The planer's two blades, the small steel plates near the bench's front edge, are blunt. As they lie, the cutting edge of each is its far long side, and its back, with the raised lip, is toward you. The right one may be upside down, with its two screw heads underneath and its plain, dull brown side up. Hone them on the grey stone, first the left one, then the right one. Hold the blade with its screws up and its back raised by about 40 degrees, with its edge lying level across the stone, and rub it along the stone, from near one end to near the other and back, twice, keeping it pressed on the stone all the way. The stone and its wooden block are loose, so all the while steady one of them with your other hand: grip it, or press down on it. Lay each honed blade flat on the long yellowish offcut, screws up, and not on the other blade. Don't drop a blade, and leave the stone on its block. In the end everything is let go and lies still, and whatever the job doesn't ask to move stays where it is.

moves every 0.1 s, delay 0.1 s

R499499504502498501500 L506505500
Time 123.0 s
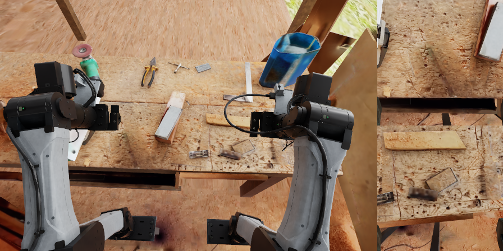C561 R559627322503588547600501492098 L435624327503587550600499496098

R497498508504497501500 L511511500502500500500
R494496515507494502486 L521518500503499500500
R491496518509492504486 L527521497505498501500
R490496518509491504493 L526521496505497501500
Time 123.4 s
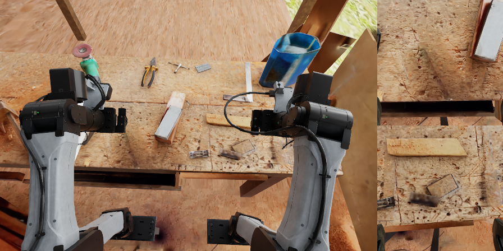C561 R558626325502586551600501495088 L440629328504586551600498494098

R488496519509490505488 L524523495504495501500
R488494520510489505488 L524524497504494501500
R487494521511488505494 L526526497504494500500
R490497514507491505500 L515517498504493500500
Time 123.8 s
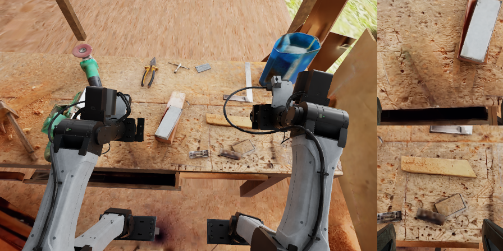C561 R556624332494579561600504504074 L451638327505584555600499492098

R490498514507491505487 L514517498504493501500
R491496518509491505488 L519519500506493501500
R490495521510490505494 L525525499505494501500
R491498514506492505500 L514517498504494501500
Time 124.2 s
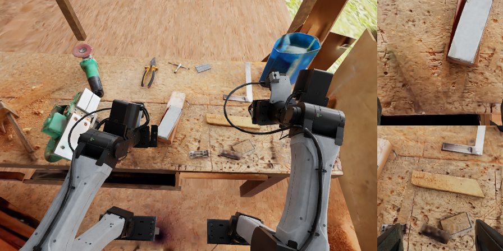C561 R554622338487573567599506513062 L460646326504582558600499494098

R491498514506491505488 L513516499504493501500
R491496517509491505488 L518517501506494501500
R490495520510490505494 L524524500506495501500
R491498513506492504500 L514518500504494501500
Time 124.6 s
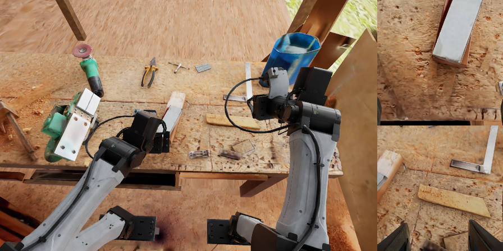C561 R552621343479565573597507522050 L468653325503579561600500495098

R491498513506492504489 L513519501504493502500
R491496516508491505489 L519520503506494501500
R490495519510490505494 L525527501506495502500
R492498512506492505500 L514521500504495502500
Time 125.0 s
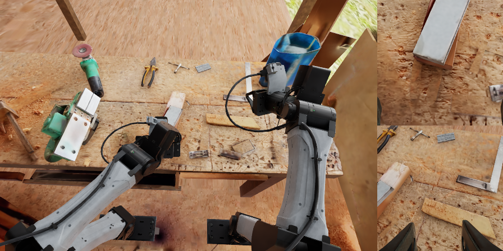C561 R550620349472558576595507530040 L476661325503577564600500496098

R492499511506492505489 L513519501504494502500
R492496514508491504489 L518519502506494501500
R491496517508490505495 L525527501506495502500
R493499511505492504500 L514520500504495502500
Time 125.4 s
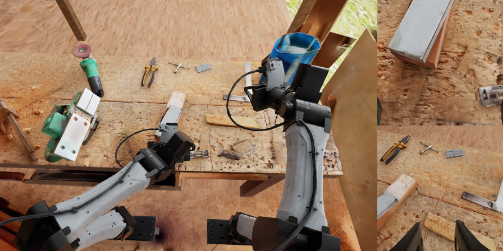C561 R548618354464550579592506538029 L484669324502574567600500498098

R493499511505492504490 L514519501505495502500
R492496513507492504490 L519518503507495501500
R492496515508491505495 L525525502506496502500
R491498516508490505491 L524528502505495503500
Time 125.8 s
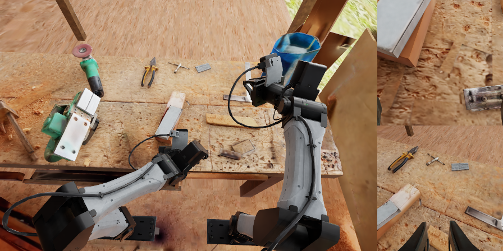C561 R546617359457543580589505545019 L492677324501572570600500499098

R490499515507490505491 L523524503505495502500
R491499512506491505500 L521518505505496501500
R491499510505492505500 L521509507506496499500
R492499508504493504500 L521502509507497498500
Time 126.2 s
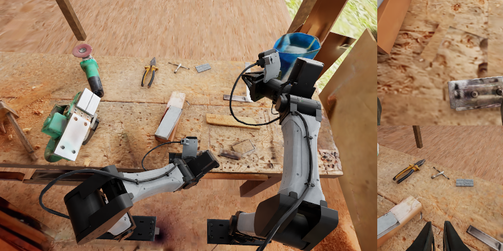C561 R544615365449533580585502553011 L500689323496571570600504501098

R493500507503494504500 L521498510507497498500
R494501506502495504500 L518497509506498498500
R494501504501495504500 L516496509505498498500
R495502503500496504500 L514494508505498499500
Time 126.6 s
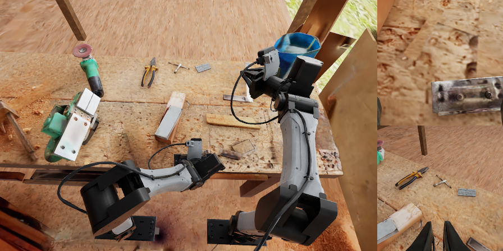C561 R543615367446528579582500557011 L504692324496570571600504502098

R496501504500496504489 L514494508505498499500
R496500505501496504489 L514495507505499498500
R496500505501496504500 L514496507505499499500
R496499505501497504500 L513495507505499499500
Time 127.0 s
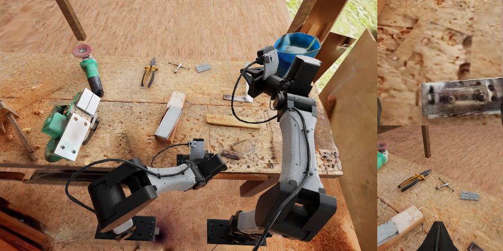C561 R543615369443526578581500559000 L506693324496569572600503503098

R496499503500497503500 L511494506504499499500
R497500501499498503500 L509492506504499498500
R497500500499498503500 L509491506504499498500
R497499500 L509491506504499498500
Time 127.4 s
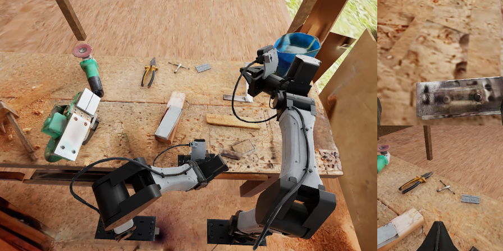C561 R543615370442525578580500560000 L507694324495569572600504503098

R498499500 L509491506504499499500
R498499500 L509491506504499499500
L506493504503499499500
L502496502
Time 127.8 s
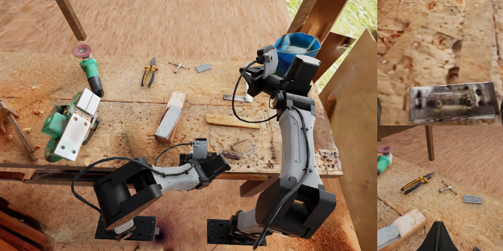C561 R542615370441524577580501561000 L509692325496568574600502503098

hold
hold
hold
hold
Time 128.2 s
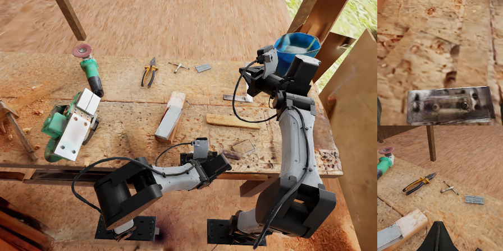C561 R542615370440524577579503561000 L509692326496566575600502504098

hold
L504504507505499499500
L508507513508497497500
L506508513508497498500
L500509506504497501500
L497507503502498502500
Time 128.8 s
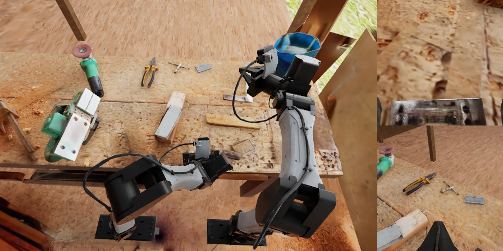C561 R542615370440524577579503561000 L512694329496562579600499506098

L497508501501499502500
L498508500500500502500
L498507499
L497508499499500502500
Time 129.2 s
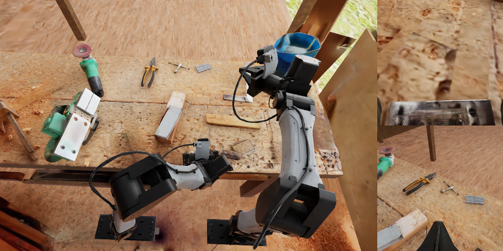C561 R542615370440524577579503561000 L511697329493561579600501508098

L497509499499500502500
L497508499
L497509498498500503500
L496510497498501503500
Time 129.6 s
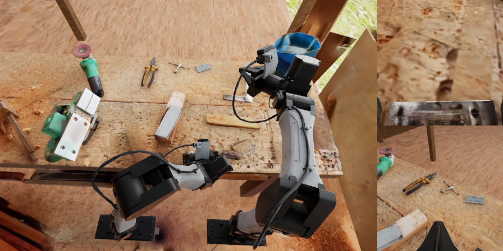C561 R542615370440524577579503561000 L511697330492560579600501508098

L496510497497501503500
L496510496497501503500
L496510496497501502500
L496510496497501502500
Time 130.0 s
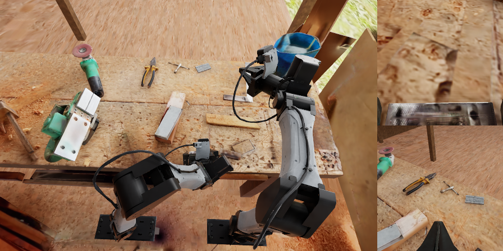C561 R542615370440524577579503561000 L511697330492560580600502509098

L496510496497502502500
L496510496497502502500
L496510496497502503500
L495509496496502503500
L495509496496502503500
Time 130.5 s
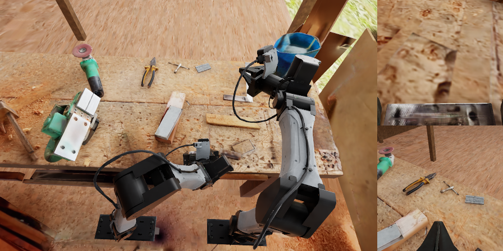C561 R542615370440524577579503561000 L511697330492560580600501509098

R497503502498500501500 L495509496497501502500
R494506504495500502500 L495508496497500501500
R486514508489499504500 L495508496497500502500
R478519511484498507500 L495508496497500501500
R472522514481498509500 L496508497497500501465
R471524515478498510500 L495508497497500501465
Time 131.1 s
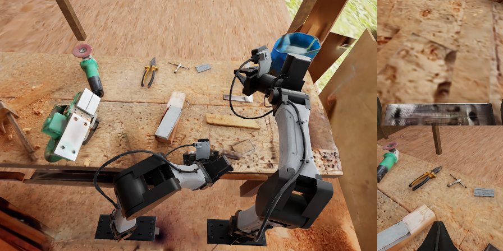C561 R538620372437530572577513562000 L511697330492559580600501509089

R471524515477498511500 L496507496497500501483
R471524515478498511500 L497507496497500501483
R471524515477499511500 L498502497498500499483
R470524514477498511500 L499497498499500498490
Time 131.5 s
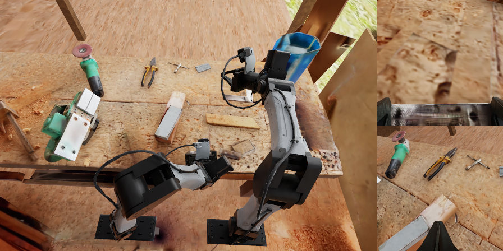C561 R528631379430540560572539558000 L511697330492559580600501509081

R469523514477498511500 L501489499500500496490
R468523513477498512500 L503481500501500493490
R467524512477497512500 L504471501503500491490
R467525511477497513500 L507462503505500489490
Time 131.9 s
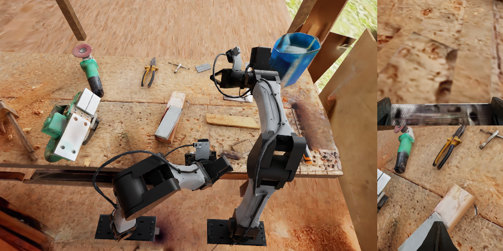C561 R520639384426545550567556549000 L511697329493561579600501508081

R476516507484498510500 L508463505506499489490
R477518505486498509500 L505463508505499491490
R476520505486498508500 L501466508503500493490
R476520505488497507500 L501468508503501493490
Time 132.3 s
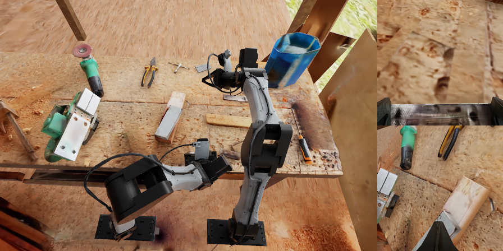C561 R513648389421546541560570538000 L511695328497563577600499505081

R475528505487497507500 L496463511500502494490
R475531506487497507500 L490461512496504496490
R479524505489498507500 L493461513497504495490
R477525505490498507500 L495456514495507494490
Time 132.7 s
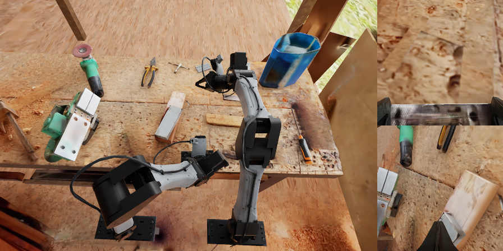C561 R508658392418546534556577531000 L507692328498569572600501502081

R476525506489498507500 L493455514492509496490
R480518504491498506500 L499454516496507493490
R479522504491497506500 L504447520497509491490
R478524506491497506500 L500447518493511493490
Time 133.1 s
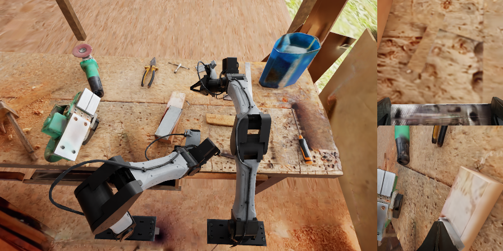C561 R502668394416545529552582523000 L501688328500581558600505493081

R478525507491497506500 L493445520491512494490
R478528504490497506500 L494442521491513493490
R480527502491498506500 L490447521491514493490
R481524502492498506500 L485452522492515493490
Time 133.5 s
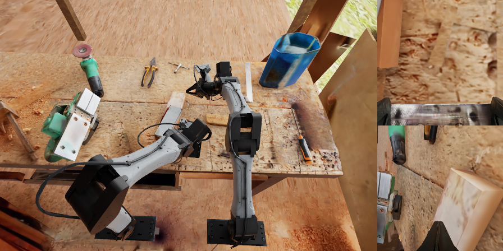C561 R498677398414544525549585518000 L494682330501592540598506484081

R485520501493498505500 L478462523492515494490
R488519499495498504500 L473470523491516496490
R491511498497498503500 L484476521496513496490
R492510497498498502500 L486480521499512496490
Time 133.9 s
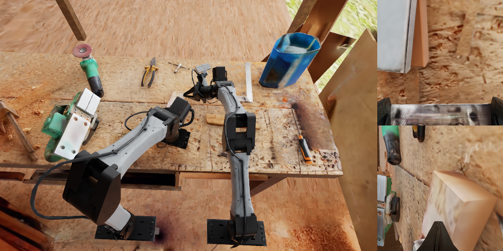C561 R495685399412543523546588514000 L482677335504598519596501471081

R492511496498498502500 L485481519500510496490
R492513496498498502500 L482482521501508497490
R492515495496498502500 L485485521504505497490
R492516493495498502500 L489486519506504497490
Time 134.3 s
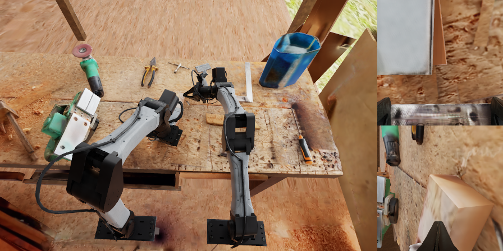C561 R495686400412542523546588515000 L477678336506599510593498464081

R493516493496498502500 L490486518507502497490
R493512494497498502500 L491487517507501498490
R493513492496498501500 L492488516507500498490
R493514491495498501500 L494488515507500498490
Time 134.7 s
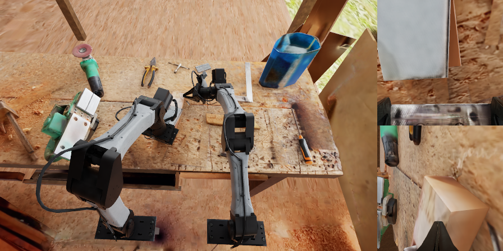C561 R495687400412541524545588516000 L474679338508599509592496460081

R493516491495498501500 L494489514507499498490
R493517491495498501500 L493491513507499499490
R493520491495498501500 L492493512506498499490
R494520491495498501500 L492492510505498499490
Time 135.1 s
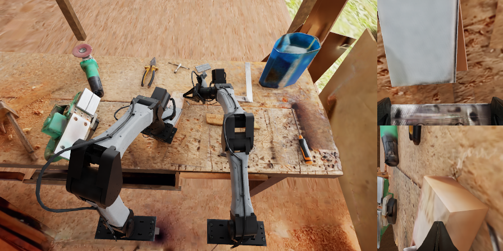C561 R495688400412541524545588516000 L472680339509599510591496459081

R494520491494499501500 L495490510506498499490
R494520490494499501500 L497489510506498499490
R494520490493499500500 L497488509506498499490
R495520489493499500500 L497488509506498499490
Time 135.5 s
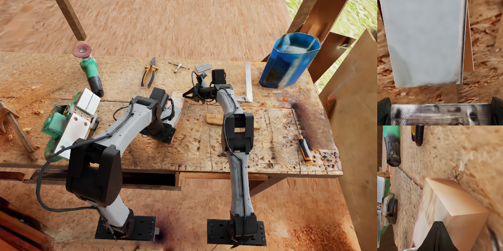C561 R495688401411539524544588518000 L471681340508599509591496459081

R495520490493499499500 L498488509506498499490
R495519490493499499500 L498488508505498499490
R497518492494500498500 L498488506505499499490
R497518493495500498500 L499489506504499499490
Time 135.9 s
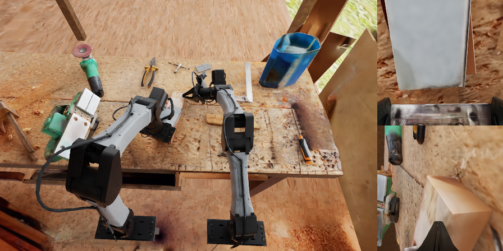C561 R494688400410538522542589517000 L471680341509599511592496460081

R498517495496500498500 L500489505504499499490
R498517496496501497500 L500492503
R499517497496501497500 L501494503
R499517497496501497500 L501496503
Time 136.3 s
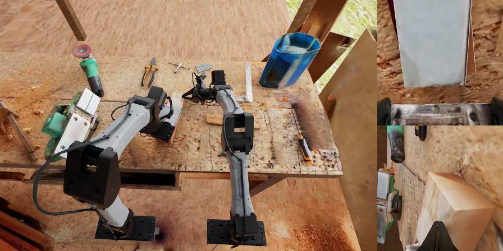C561 R494688399410537521541590517000 L471678341510599514592497460081

R499516497497501497500 L501498503
R499517497497501497500 L500498503
R499517497496501496500 L500498502
R499517497496502496500 L500499502
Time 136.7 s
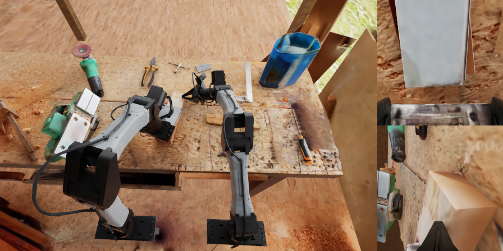C561 R494688399409536521540590517000 L471678342510599514592497460081

R499516498497502496500
R499517498497502496500
R500517498497502495500
R500517499497502495500
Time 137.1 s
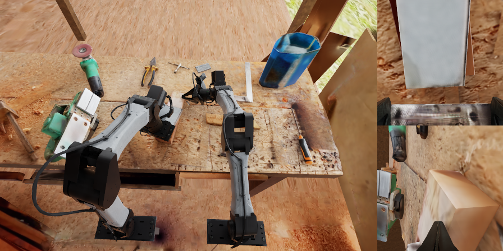C561 R493688399409536520539591516000 L471678342510598515592497460081

R500517499497502495500
R500520499497502495500 L500503507
R500523499497502495500 L500505514
R500523499497502495500 L500506513
R500527499497502495500 L500514505497500501490
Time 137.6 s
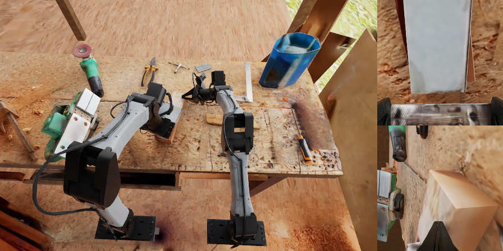C561 R493688399409536520539591516000 L471676345511598517592497461081

R500530499497502495500 L500517499496501501490
R500532498497502495500 L500519498497501501490
R500534498496502495500 L500522496496501502490
R501534498496503494500 L499523493495501502490
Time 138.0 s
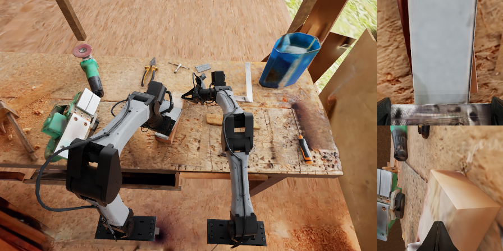C561 R493688399408534520538591518000 L472676348511597521592497461081

R501535499495503494500 L498527489493501502490
R501536498495503493500 L497529488492501503490
R502536499495503493500 L497527487492501503490
R502536499495503493500 L497526487493501502490
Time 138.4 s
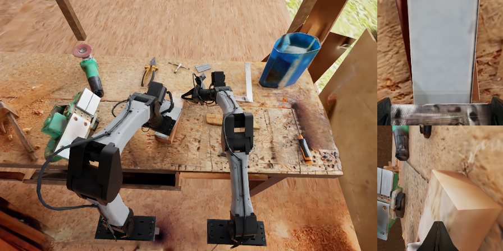C561 R493688399408534520537591519000 L472678349511597521592497461081

R502535499495503493500 L497526488493501502490
R502535499495503493500 L497524488493501502490
R502535500495503493500 L497522488493501502490
R501535499495503493500 L497521487493501502490
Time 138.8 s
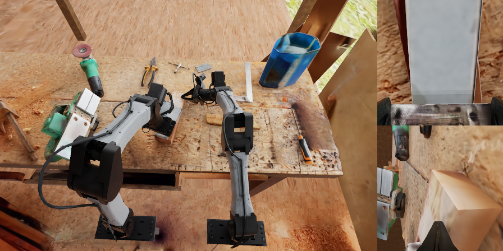C561 R493688399408534520537591519000 L472680349511597520592497461081

R501535500495503493500 L497521487493501502490
R502535499495503493500 L497520488493501502490
R502535500495503493500 L498516490494501502490
R502535500495503493500 L499510494497501501490
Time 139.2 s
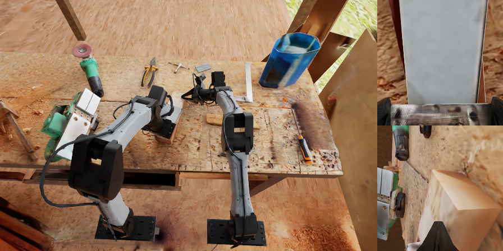C561 R493688399408534520537591519000 L471683347510598517592497461081

R502535500495503493500 L499509494497501501490
R501535500495503493500 L500509498497501501490
R502535500496503493500 L502509502497501501490
R502535500495503493500 L504509508497501501490
R502535499495503493500 L507508515497501501490
R502535500495503493500 L508507519
R501535499495503493500 L509507519
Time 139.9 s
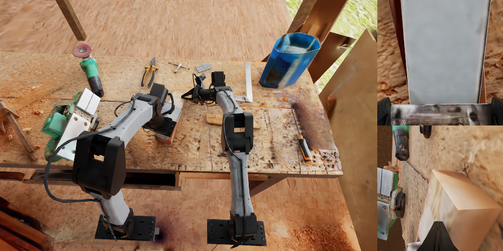C561 R493688399408534520537591519000 L472683350510598516592497461081

R501535500495503493500 L510506519
R502535500495503493500 L512507519
R502535500495503493500 L512506520
R502535500495503493500 L512504520
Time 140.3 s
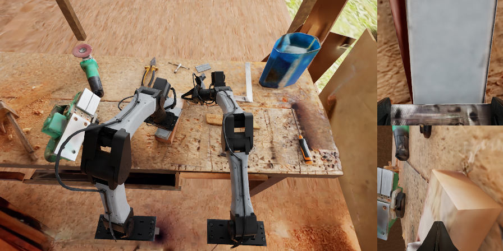C561 R493688399408534520537591519000 L474683357509598516592498462081

R502535500496503493500 L513502520
R502535500496503493500 L516503526
R502536500495503493500 L514502521
R502535500495503493500 L514503521
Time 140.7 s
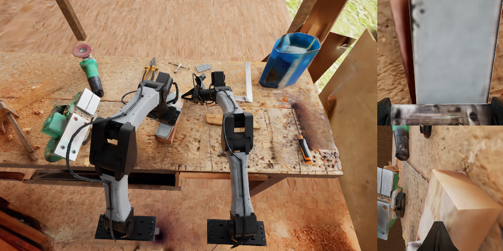C561 R493688399408533520537591519000 L475683362508598515592498462081

R502535500495503493500 L515502520
R502535500496503493500 L515503521
R502535500496503493500 L516502520
R502535500495503493500 L517501520
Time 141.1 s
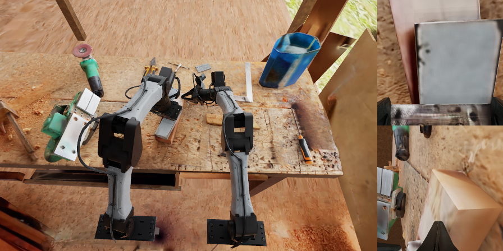C561 R493688399408533520537591519000 L477683369508599515592498462081

R502535500495503493500 L517501520
R502535500496504493500 L518502520
R502535500496504493500 L518501518
R502536499495504492500 L518501516
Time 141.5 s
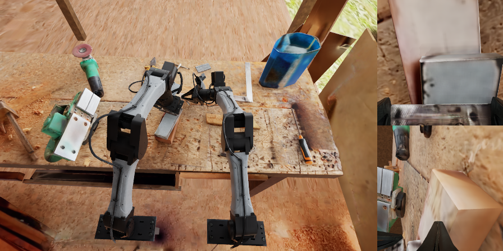C561 R493688399408533519537591519000 L479683376508599515592498462081

R503536499494504492500 L517503511
R503536500495504492500 L516504508
R503535500495504492500 L512504500
R503535500495504492500 L510505494
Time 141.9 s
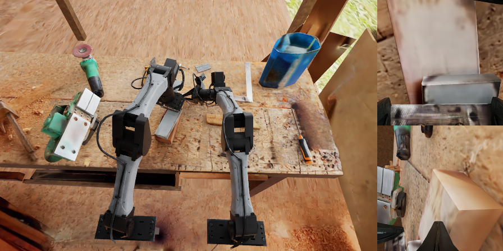C561 R493688398407533519536591519000 L480683379508598515592498462081

R503536500495504492500 L508507487
R503535500495504492500 L505506480
R503535500495504492500 L503506474497501499490
R503536500495504492500 L501506469495501500490
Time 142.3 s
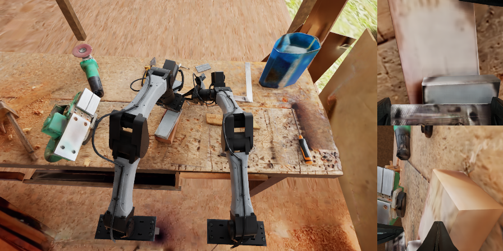C561 R493688398407533519536591519000 L480683378509598520592499462081

R503536500495504492500 L500507468495501500490
R502535500495504492500 L500507468495501500490
R503536500495504492500 L500507468495501500490
R503535500495504492500 L499509468495501500490
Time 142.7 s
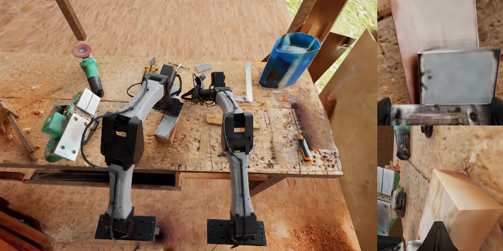C561 R493688398407533519536591519000 L478683371509598520592499462081

R503536500495504492500 L499510469495501500490
R503536500495504492500 L498511468494501500490
R503535500495504492500 L499509463494501500490
R503535500495504492500 L496509459493501500490
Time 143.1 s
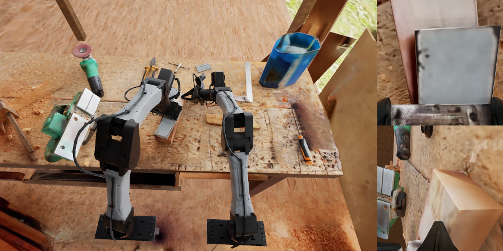C561 R493688398407533519536591519000 L477683367509597521592499462081

R503536500495504492500 L496508465494500500490
R503536500495504492500 L497506467494501500490
R503535500495504492500 L496508467494501500490
R503535500495504492500 L496509468495501499490
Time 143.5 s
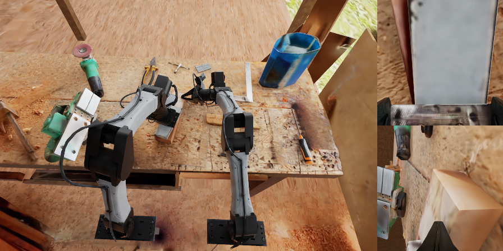C561 R493688398407533519536591519000 L474683359509598520592499461081

R503535500495504492500 L496509468495500499490
R503535500495504492500 L496509467494500500490
R503535500495504492500 L498511474494500500490
R503536500495504492500 L498512476494500500490
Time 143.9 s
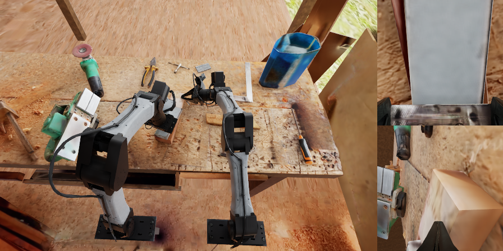C561 R493688398407533519536591519000 L473683353509597520592500461081

R503536500495504492500 L497512476494500499490
R503535500495504492500 L496512473493500500490
R503535500495504492500 L497513476493500500490
R503535500495504492500 L497513478493500500490
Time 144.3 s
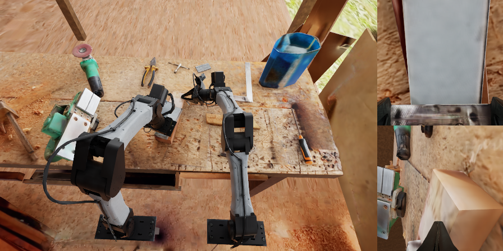C561 R493688398407533519536591519000 L472683351510597522592500460081

R503536500495504492500 L497513477493500500490
R503535500495504492500 L496512475492500500490
R503535500495504492500 L496512476492499500490
R503535500495504492500 L496513478492499500490
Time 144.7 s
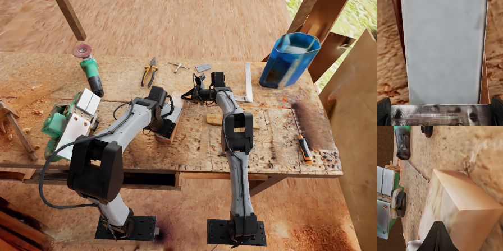C561 R493688398407533519536591519000 L471683349510597522592500460081

R503536500495504492500 L496513478493499500490
R503535500495504492500 L496513480493499500490
R503536500495504492500 L497513481492499500490
R503535500495504492500 L497514483492499500490
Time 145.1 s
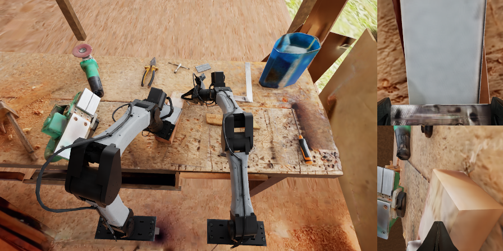C561 R493688398407533519536591519000 L471683347510597522592500460081

R503536500495504492500 L498514483492499500490
R503535500495504492500 L500500500500500500490
R503536500495504492500
R503535500495504492500
R503535500495504492500 L500501498
R503535500495504492500 L500501498
R503535500495504492500 L500501498
R503535500495504492500 L500501498
R503535500495504492500
R503535500495504492500
R503535500495504492500
R503535500495504492500
R503535500495504492500
R503535500495504492500 L503502503496500500490
R503535500495504492500 L506503506492499501490
R503535500495504492500 L509503513493499500490
R503535500495504492500 L511504519
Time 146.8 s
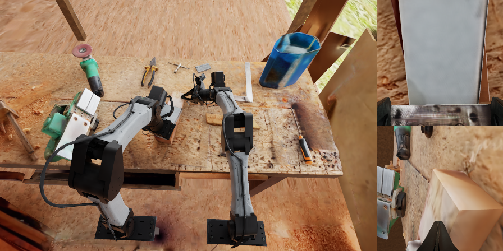C561 R493688398407533519536591519000 L471683347508598516592499461081

R503535500495504492500 L512503523
R503536500495504492500 L513501524
R503536500495504492500 L513500524
R503535500495504492500 L514501525
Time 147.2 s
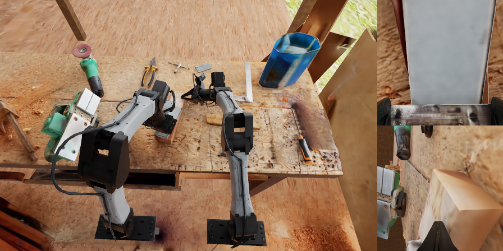C561 R493688398407533519536591519000 L472683352507599514593499462081

R503535500495504492500 L514503526
R503535500495504492500 L516500527502502498490
R503535500495504492500 L518499532502502498490
R503535500495504492500 L516499527502501498490
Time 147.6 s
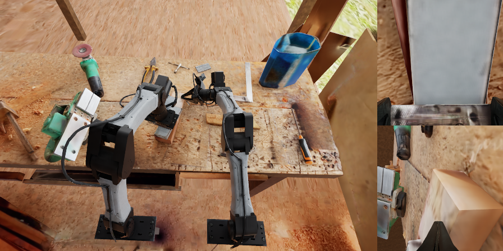C561 R493688398407533519536591519000 L474683358507599513593499463081

R503536500495504492500 L516500526502501498490
R503536500495504492500 L517502525502502498490
R503535500495504492500 L517502525502502498490
R503535500495504492500 L518502524502502498490
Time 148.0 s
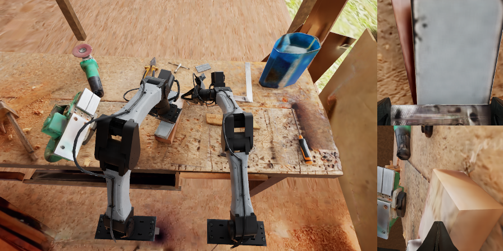C561 R493688398407533519536591519000 L476683365506599513593499463081

R503535500495504492500 L519504524502502498490
R503535500495504492500 L519504523502502498490
R503536500495504492500 L519504523501502498490
R503535500495504492500 L519505523501502498490
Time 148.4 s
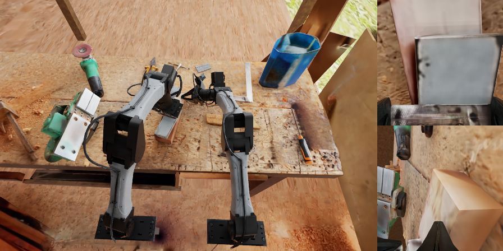C561 R493688398407533519536591519000 L478683372506599514593499463081

R503536500495504492500 L519506522501502498490
R503536500495504492500 L519506520501502498490
R503535500495504492500 L517506515501502498490
R503535500495504492500 L516507512501502498490
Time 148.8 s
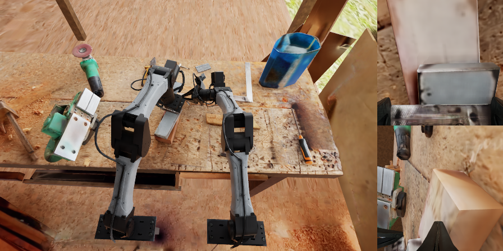C561 R493688398407533519536591519000 L480683377506599514593499463081

R503535500495504492500 L513507503501502498490
R503536500495504492500 L511507497501502498490
R503535500495504492500 L508507490500502498490
R503535500495504492500 L505506483499502498490
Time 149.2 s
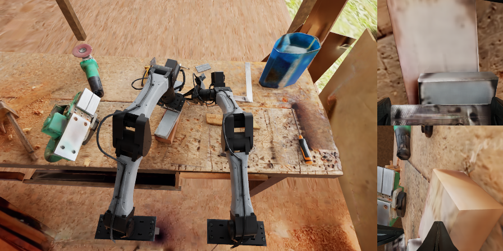C561 R493688398407533519536591519000 L481683379507598516593500463081

R503536500495504492500 L503506478498502499490
R503536500495504492500 L501506473497502499490
R503535500495504492500 L501508473496502499490
R503535500495504492500 L500509473496502499490
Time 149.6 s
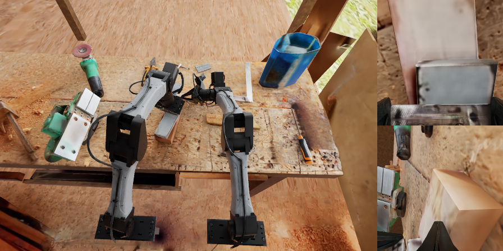C561 R493688398407533519536591519000 L479683375508598519593500463081

R503536500495504492500 L500508473496502499490
R503535500495504492500 L499508468496502499490
R503535500495504492500 L498509471495502500490
R503536500495504492500 L497509472496502500490
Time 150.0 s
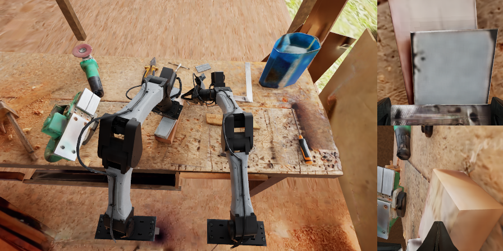C561 R493688398407533519536591519000 L478683369508598519593499463081

R503535500495504492500 L497509473496502500490
R503535500495504492500 L496509471495502500490
R503536500495504492500 L496510472495501499490
R503536500495504492500 L497511472496502499490
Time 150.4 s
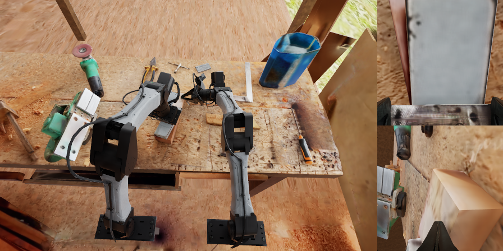C561 R493688398407533519536591519000 L476683363508598519593500462081

R503536500495504492500 L497512471496502500490
R503536500495504492500 L496513470495502500490
R503535500495504492500 L496513470494502500490
R503535500495504492500 L495512470494501500490
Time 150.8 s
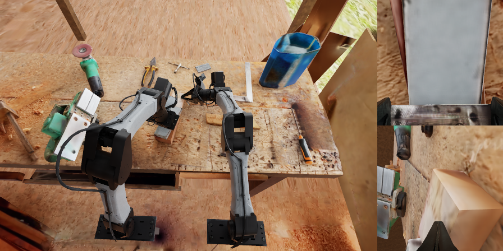C561 R493688398407533519536591519000 L474683356509597521592500462081

R503535500495504492500 L495511470494501500490
R503535500495504492500 L495511472494501500490
R503535500495504492500 L496512476495501500490
R503535500495504492500 L497511480495501500490
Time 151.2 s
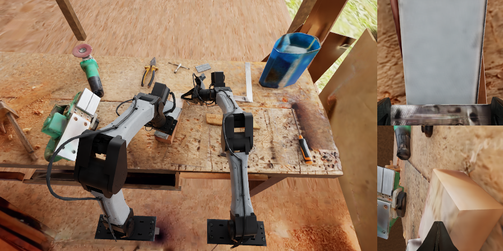C561 R493688398407533519536591519000 L472683351509597521592500461081

R503535500495504492500 L497513481494501500490
R503536500495504492500 L497514481494501500490
R503535500495504492500 L496514480494501500490
R503535500495504492500 L496515480494501500490
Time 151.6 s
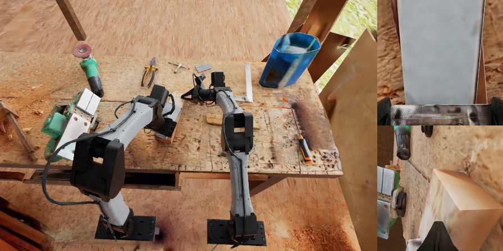C561 R493688398407533519536591519000 L472683349509597521592500461081

R503535500495504492500 L496514481494501500490
R503536500495504492500 L496515481493501500490
R503535500495504492500 L496515483493501500490
R503535500495504492500 L497515484493501500490
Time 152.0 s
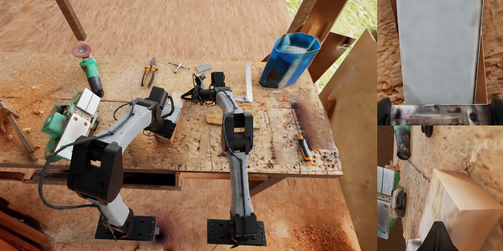C561 R493688398407533519536591519000 L471683348510597522592500461081

R503535500495504492500 L497514484493500500490
R503535500495504492500 L497514484493500500490
R503535500495504492500 L500500500500500500490
R503536500495504492500
R503535500495504492500
R503535500495504492500
R503535500495504492500
R503536500495504492500
R503535500495504492500
R503535500495504492500
R503535500495504492500
R503535500495504492500
R503535500495504492500
R503535500495504492500
R503535500495504492500 L500494500502500500490
R503535500495504492500 L500488501503500499490
R503521503498504492500 L500482501505500498490
R503506505501504492500 L501475502508500498490
R503502505502504492500 L501473504509500498490
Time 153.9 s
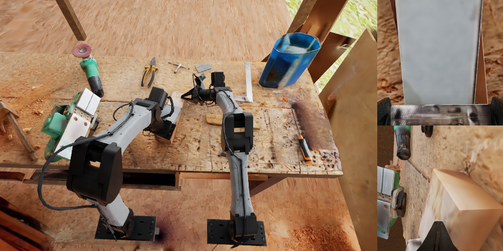C561 R493688398407533519536591519000 L471683347509597521592500461081

R503488507505504493500 L501474505509500498490
R502473508508504494500 L501478505508500498490
R502469508509504494500 L501481505507500498490
R505465507511504494500 L501482505506500498490
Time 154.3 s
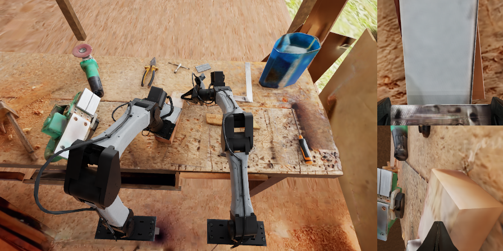C561 R492688398409536521540590517000 L471681347510597523592500461081

R508460505513503494500 L501482505506500498490
R513448503519504493500 L501482505507500498490
R518434502525504491500 L501483505506500498490
R516435505524503493500 L501489504504500499490
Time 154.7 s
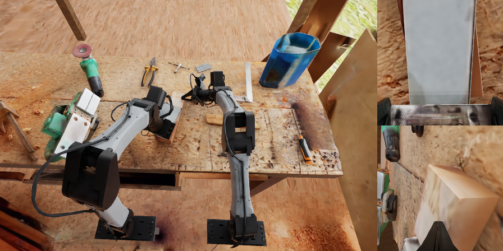C561 R494687396412542524546587518000 L471678347511596525592500461081

R518424507527502493500 L507495504504499499490
R522422506529502493500 L512496505506499498490
R520429504527502494500 L512497502505499499490
R523425503529503493500 L521496499508497498490
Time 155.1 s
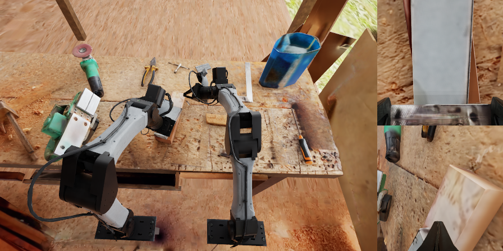C561 R496678395416545531553579529000 L472676349512594531593500462081

R528423501529504492500 L532496500511496497490
R525433503524503494500 L525497498508497499490
R523437505522503495500 L516499497505496500490
R526438499523502495500 L520500502508494500490
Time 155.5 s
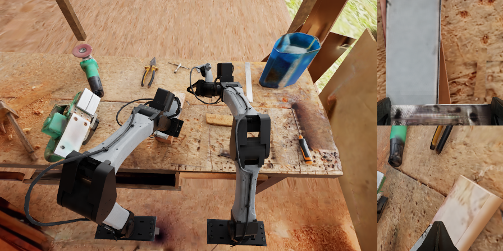C561 R500667394420545539559570540000 L480674349517590540593499463081

R532435493525503493500 L532499504511494499490
R534429492526503493500 L535499502511495499490
R527433497523502495500 L520502500506495500490
R526436496523502495500 L520506502504494501490
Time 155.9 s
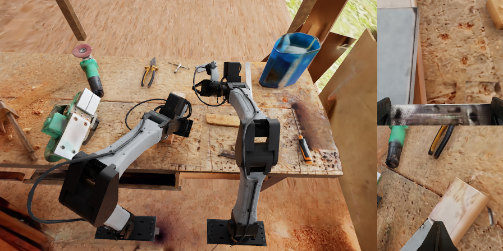C561 R506660391424545546564561546000 L491673350519584551594500465081

R528442491522502495500 L528508506505494501490
R533440487522502494500 L539511508506495501490
R527441492521502495500 L528512507504496502490
R526440492521502495500 L529507512505495501490
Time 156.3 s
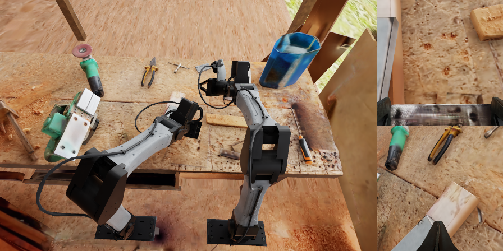C561 R512654388427544552568553551000 L499675350519581555595500468081

R525443489521502494500 L534502516507495500490
R529443487521502494500 L545503517508496500490
R526445491520502495500 L534505512506496501490
R525444490520501495500 L533505512506495501490
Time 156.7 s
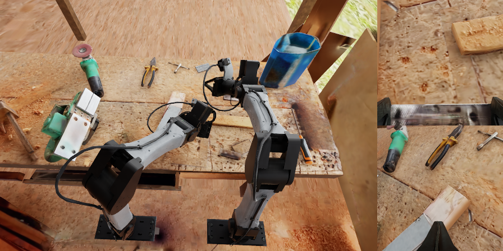C561 R518647384429542557571545555000 L510677353519578559595500469081

R524446488520501494500 L536504515508495500490
R527445485521502494500 L545505516509495499490
R522448487519501495500 L534506511506496501490
R521447488519501495500 L533507511506496501490
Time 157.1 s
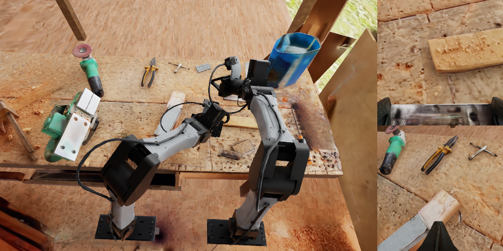C561 R523641382432540562573537557000 L521679356519575564596500472081

R521449487518501495500 L536504514508495500490
R523448485519501494500 L544506514509496500490
R519451487517500495500 L535507509507496501490
R517451486517500495500 L534508509506496501490
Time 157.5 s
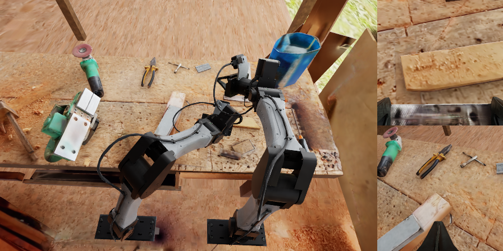C561 R528636380435538566576529558000 L532680359518571568596501473081

R517453485517500496500 L537506512507495500490
R519452483517500496500 L544508512508496500490
R515454485516500496500 L533510506506497501490
R514452485516499496500 L532513505505497502490
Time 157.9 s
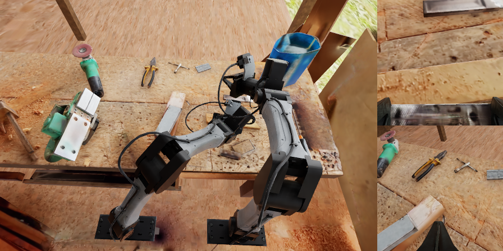C561 R532633377437536569577523559000 L544682362519566573597500475081

R514453484516499495500 L532511508506496501490
R516453484516500495500 L535511509506496501490
R513456485515500496500 L525512503504497502490
R510459484514499497500 L521513502503497502490
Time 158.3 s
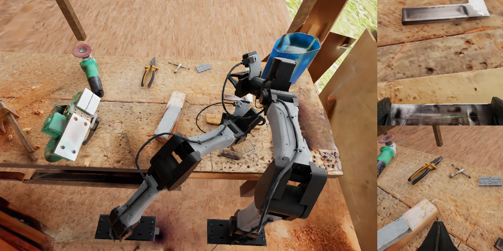C561 R536628376439533572579516560000 L555684365519563575597500477081

R510461485513499497500 L519511502503497502490
R510461486513499497500 L520511503503498502490
R510460486513499496500 L518513500502498502490
R508460486513499497500 L516513499502498503490
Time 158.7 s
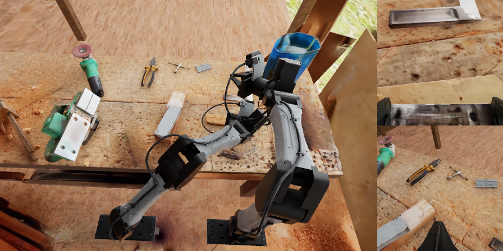C561 R538627374439532573579514560000 L559685366518562576597499478081

R507461487513499497500 L513512498502498502490
R508460486513500497500 L512511498502499502490
R509460485513500496500 L512511498502499502490
R510459485514500496500 L513512498501499503490
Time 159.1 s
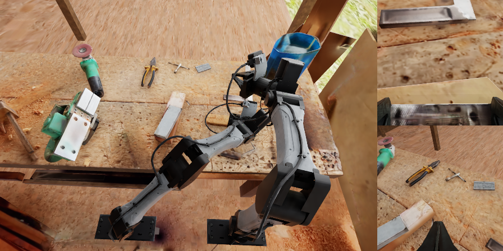C561 R539625374439531573579512560000 L562686367518562577598499478081

R509460486513500496500 L512513497501499503490
R507463487512499497500 L510512497502499502490
R505465488511499497500 L508511496502499502490
R504465488511499498500 L506509496502499502490
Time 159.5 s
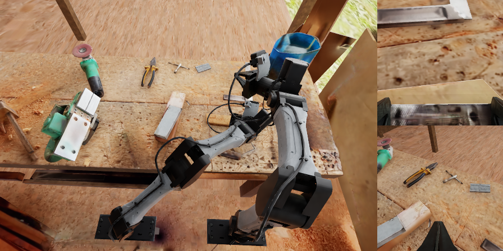C561 R540624373440530574579510560000 L563687367518562576597500478081

R504465489511499498500 L506509496502499502490
R504466489511499498500 L506509496502499502490
R503470490510499498500 L506509496502499502490
R500479493506499498500 L506508497
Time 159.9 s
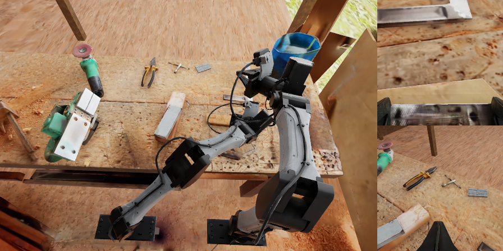C561 R541619371440527576579506561000 L564688367517562577598501478081

R500490498503500499500 L503504499
R501496502
R501497502 L499497502
R501497502 L500497502
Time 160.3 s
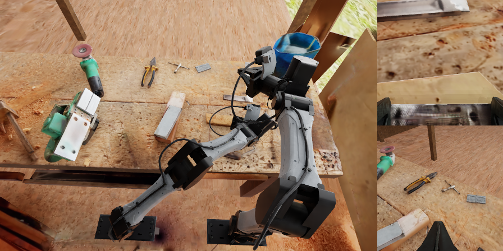C561 R541616369440524576579503561000 L565690366516562577598502478081

R501497502
R501497502
R501498502 L499502500
R501499501 L499503500
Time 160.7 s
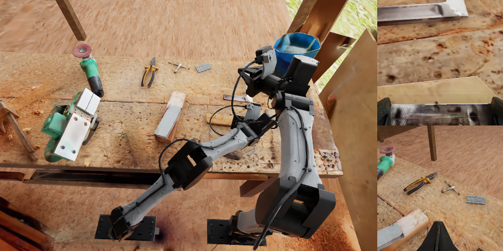C561 R541615369440524576579502561000 L565689366516561578598501479081

L499503500
L499503500
L499503500
L499503500
L499502500
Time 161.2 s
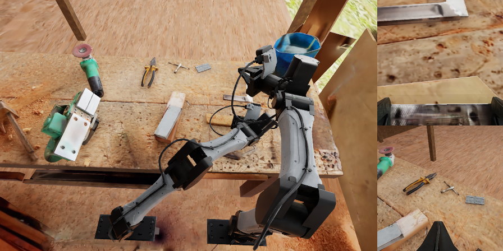C561 R541615370440524577579502561000 L565689366516561578598502479081

L499502500
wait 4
L500504507505496499490
L500507516511492498490
L498511514510493499490
L495512508506495502490
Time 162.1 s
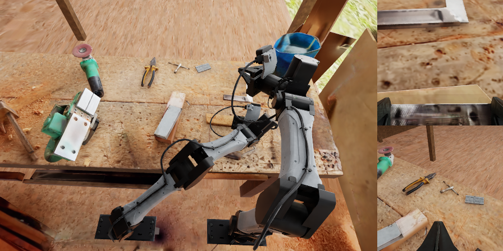C561 R541615370440524577579502561000 L566693369515555582598500482081

L495505503503497502490
L495508501501498503490
L495509501500498503490
L496510500
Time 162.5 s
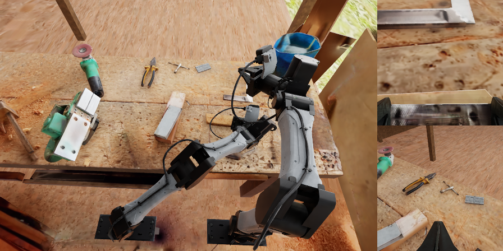C561 R541615370440524577579502561000 L566693370513553583599501484081

L496510500500499502517
L497509500500499502517
L496510500500499503513
L497508500
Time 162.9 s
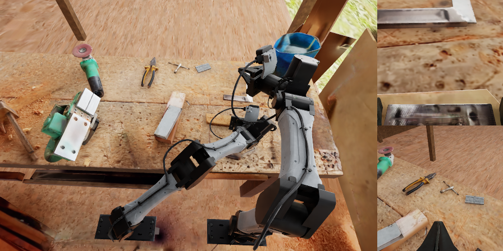C561 R541615370440524577579502561000 L566693370513553584599501484096

L497508500
L497507500
L499503500499500501500
L500499500500500500500
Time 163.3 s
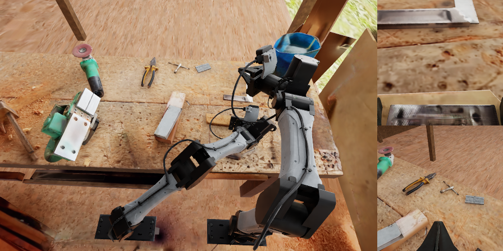C561 R541615370440524577579502561000 L565693370511553584599502485096

L501492500
L501486500501500498500
L502478501502500497500
L503471502503500495500
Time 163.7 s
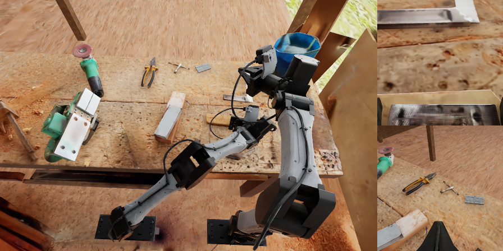C561 R541615370440524577579502561000 L565693370511553584599502485096

L503464502503500494500
L503457502504500493500
L497456499503501491500
L491454496502502489500
R501503498499499498514 L480452489500503484500
R502507496498498496506 L472450487498504480500
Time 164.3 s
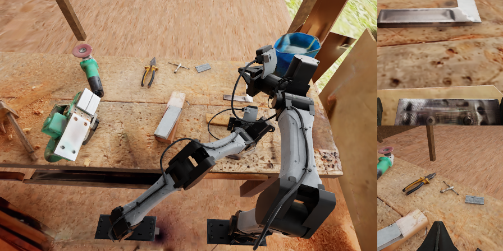C561 R541615370440524577579502561003 L562691367514552584599498484096

R502508495498498495500 L471454489497504481500
R504514492498496492500 L469458489496505480500
R505519489496495489507 L469463486495506480500
R506521488497494486507 L468467482494507480500
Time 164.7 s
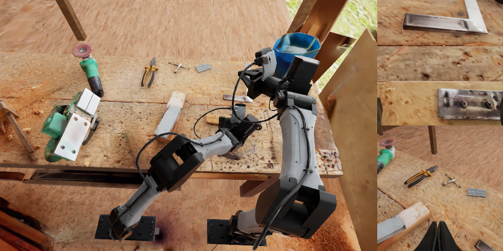C561 R542618366440532573578504562005 L550685364523553581597483483096

R507523489498493484510 L469464482494507479500
R508528489497493483507 L468463481494507478500
R509530489497493482500 L470464481495507478500
R510530488497492482508 L469466480495508478500
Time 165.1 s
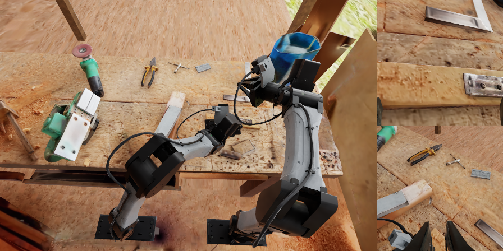C561 R543624361441544568575499566015 L539681360533554577593468483096

R510529488497492481508 L469468479495508478500
R510529488497492482500 L470470478494509479500
R510530488496492482507 L470469478495509479500
R510531486495492482507 L471469477495509478500
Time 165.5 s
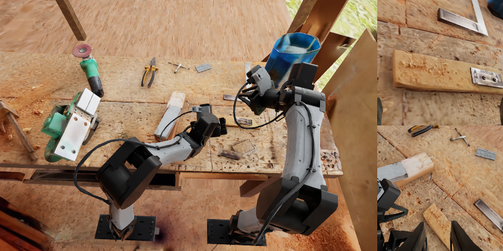C561 R545632356444557561570492571024 L525677356544553573586452483096

R510530486495492483500 L471470476495509478500
R510531485494492483508 L471471475495510478500
R510533484493492483508 L471471474495510478500
R509535483492492483500 L472472474496510479500
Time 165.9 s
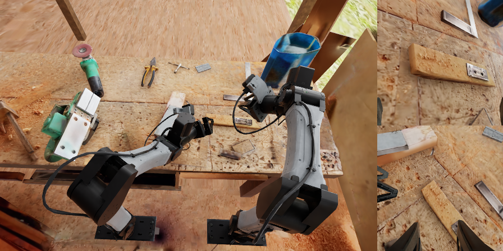C561 R547638351451569554563485576034 L512673351555549568575436485096

R508539480490491483508 L472471476496511478500
R508544475488491482508 L471471478495512477500
R506541477488492485500 L479473480496512480500
R505542474488491483507 L481472485496513478500
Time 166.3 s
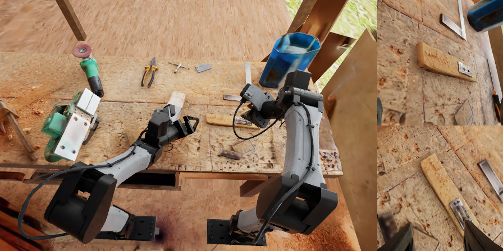C561 R551646347461580547557481580043 L499669349564542564562422489096

R504543471487490481507 L479469489496514476500
R504548466486489479510 L473469494494513474500
R505546466486489478507 L474469493493515473500
R503532474491491484500 L489477490495514479500
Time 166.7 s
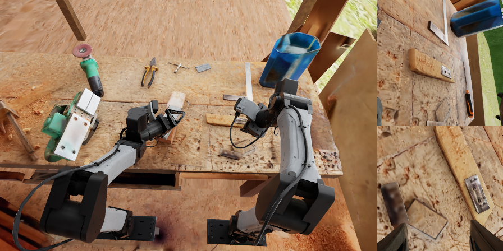C561 R553658340473590533547483586054 L488663351574530560543410492096

R500533478492492486500 L492476491496514481500
R496538479492492486500 L490471494497514481500
R492541477491492487500 L484471497497512482500
R492541478491493489500 L486471497497511483500
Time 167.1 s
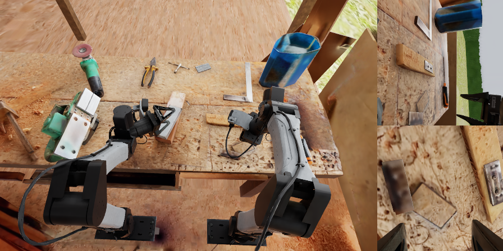C561 R553670335486596524538483591056 L480661353583518553523403498096

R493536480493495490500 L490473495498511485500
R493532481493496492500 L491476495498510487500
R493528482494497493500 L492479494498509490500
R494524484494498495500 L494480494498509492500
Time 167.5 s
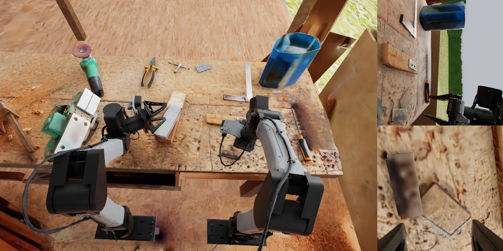C561 R551678333493598521533483593056 L477658354586510549512401500096

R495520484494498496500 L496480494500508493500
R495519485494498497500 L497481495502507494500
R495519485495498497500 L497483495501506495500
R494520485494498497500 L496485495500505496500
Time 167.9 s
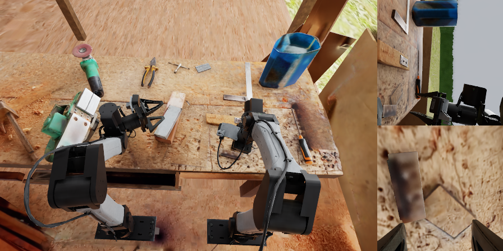C561 R550681332496598520531482593056 L475656355588505547505400502096

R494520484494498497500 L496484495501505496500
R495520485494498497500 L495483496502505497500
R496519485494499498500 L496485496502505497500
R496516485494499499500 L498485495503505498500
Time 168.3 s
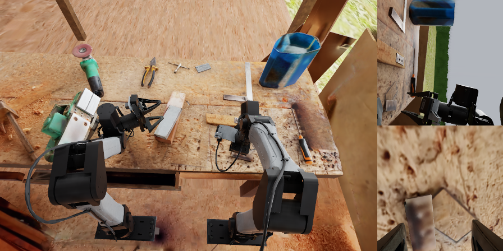C561 R549684332499598519530482594056 L473655355589503546501400504096

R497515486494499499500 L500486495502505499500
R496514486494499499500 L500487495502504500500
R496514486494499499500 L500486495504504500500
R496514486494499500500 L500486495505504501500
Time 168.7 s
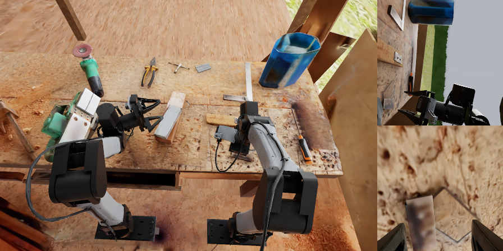C561 R549684331500598519530482594056 L473655355589502545500400506096

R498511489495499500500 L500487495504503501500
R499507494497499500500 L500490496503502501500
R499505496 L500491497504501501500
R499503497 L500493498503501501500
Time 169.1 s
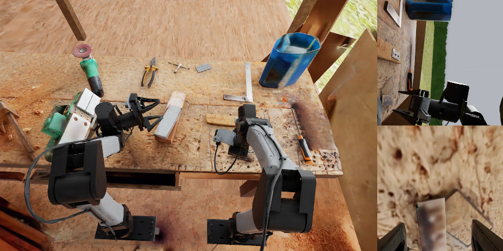C561 R548687329499599515529486595056 L473653354591501542500400504096

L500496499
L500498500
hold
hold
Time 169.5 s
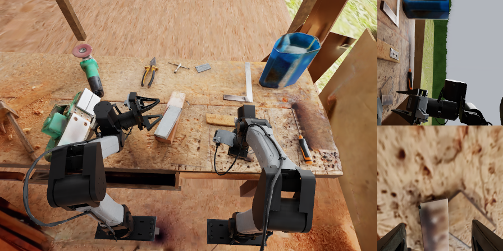C561 R548687328499599514529486595056 L473651354591501542500400502096

hold
R506501500
R512501500499500499500
R521502499
R530502499498501499500
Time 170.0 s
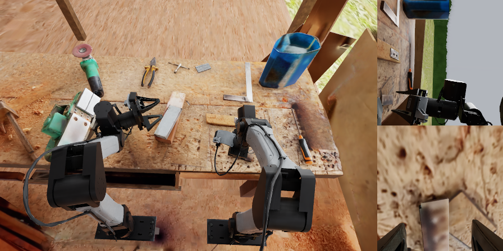C561 R549688328499599514528487595056 L473652354591501542500400502096

R530501499
R525500501499499499500
R515502502499499499500
R509506502497499500500
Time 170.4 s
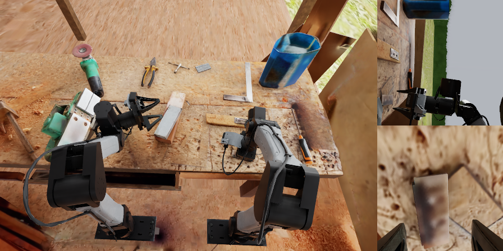C561 R557690326500599510530490595056 L473652354591501542500400502096

R505509501496500500500
R505510501496500500500
R505509501496501500500
R505508501496501501500
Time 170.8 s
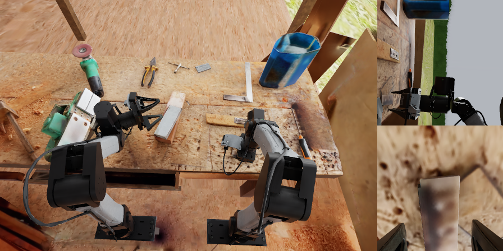C561 R557695325499600504529497596056 L473652354591501542500400502096

R505504503
R505502504499501500500
R505501504500501500500
R505502503499501500500
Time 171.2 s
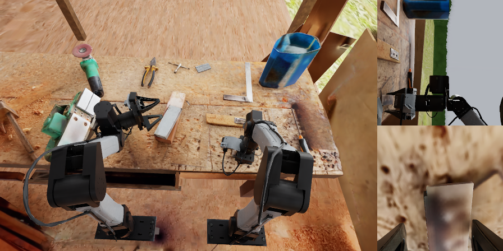C561 R557698323499600498529502596056 L473652354591501542500400502096

R505501504
R505502504499501500500
R505505502498501501500
R504505502
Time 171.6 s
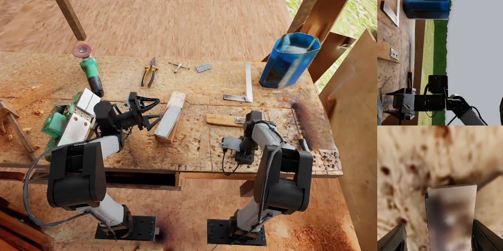C561 R557699323498600498529503596056 L473652354591501542500400502096

R504505502
R504505502
R504505502
R504505501
R504505501
R504505501
R504505501
R504505501
R504505501498501501460
R504505501498501501460
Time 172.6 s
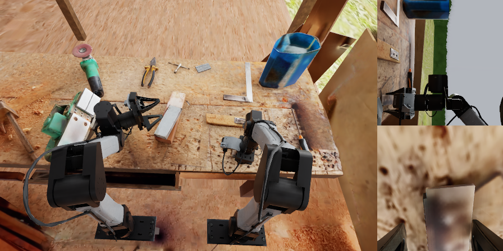C561 R557699324498600498529502596035 L473652354591501542500400502096

R504505498498501501465
R504505498498501501466
R504505498497501501466
R504505498
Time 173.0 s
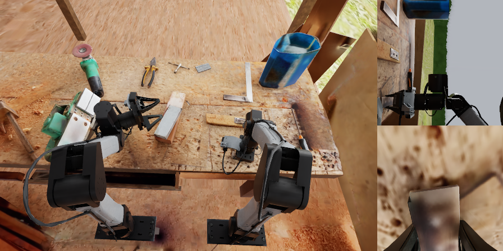C561 R557699324498600498529502596035 L473652354591501542500400502096

R504504498
R504504498
R504504499498501501490
R504503499
R504497501501501500490
R505491504503501500490
R505480507508501499490
R506468511512501498490
R502467511513501501490
R498472508511502504490
R487476506509502511490
R479475506509503516490
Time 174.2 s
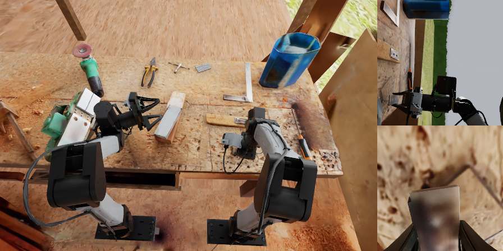C561 R556692327497600507529494596035 L473652354591501542500400502096

R471470507511504521490
R466467509513505525490
R464466508513506527490
R462466507512506528490
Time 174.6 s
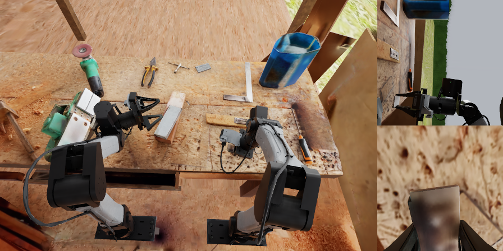C561 R549687328481597515531491595035 L473652354591501542500400502096

R461466506512506528490
R461465507512506529490
R460464507512506529490
R460463507511505530490
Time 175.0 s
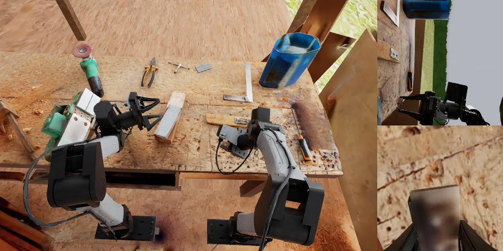C561 R539680330460588526538490592035 L473652354591501542500400502096

R459462505511505530490
R457461504511504530490
R457461502509503531490
R458461500508503531490
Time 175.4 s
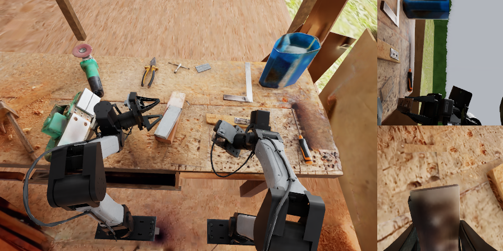C561 R527672333441569542546486588035 L473652354591501542500400502096

R459462499507502531490
R459462496505502531490
R461463496503502531490 L506500497
R462465495501501531490 L512500494
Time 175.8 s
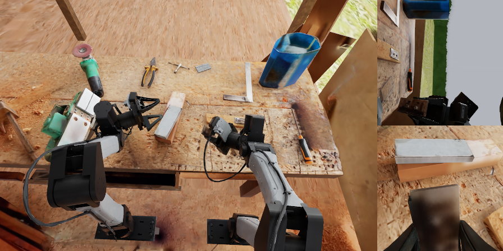C561 R517664336428547552550484585035 L473652354591501542500400502096

R466470497499501530490 L523500488
R471475498497501528490 L533500482
R480483497493500522490 L531501481
R485492499491500518490 L526501484
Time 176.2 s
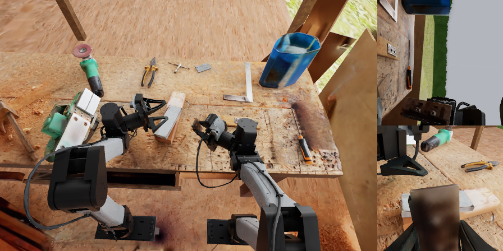C561 R506655338420520556555486583035 L480651351592501540501400502096

R488493501493500515490 L521502486
R489492502495500513490 L520502486
R492494503496501511490 L517502488
R494494503497502509490 L514502489
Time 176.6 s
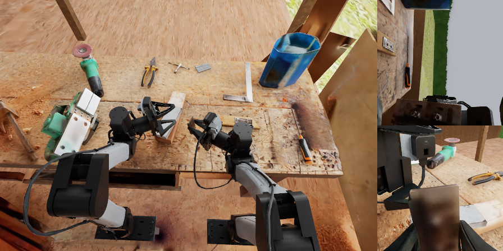C561 R502652339417509555555495583035 L487651347591502540501400502096

R496495503497502507490 L510503491
R497495503497502506490 L509502491
R497494504499502505490 L509502490
R497494504499501505490 L510502489
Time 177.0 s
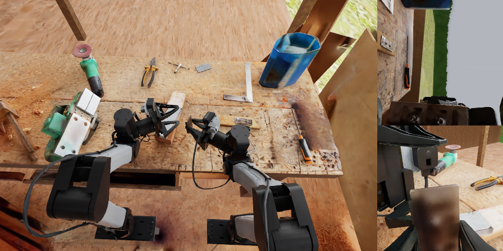C561 R500652339417504556556499583035 L490651346591502541501400502096

R497494504500501505490 L509502489
R498494503500502504490 L508502490
R499495502499502503490 L505502491
R501496502 L503503492
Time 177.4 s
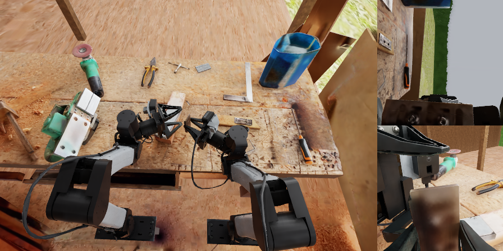C561 R499651340417501556556501583035 L493651345591502542501400502096

R502495502 L502503492
R501495502 L502503492
R501495502 L502503492
R501495502 L502503492
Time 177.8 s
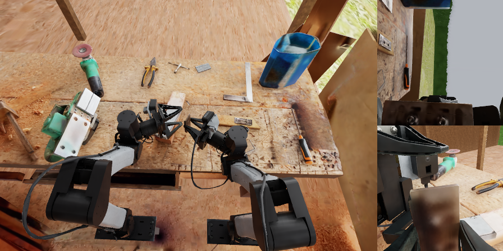C561 R499651340417501556557502582035 L493651345591502542501400502096

R501496501 L502502494
R501496501 L501501496
R500497500 L501500498
R500496500
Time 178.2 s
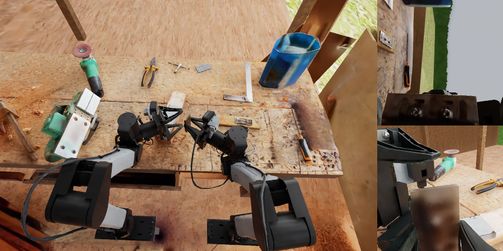C561 R499651340418501557557503582035 L493652343591502542501400502096

R500497500
R500497500
R500497500
R500497500
R500497500
R500497500
R500497500
R500497500
R500498500
hold
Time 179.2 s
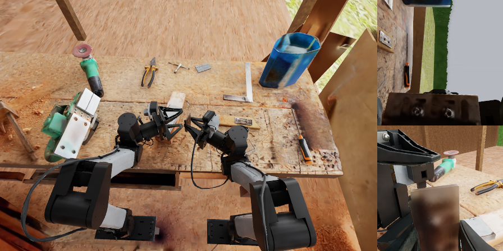C561 R499650340418500557557502582035 L493652343591502542501400502096

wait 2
L505505502500500495500
L511510503499500490500
L514518505492500489500
L513524507485500491500
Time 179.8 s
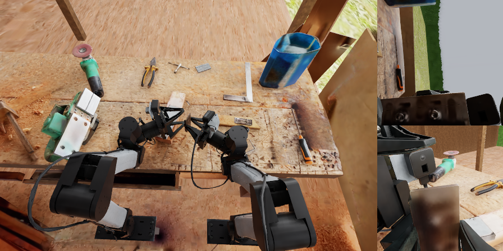C561 R499650340418500557557502582035 L496650343591492540495400493096

L510514506488499493500
L508508505491498494500
L507504503493500495500
L505501501493501497500
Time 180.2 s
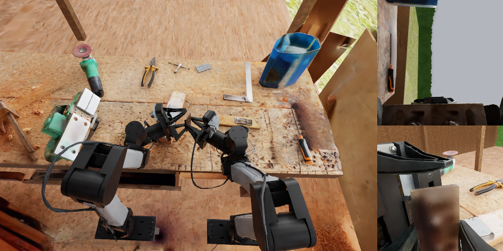C561 R499650340418500558558502582035 L499652344589489544487401501096

L505499499495502499500
L506496497497503500500
L507494496502503504500
L508494495505503508500
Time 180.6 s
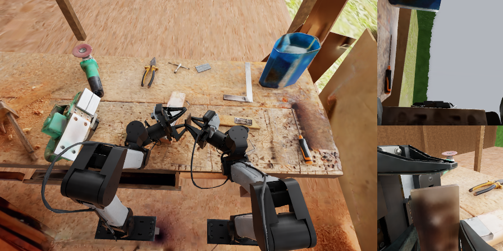C561 R499650340418500558558502582035 L499653345588491546486401508096

L510493494508504511500
L510491495512504512500
L506491499513503508500
L504492501513503505500
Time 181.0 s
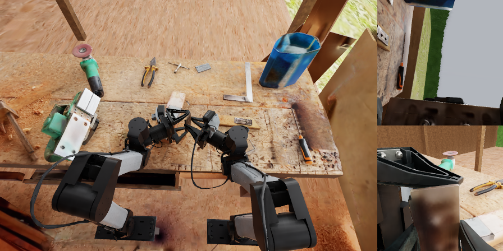C561 R499650340418500558558502582035 L500655343589501545496401509096

L505493500510504503500
L505493499508504502500
L505494499507505501500
L505494499506505501500
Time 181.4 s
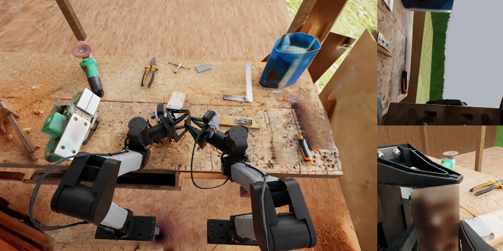C561 R499650340418500558557502582035 L500654344589501546499400504096

L505496499504505501500
L505498500503504501500
L504498502502503501500
L502499502
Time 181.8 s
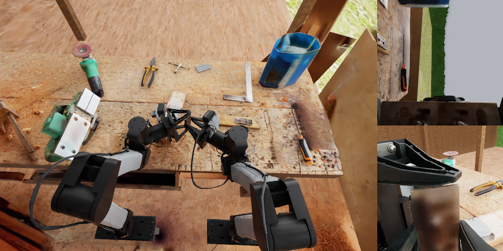C561 R499650340418500557557502582035 L501653343590499543499400500096

L501499502
hold
L500501501500499500477
L499503501500499500477
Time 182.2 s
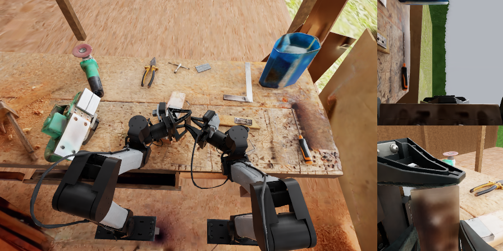C561 R499650340418500557557502582035 L501653343591499542500400500094

L499502501500499500482
L499502501500499500482
L499502501500499500482
L499502501
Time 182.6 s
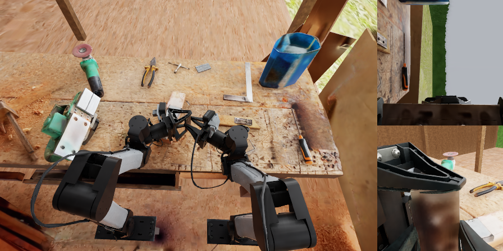C561 R499650340418500557557501582035 L501653343591499542500400499092

L499502501
L499502501
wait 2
R500501500499500500523
R500501500499500500523
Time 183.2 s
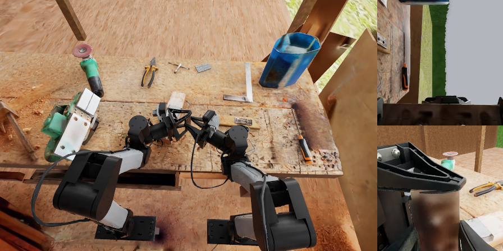C561 R499650340418500557557501582037 L501653343591499542500400499092

R500501500499500500519
hold
hold
hold
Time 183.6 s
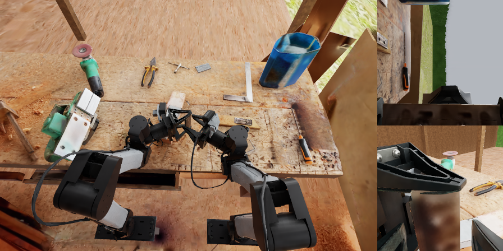C561 R499650340418500557557502582056 L501654343591499542500400499092

R504500497
R508499495
R518499492
R527499488
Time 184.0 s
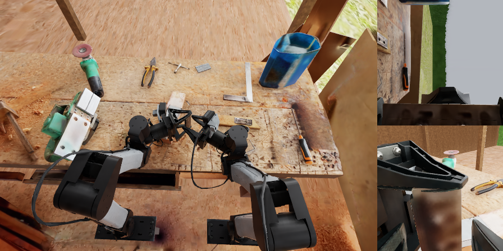C561 R500650340418501557557502582056 L501654343591499542500400499092

R531501500500499501483 L498501499500501502490
R529504512498498501483 L496502499500501505490
R518504512498497500492 L497500499500501504490
R511501521496497501487 L494493498504503508490
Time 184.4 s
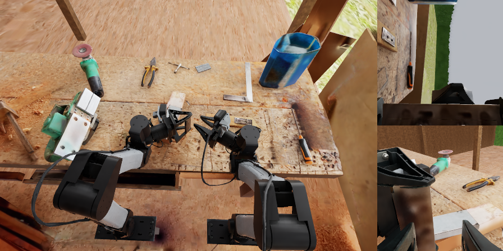C561 R509651342419501558558504581040 L501657343591504542503400504092

R507501529493498501487 L490492498505506513490
R503507535485499502489 L485488500509508518490
R498509532481500503495 L484480501515511519490
R494508529481499503493 L485478501518513520490
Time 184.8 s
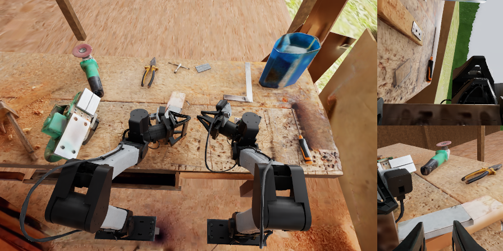C561 R510653351417507556556516581024 L498662342590524537520403515092

R492508529480500503495 L485480501519514521490
R489509529479500503493 L485481503520514521490
R488509529479500503495 L484482505520513521490
R489509530479500503493 L483486508519512521490
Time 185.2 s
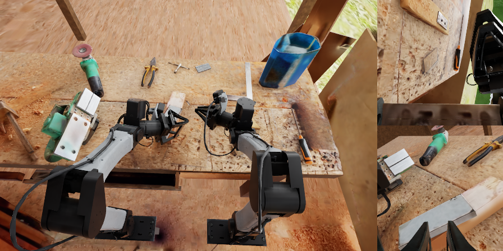C561 R508658360416519551554540574016 L493662339586544525543410509092

R489510530479500503495 L481492510516511522490
R489510530479501503500 L480498510513510523490
R489511530478501503500 L479501510511510524490
R488512531478500503500 L479501510509509524490
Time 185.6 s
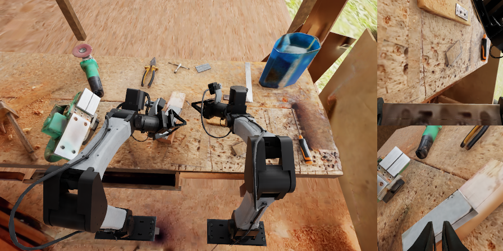C561 R504662369415528544551560561010 L488661339577561519563422496092

R488513532478500503500 L479501510509509524490
R486517533479500503491 L480502509508509523490
R485520534480499503491 L480503508506509523490
R487516526486499503500 L486501507505507518490
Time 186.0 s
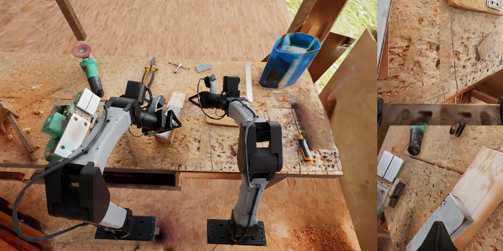C561 R501667380414537535550576541000 L482662340562577516579440487092

R487517526487499503500 L488501506504507517490
R486517528485499504500 L488501504503506517490
R486516527487499504500 L489501504503506515490
R486522525486498504500 L487505505502506518490
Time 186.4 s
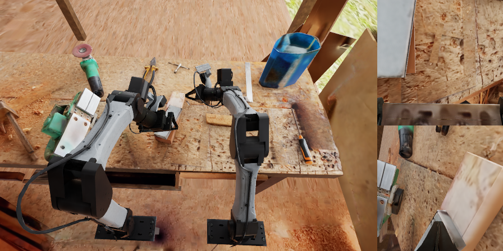C561 R497674390413541529548583527000 L478663341548587515587456480092

R486524524485498504500 L486509505502507520490
R490517518491498504500 L489507505502505515490
R493519510495499503500 L488513506502505516490
R495517505497499503500 L487516506501505517490
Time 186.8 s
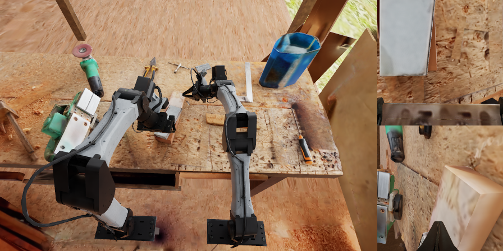C561 R494682397412543522546588514000 L474667341533593514592472473092

R495515503499499503500 L489517506500505516490
R496516501499498502500 L490517506501504514490
R496517499 L491514506501503512490
R497517499 L492513504500503511490
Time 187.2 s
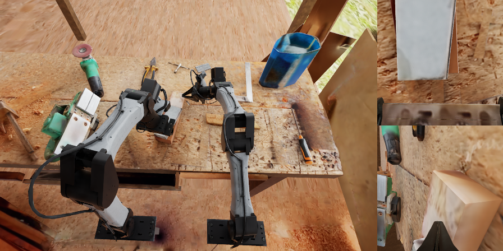C561 R494686399412542522546588512000 L472672343519597514594486468092

R497515499 L493515501499502510490
R497512499 L494513501499502508490
R497512499 L494511499499501507490
R497514499 L494512498498501506490
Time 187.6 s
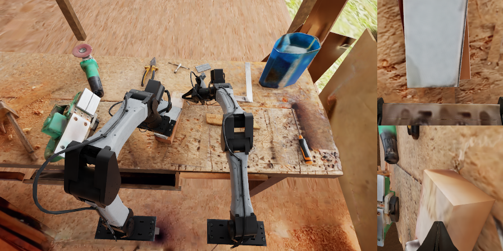C561 R494688399412542521545588512000 L471674344512598515594494465092

R497517498 L495514498498501507490
R498519497 L495515497497501507490
R498519497 L496512496497501505490
R498519496 L497509497497501503490
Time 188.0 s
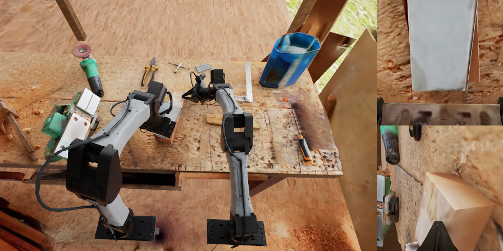C561 R494688399411541522544589514000 L470676345507599515593499464092

R498519496 L498507497
R498519496 L498506497
R499519496 L498505497
R499519496 L498505497
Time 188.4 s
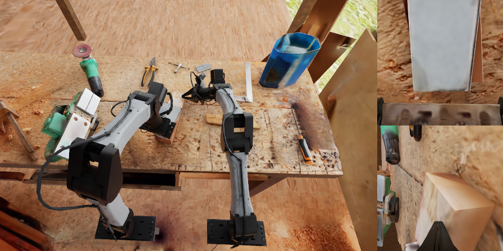C561 R493688399411540522544589514000 L470677345506599514593500463092

R499518496 L499505497
R500518496 L499504497
R500518496 L499502498
R500517497497500498500
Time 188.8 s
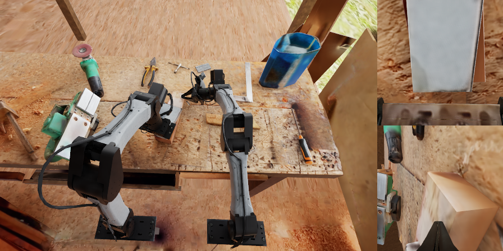C561 R493688399410539521542589515000 L469678344505599513593500463092

R501517497497500498500
R501517497497501498500
R501516497498501498500
R501516498497501498500
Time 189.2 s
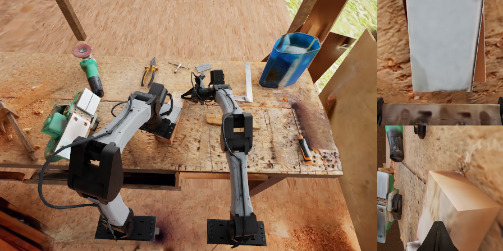C561 R493688399409537520541590516000 L469678344505599513593500463092

R502516498496502497500
R502516498496502496500
R502516498496502496500
R502520498497502496500 L502505503501499500490
R502523498497502496500 L504510506
R502524498496502496500 L504510506
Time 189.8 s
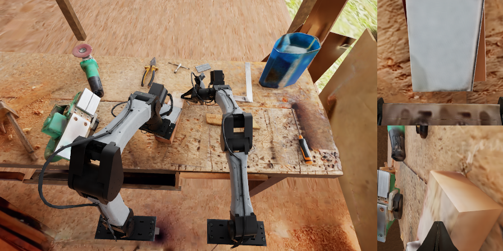C561 R492688399409536520540590517000 L469679344505599513593500463092

R503528498496502496500 L503511503
R503531498496502496500 L502509502
R503532498495502496500 L501508501
R503535498495503495500 L501508501
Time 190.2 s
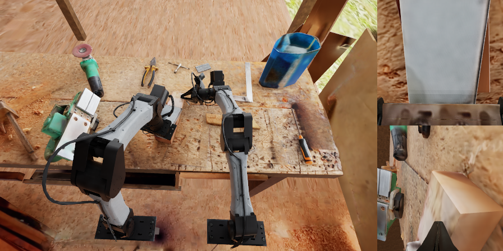C561 R492688399408535519538590519000 L470682345505599513593501463092

R504537498495503494500 L501508501
R504538497494504494500 L501508502
R504539497493504493500 L501509501
R505539497493504493500 L501509500
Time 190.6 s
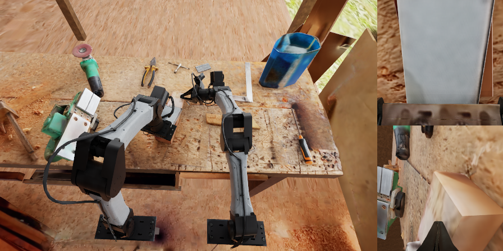C561 R492688399407533519536591521000 L470683346504599514593501463092

R505539498493505492500 L501509499
R505539498493505492500 L501509498
R505539497492504492500 L502509498
R505539497492505492500 L502509498
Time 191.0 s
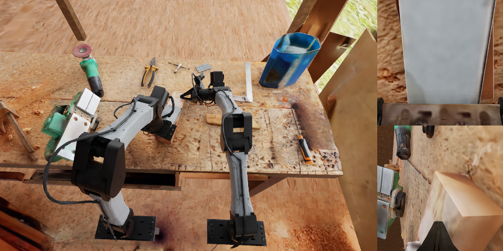C561 R492688399407532519536591521000 L470684346504599514593501463092

R505538498493505492500 L501509498
R505539498492505492500 L501509498
R505539497492505492500 L501509498
R505539498492505492500 L503509502499499500490
R505539498492505492500 L504508506500499502490
R505539498492505492500 L506508512
R505539498492505492500 L508507519
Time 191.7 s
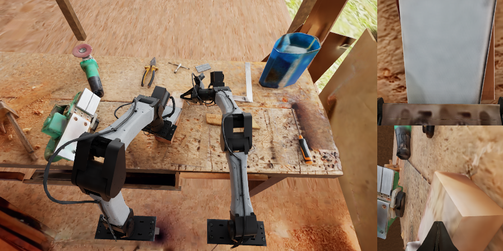C561 R492688399407532519536591521000 L470684346503599515593503463092

R505539498492505492500 L510508523
R505539498493505492500 L510510524
R505539498493505492500 L510511524
R505539497492505492500 L510513524
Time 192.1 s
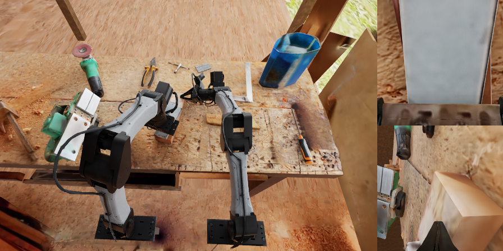C561 R492688399407532519536591522000 L472684352502599515593503463092

R505539497492505492500 L510512523
R505539497492505492500 L513513530
R505539498492505492500 L514514533
R505539497492505492500 L511515525
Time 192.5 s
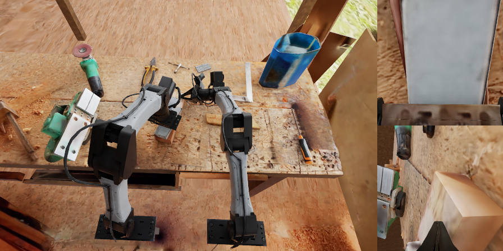C561 R492688399407532519536591522000 L475684359502599515593504463092

R505539498492505492500 L510515522
R505539497492505492500 L510516522
R505539498492505492500 L509518522
R505539498492505492500 L509519521
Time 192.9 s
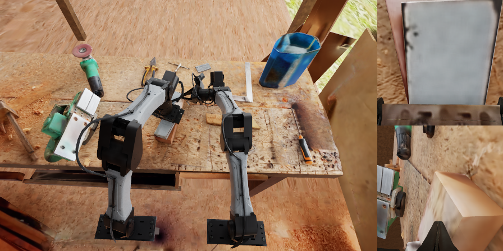C561 R492688399407532519536591522000 L477684366503599516593504463092

R505539498492505492500 L509521521
R505539498492505492500 L509522520
R505539498492505492500 L510521520497499500490
R505539498492505492500 L512520525
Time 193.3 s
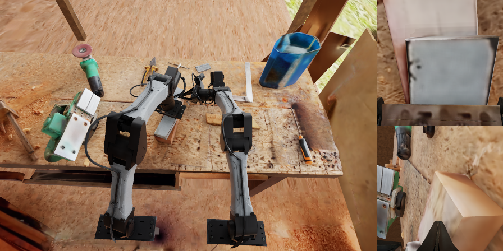C561 R492688399407532519536591522000 L480684372503599517593504463092

R505539498492505492500 L510519519
R505538498492505492500 L509520516
R505539498492505492500 L508521512
R505539498492505492500 L506521509
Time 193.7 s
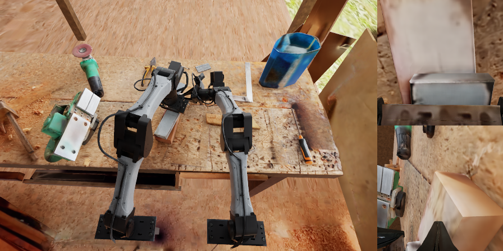C561 R492688399407532519536591522000 L482684379503598517593504463092

R505539498492505492500 L503520500497499500490
R505539498492505492500 L501520494497500500490
R505539498492505492500 L499521487496499500490
R505539498492505492500 L496520480496499501490
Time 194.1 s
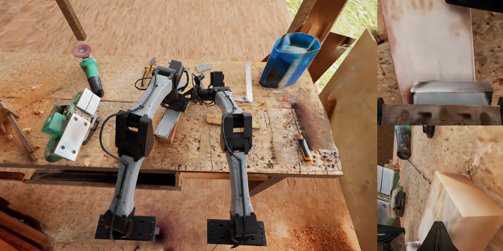C561 R492688399407532519536591522000 L482684380503598519593504463092

R505539498492505492500 L494520474494500501490
R505539498492505492500 L492519469493500502490
R505539498492505492500 L491519466492500502490
R505539498492505492500 L491519466492500502490
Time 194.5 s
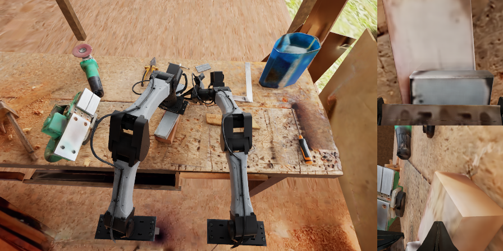C561 R492688399407532519536591522000 L481684376505597522593504464092

R505539498492505492500 L491519467492500502490
R505539498492505492500 L490517467492500502490
R505539498492505492500 L490517466492500502490
R505539498492505492500 L489517466493500502490
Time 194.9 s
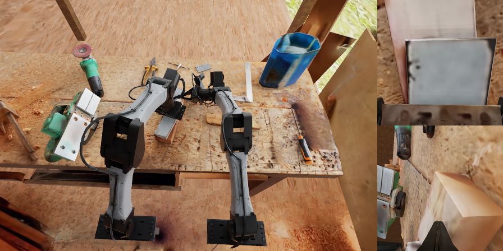C561 R492688399407532519536591522000 L479684369504598521593504464092

R505538498492505492500 L490518468493500502490
R505539498492505492500 L489518467493500502490
R505539498492505492500 L489518468493500502490
R505539498492505492500 L488518466492500502490
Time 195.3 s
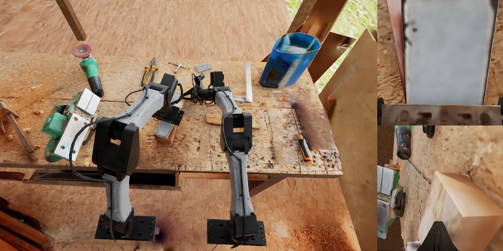C561 R492688399407532519536591522000 L477684363505598522593504464092

R505539498492505492500 L488519466492500502490
R505539498492505492500 L487518466493500502490
R505539498492505492500 L487519466492500502490
R505539498492505492500 L487519465492500502490
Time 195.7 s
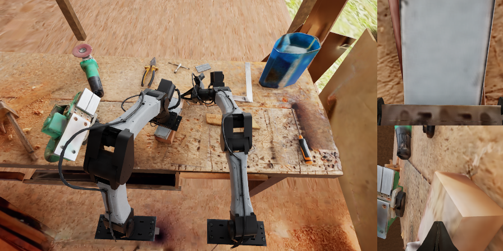C561 R492688399407532519536591522000 L475684357505597522593504464092

R505539498492505492500 L490519472492500502490
R505539498492505492500 L490519472492501502490
R505539498492505492500 L490519473492501502490
R505539498492505492500 L489519471491501502490
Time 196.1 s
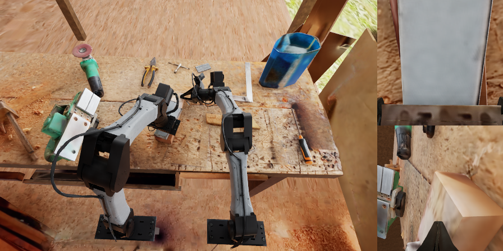C561 R492688399407532519536591522000 L473684353505597522593504464092

R505539498492505492500 L491519475492501502490
R505539498492505492500 L491519476492500502490
R505539498492505492500 L491517475492500502490
R505539498492505492500 L490518474491500502490
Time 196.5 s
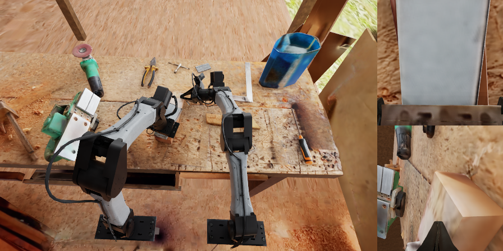C561 R492688399407532519536591522000 L472684350505597523593504464092

R505539498492505492500 L490517475491500502490
R505539498492505492500 L491518476491500502490
R505539498492505492500 L491517477492500502490
R505539498492505492500 L491517479492500502490
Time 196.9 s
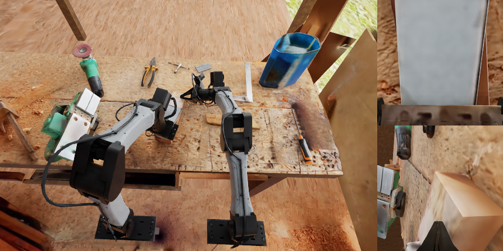C561 R492688399407532519536591522000 L472684348505597522593504464092

R505539498492505492500 L492517480492500502490
R505539498492505492500 L492516482492500502490
R505539498492505492500 L492515482492500502490
R505539498492505492500 L500500500500500500490
R505539498492505492500
R505539498492505492500
R505539498492505492500 L498501499
R505539498492505492500 L498501500
R505539498492505492500
R505539498492505492500
R505539498492505492500
R505539498492505492500
R505538498492505492500
R505538498492505492500
R505539498492505492500
R505539498492505492500 L501502503495500500490
R505539498492505492500 L502504507490501500490
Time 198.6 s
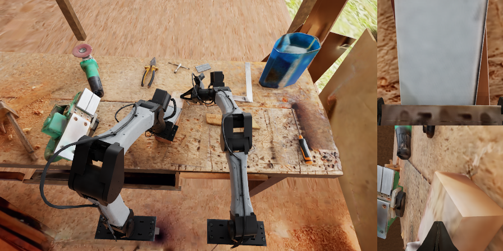C561 R492688399407532519536591522000 L471684347505598521593504464092

R505539498492505492500 L505506516493501499490
R505539498492505492500 L507506522
R505539498492505492500 L508505525
R505539498492505492500 L509504526
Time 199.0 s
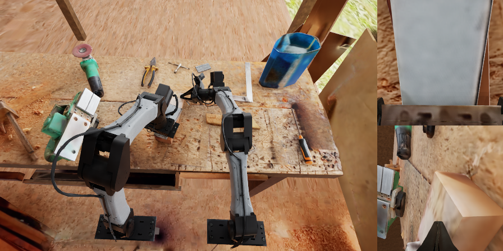C561 R492688399407532519536591522000 L472684349502599514593503463092

R505539498492505492500 L509502528
R505539498492505492500 L512502532
R505539498492505492500 L510502527
R505539498492505492500 L510503526
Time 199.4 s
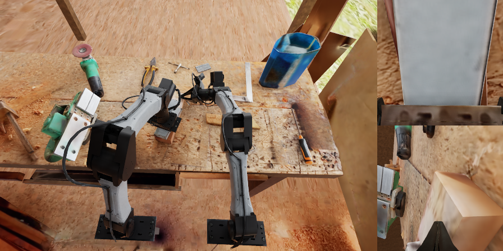C561 R492688399407532519536591522000 L474684356502599513593503463092

R505539498492505492500 L511503526
R505539498492505492500 L511505526
R505539498492505492500 L512507526
R505539498492505492500 L512508526
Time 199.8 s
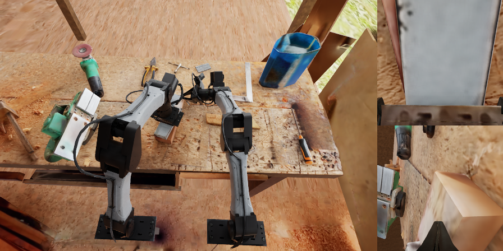C561 R492688399407532519536591522000 L477684363502599513593503463092

R505539498492505492500 L512508525
R505539498492505492500 L512507524
R505539498492505492500 L513509524
R505539498492505492500 L513509524
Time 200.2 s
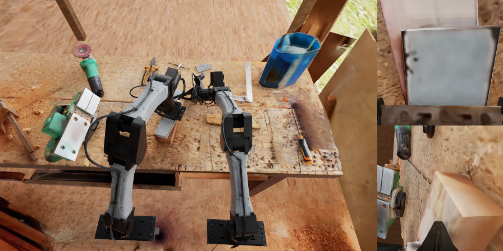C561 R492688399407532519536591522000 L479684370502599514593503463092

R505539498492505492500 L512509523
R505539498492505492500 L511510521
R505539498492505492500 L510512517
R505539498492505492500 L509512513
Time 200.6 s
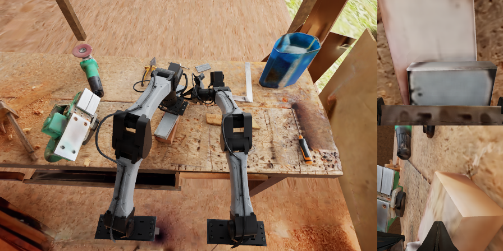C561 R492688399407532519536591522000 L481684376502599514593503463092

R505539498492505492500 L508513508
R505539498492505492500 L506512502
R505539498492505492500 L501512492
R505539498492505492500 L498510484
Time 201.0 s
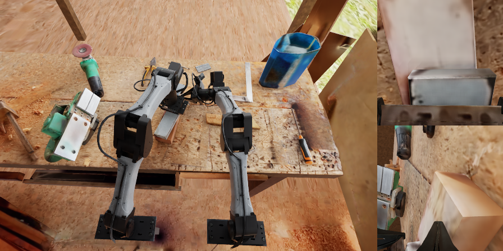C561 R492688399407532519536591522000 L481684377503599516593503463092

R505539498492505492500 L496509477497499499490
R505539498492505492500 L495509473495499499490
R505538498492505492500 L494510471495500499490
R505539498492505492500 L494510472495500499490
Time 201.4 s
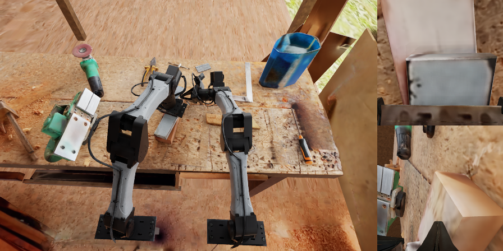C561 R492688399407532519536591522000 L480684373504598518593503463092

R505539498492505492500 L494511470495500499490
R505539498492505492500 L492509468496500499490
R505539498492505492500 L491509463495500499490
R505539498492505492500 L492508469495500500490
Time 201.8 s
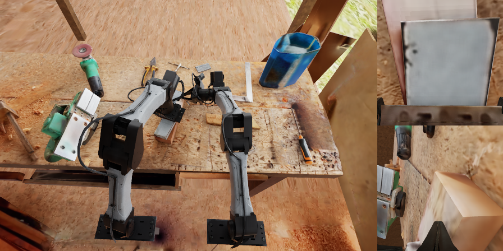C561 R492688399407532519536591522000 L478685365504598518593503463092

R505538498492505492500 L492509471496500499490
R505539498492505492500 L492509472496500499490
R505539498492505492500 L492509471496500499490
R505539498492505492500 L491508471495500499490
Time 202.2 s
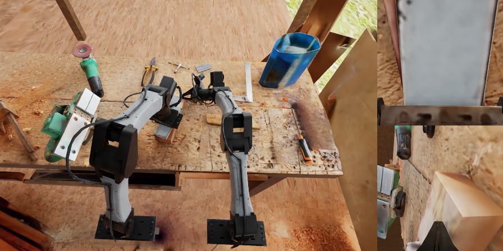C561 R492688399407532519536591522000 L476685359504598517593503463092

R505539498492505492500 L489508467496500499490
R505539498492505492500 L488508462495500499490
R505539498492505492500 L490509472496500499490
R505539498492505492500 L492508476497500499490
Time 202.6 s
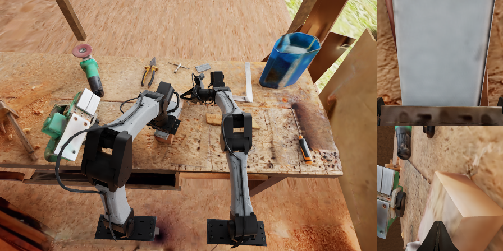C561 R492688399407532519536591522000 L473685352504598517593503463092

R505539498492505492500 L492508479496500499490
R505538498492505492500 L494507483496500499490
R505539498492505492500 L495506484496500499490
R505539498492505492500 L494507483496500499490
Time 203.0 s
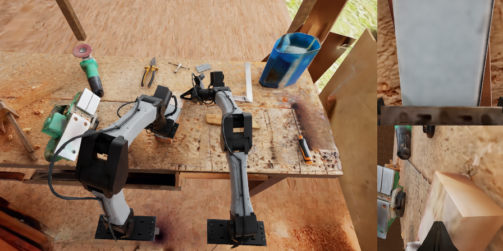C561 R492688399407532519536591522000 L472685349504598517593503463092

R505539498492505492500 L494507482496500499490
R505539498492505492500 L494506484497499499490
R505539498492505492500 L495503485497499499490
R505538498492505492500 L495504486497499499490
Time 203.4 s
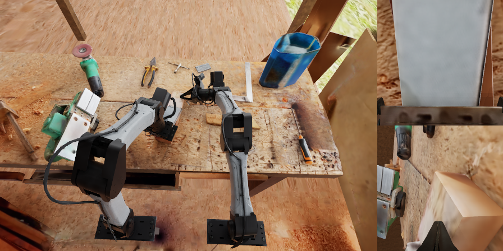C561 R492688399407532519536591522000 L471685346504598517593503463092

R505539498492505492500 L496504488497499499490
R505539498492505492500 L497504490497499499490
R505539498492505492500 L497506492497499499490
R505539498492505492500 L497506492497499499490
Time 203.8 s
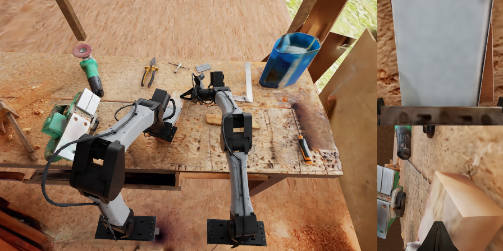C561 R492688399407532519536591522000 L470685345504599517593503463092

R505539498492505492500 L500500500500500500490
R505539498492505492500
R505539498492505492500
R505539498492505492500
R505539498492505492500
R505539498492505492500
R505539498492505492500
R505539498492505492500
R505539498492505492500
R505539498492505492500
R505539498492505492500
R505539498492505492500
R505539498492505492500 L501502504498500500490
R505539498492505492500 L503504508496499499490
R505539498492505492500 L506505515494499500490
R505539498492505492500 L508505521494499500490
R505539498492505492500 L510504526495499500490
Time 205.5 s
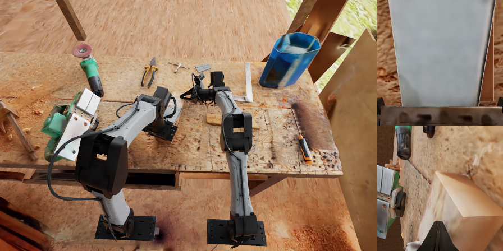C561 R492688399407532519536591522000 L470685346501599510593503462092

R505539498492505492500 L511506528495499500490
R505539498492505492500 L512506528496499500490
R505539498492505492500 L513506529
R505539498492505492500 L513508529
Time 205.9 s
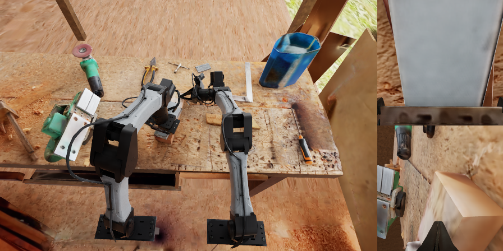C561 R492688399407532519536591522000 L473685353498600502593503462092

R505539498492505492500 L513510528
R505539498492505492500 L513511527
R505539498492505492500 L514511527
R505539498492505492500 L514509527
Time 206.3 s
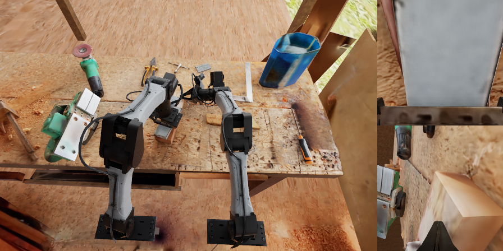C561 R492688399407532519536591522000 L475685359498600503593503463092

R505539498492505492500 L517510534
R505539498492505492500 L518509538
R505539498492505492500 L515511529
R505539498492505492500 L514513527502499498490
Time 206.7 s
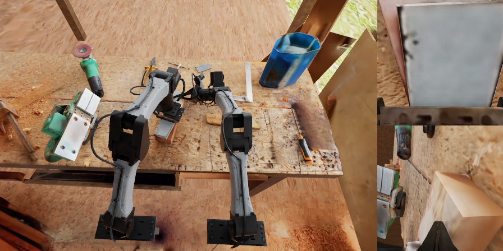C561 R492688399407532519536591522000 L477685367498600503593503463092

R505539498492505492500 L515514527504499497490
R505538498492505492500 L516511527505500496490
R505538498492505492500 L517512529506499496490
R505539498492505492500 L513513519504499497490
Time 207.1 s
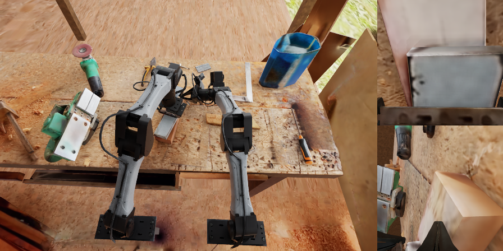C561 R492688399407532519536591522000 L479685373499600506593503463092

R505539498492505492500 L512515515502499497490
R505539498492505492500 L509517506499500498490
R505539498492505492500 L506517499497500499490
R505538498492505492500 L503515491493500500490
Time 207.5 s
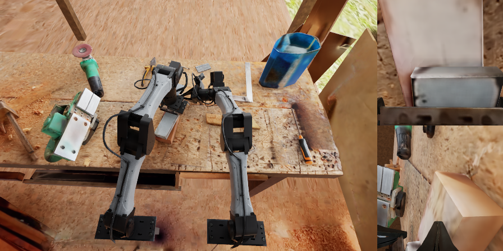C561 R492688399407532519536591522000 L480685376500600509593503463092

R505538498492505492500 L501515485491500502490
R505539498492505492500 L500515480490500502490
R505539498492505492500 L498514478491499502490
R505538498492505492500 L496514473490499502490
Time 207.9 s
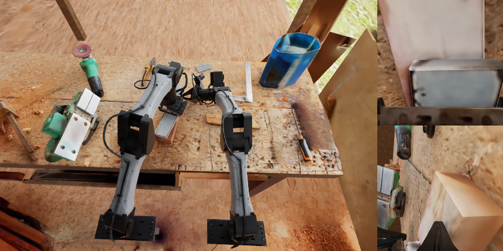C561 R492688399407532519536591522000 L480685375499600506593503463092

R505539498492505492500 L495512470490500502490
R505539498492505492500 L495511471492500501490
R505539498492505492500 L495511472494500501490
R505539498492505492500 L495509472495499501490
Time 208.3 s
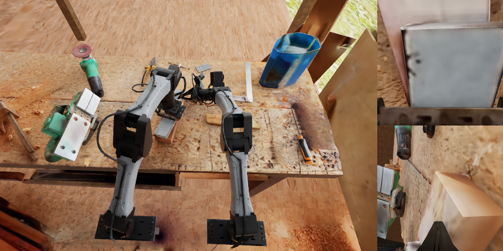C561 R492688399407532519536591522000 L477685368498600502593503463092

R505539498492505492500 L495509472495499501490
R505539498492505492500 L494507473495499500490
R505539498492505492500 L495507468497500500490
R505539498492505492500 L493507463495500500490
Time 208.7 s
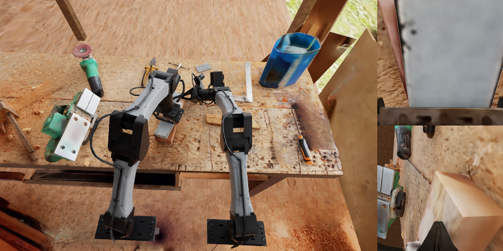C561 R492688399407532519536591522000 L476685362497600500593503463092

R505539498492505492500 L495508472496500500490
R505539498492505492500 L495506475
R505539498492505492500 L495505473497500500490
R505539498492505492500 L496506476
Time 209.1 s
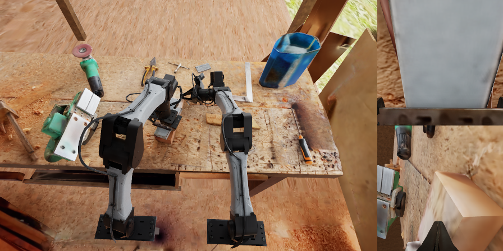C561 R492688399407532519536591522000 L473685354497600499593503463092

R505539498492505492500 L497503481
R505539498492505492500 L498502484
R505539498492505492500 L497502482
R505539498492505492500 L498502487
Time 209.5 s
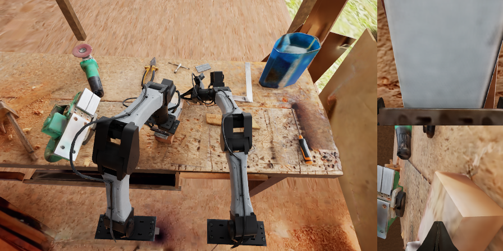C561 R492688399407532519536591522000 L471685350496600498593503463092

R505539498492505492500 L499502489
R505539498492505492500 L499501490
R505539498492505492500 L498501488
R505539498492505492500 L498503489
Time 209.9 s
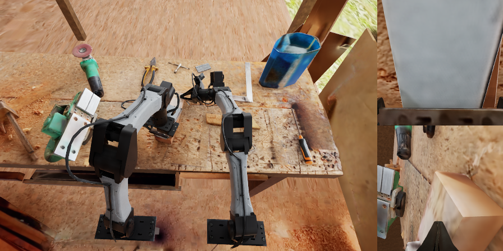C561 R492688399407532519536591522000 L471685347496600498593503463092

R505539498492505492500 L498502490
R505539498492505492500 L499500490
R505539498492505492500 L499500492
R505539498492505492500 L500500494
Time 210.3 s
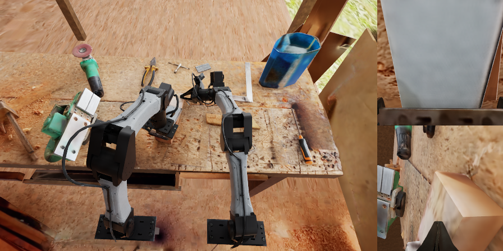C561 R492688399407532519536591522000 L470685345496600498593503463092

R505539498492505492500 L500500495
R505539498492505492500 L500500495
R505539498492505492500 L500500500500500500490
R505539498492505492500
R505538498492505492500
R505539498492505492500
R505539498492505492500
R505539498492505492500
R505539498492505492500
R505539498492505492500
R505538498492505492500
R505539498492505492500
R505539498492505492500
R505539498492505492500
R505539498492505492500 L500493501502500499490
R505539498492505492500 L500486502504500499490
R505521501496505492500 L501476503507500498490
R505504503499505493500 L501466504511500497490
R505490505502505493500 L502467506511500497490
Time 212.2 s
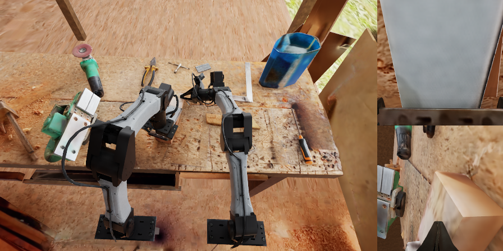C561 R492688399407532519536591522000 L470684345496600498593503463092

R504476506504505493500 L502473505509500497490
R504472506505505494500 L501483505506500498490
R507468505509505494500 L501487504505500498490
R509463503511505494500 L501487504505500498490
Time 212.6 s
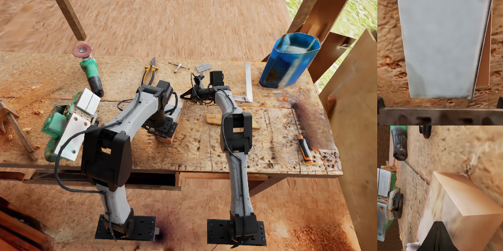C561 R492688399409535520539590520000 L470680345498600502593503463092

R515450501516505492500 L501487504505500498490
R519437501522505491500 L501488503505500499490
R516438503521504493500 L501491503503500499490
R518426504525503494500 L506494503504499499490
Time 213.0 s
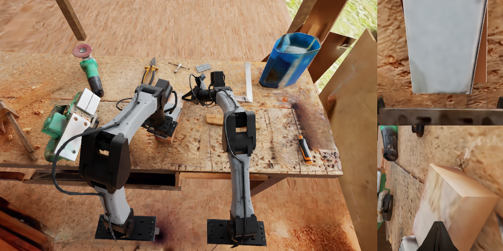C561 R494686397413542526548585523000 L470678345499600505593503463092

R520420502527503493500 L511496503505498498490
R517428501522502495500 L510496503505498499490
R517432503520502496500 L509497500503498499490
R521432501521503496500 L521497501507497498490
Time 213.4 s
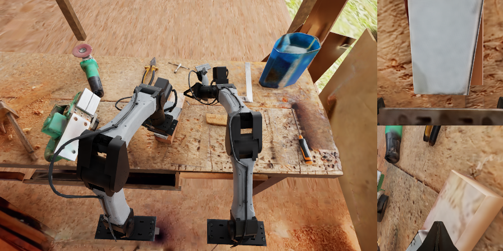C561 R496676396417545533555576535000 L471676346500600509593503465092

R526429496524504494500 L533495503512495497490
R523432498522503496500 L527495500509496498490
R520431500521503497500 L520495499507495498490
R523432495521503496500 L521498504508493499490
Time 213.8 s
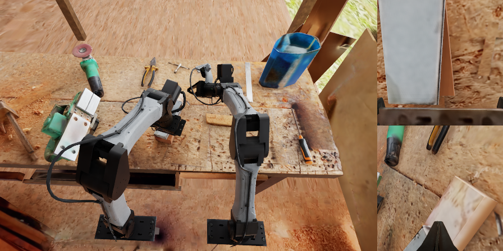C561 R500669395420545540560568542000 L479674347505598518594502466092

R529432488521503494500 L530499508511493498490
R534427487523503494500 L536499508512493498490
R527431492521503496500 L523500503507494499490
R527434489521502496500 L522504508507493500490
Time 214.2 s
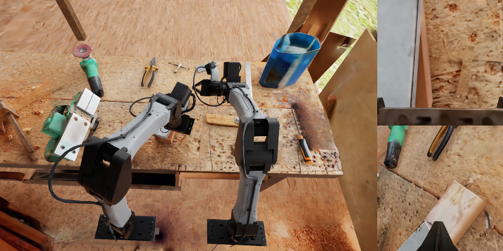C561 R508659392424544548565558549000 L490674349508595530595501470092

R528438485521502495500 L527507515508493500490
R533435481522502494500 L536512518509493500490
R527438487520502496500 L527514513505494501490
R526436486521502496500 L527513518506494500490
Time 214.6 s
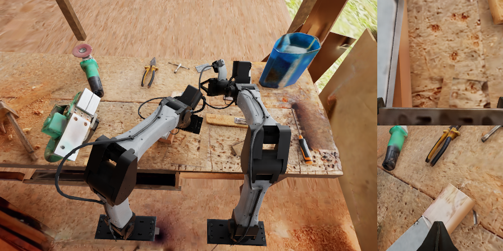C561 R514652388428543554569549554000 L499676351509593537596502473092

R526439482520502495500 L532509524509494499490
R531439479520502494500 L541510528511494499490
R526441483519502495500 L532511519507495500490
R525441482519502495500 L530511519507494500490
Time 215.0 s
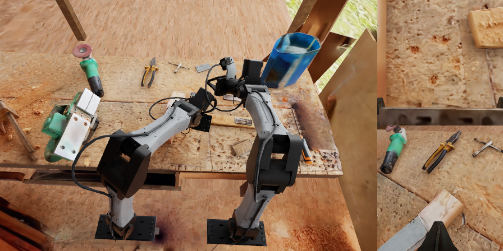C561 R520645385430540559572540557000 L507678356510589544597501476092

R524445479518502495500 L533509523509493499490
R528443477519502494500 L541510527511494499490
R523446481517502495500 L532511519507495500490
R522444479518501495500 L530513519506495500490
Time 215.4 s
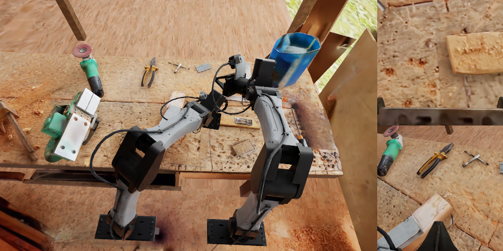C561 R528637381434537566575528559000 L519681361510585551598500480092

R521447477517501495500 L532512522507495500490
R523447475517501495500 L535513522508495499490
R516451478515500497500 L527512514506496500490
R513453478515499497500 L522512512504497501490
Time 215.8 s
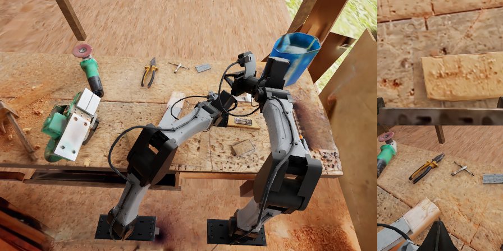C561 R534630378438534571578518560000 L527684366510583555598500482092

R512456478514499497500 L520509513503497501490
R514456478514499497500 L520510513503497501490
R511455478513499497500 L519512510502497501490
R507457479513499498500 L516512507502498501490
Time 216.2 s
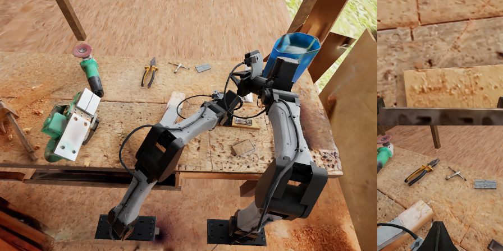C561 R538627376439532573579513560000 L531685369510582557599499483092

R506459480512499498500 L514512505
R506461480511499498500 L512511505
R507460481511499498500 L512511505502498502490
R507460481511499498500 L512511504501498502490
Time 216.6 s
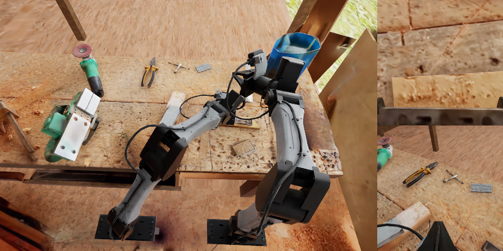C561 R540625375440530574579510560000 L534686371510581557599499484092

R506460481511499498500 L511511503
R504462481510499499500 L510511503
R502463482510499499500 L508510502
R501464483509499499500 L507509501
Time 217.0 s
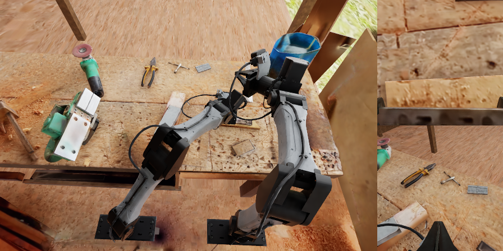C561 R541624374440529575579508560000 L535687371510582557599499484092

R501466483509499499500 L506509501
R501466484509499499500 L506509501
R501467484508499500500 L506509501
R500470486507499500500 L505509500
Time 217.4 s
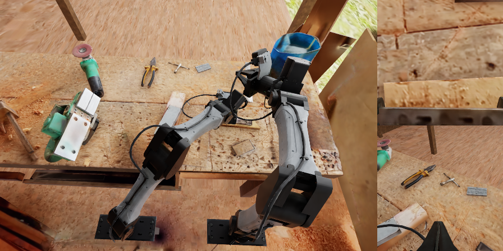C561 R542621373440528575579506561000 L536687372509581557599500484092

R499479490505499500500 L503506500
R499489495
R500496499 L500498502
R501498501 L500498502
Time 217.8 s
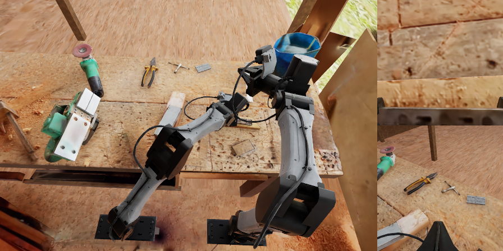C561 R541615370439524576579502562000 L537689371508581558599501485092

R501498501
R501498501
hold
hold
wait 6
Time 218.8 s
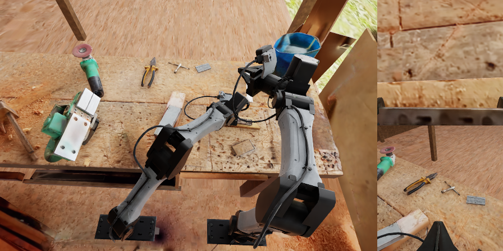C561 R541615370440524576579502562000 L537689371508581558599501485092

hold
hold
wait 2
L502503506503498499490
L503505512506496498490
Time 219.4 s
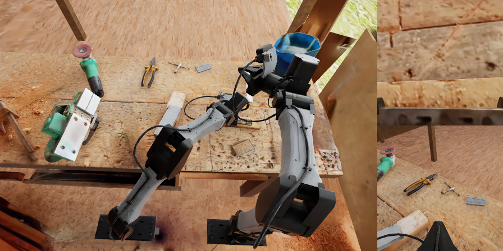C561 R541614370440524576579502562000 L537689372508581558599501485092

R500501500500500500514 L501509510505496499490
R500501500500500500512 L497512505502496502490
R500501500500500500519 L495511501500497502490
R500501500500500500511 L496510501
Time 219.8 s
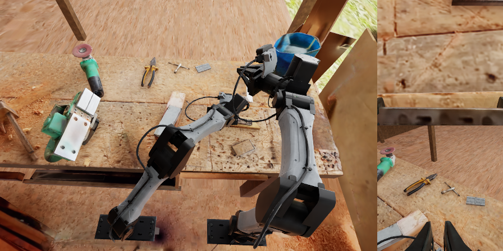C561 R541614370440524576579502562017 L538693374507579561599500488092

R501502500500500500518 L497506500500499502490
R500501500500500500513 L497507499
R500501500500500500518 L496507499500499502514
R500502500500500500512 L496507500499499502507
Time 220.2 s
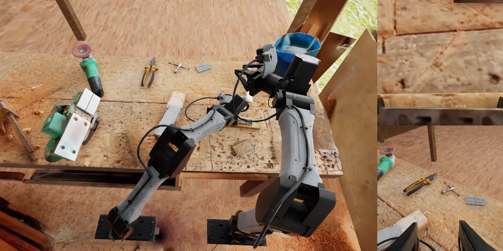C561 R541614370440524576579502562038 L538693374507579561599500488092

R500501500500500500506 L496507499499499502505
R500502500 L497507499
L497507498
L497507498
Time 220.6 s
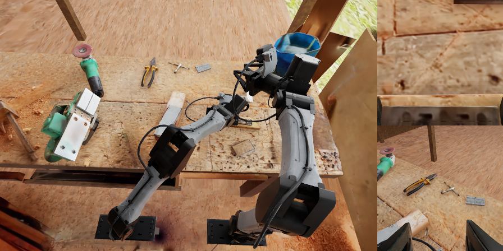C561 R541614370440524576579502562046 L538693375507578562599500488097

R500502500500500500512 L497503499500499501500
R500502500499500500512 L497498499
R500503500499500500518 L498492499501500500500
R500502500499500500513 L499485500502500499500
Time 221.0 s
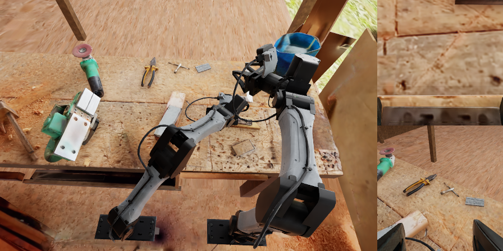C561 R541614370440523576579502562061 L538693375507578562599500489097

R500502500499500500518 L500478500503500497500
R500502500499500500512 L501470501504500496500
R500502500499500500518 L501463501505500496500
R500502500500500500513 L501456501506500495500
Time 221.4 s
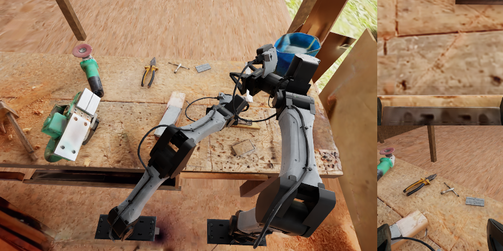C561 R541614370440524576579502562085 L538693375506578562599501489097

R500501500500500500510 L497453496506500495500
L494451491505500495500
L489453484504500496500
L488459482504500496500
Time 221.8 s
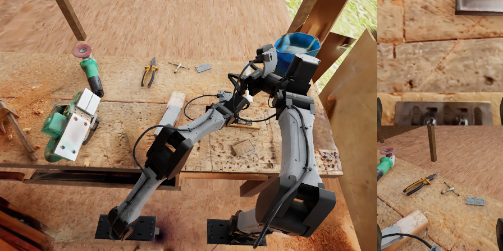C561 R541614370440524576579502562097 L537687374508577563599499489097

L489465482503500497500
L491469483503500497500
L494472485503501497500
L497475488503501497500
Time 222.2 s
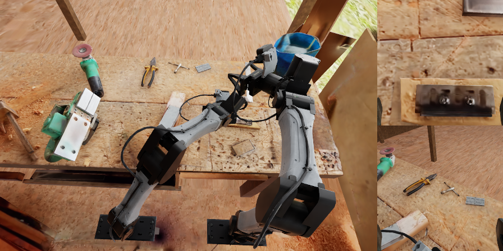C561 R541614370440524576579502562097 L533681370508577564599498490097

L500477491503501497500
L501479493503501497500
L501480493503501498500
L501479494503501498500
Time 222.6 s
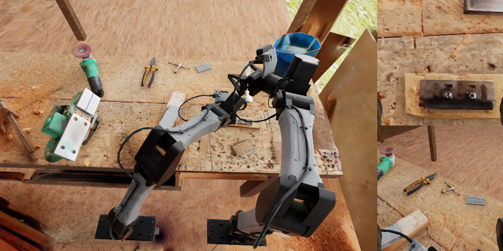C561 R541615370440524576579502562097 L532680368508577564599498490097

L501479494503501497500
L501481496503501497500
L500486498502500498500
L500496499
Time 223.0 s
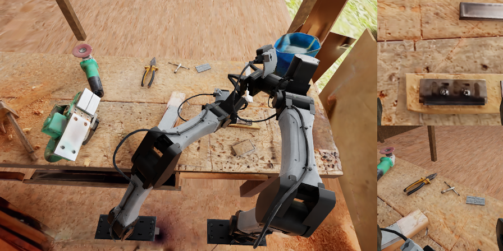C561 R541615370440524576579502562097 L532675367510575566599496489097

L500503499
L500504499
L499504499
L499504499
L499504499
L499504500
L500504500
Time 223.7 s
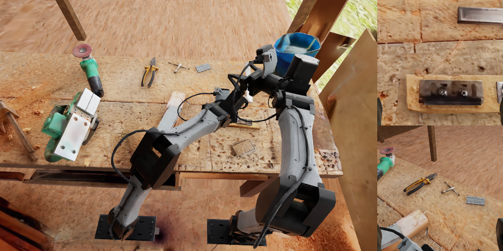C561 R541615370440524576579502562097 L532674367511574566599496489097

L500503500
L500503500
L500503500
L500503500
L500502500
L500503500
L500502500
L500503500
L500502500
L500502500
R505495498 L500502500
R510490497 L500502500
R521477493 L500502500
R528462490503499499500 L500502500
R525458492506497498500 L500502500
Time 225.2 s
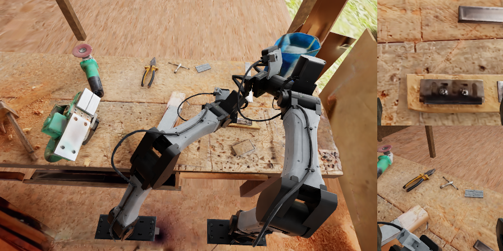C561 R546613368442527577581507559097 L532674367510574566599496489097

R517466494506496498500 L500502500
R506481498504495499500 L500502500
R501490500503496499500
R499494501502496500500
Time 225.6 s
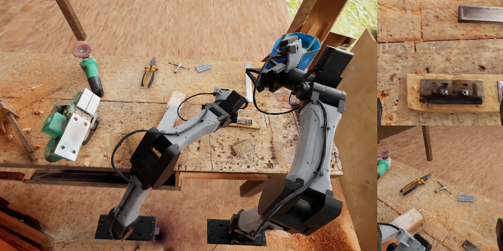C561 R553605366442525578581504559097 L532674367510575566599496489097

R499494501502497500500
R499494502502497500500
R499494502502498500500
R499495501
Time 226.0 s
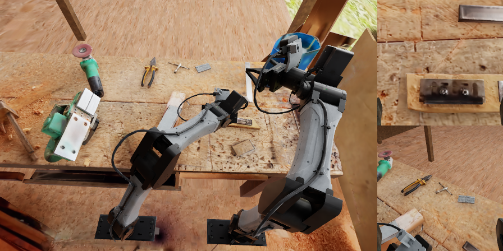C561 R553604366441524577580503560097 L532675367510575566599496489097

R500496500
R500498500
hold
hold
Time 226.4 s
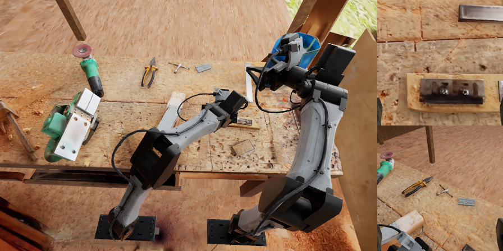C561 R552603366440523577579502561097 L532675367510575566599496489097

hold
hold
hold
hold
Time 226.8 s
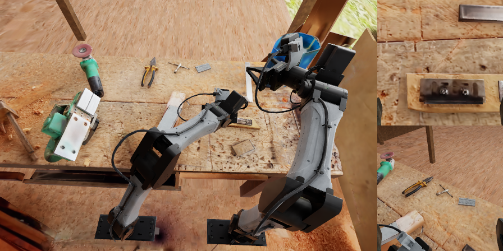C561 R552603366440523577579502561097 L532675367510575566599496489097

hold
hold
hold
hold
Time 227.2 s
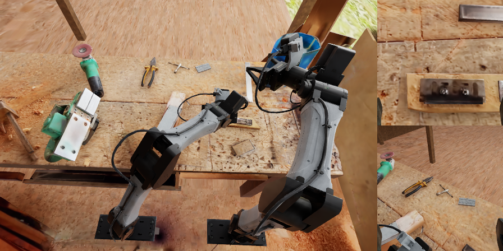C561 R552603366440523577579502561097 L532675367510575566599496489097

hold
hold
hold
hold
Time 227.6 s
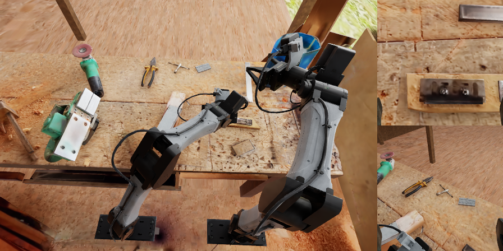C561 R552603366440523577579502561097 L532675367510575566599496489097

done
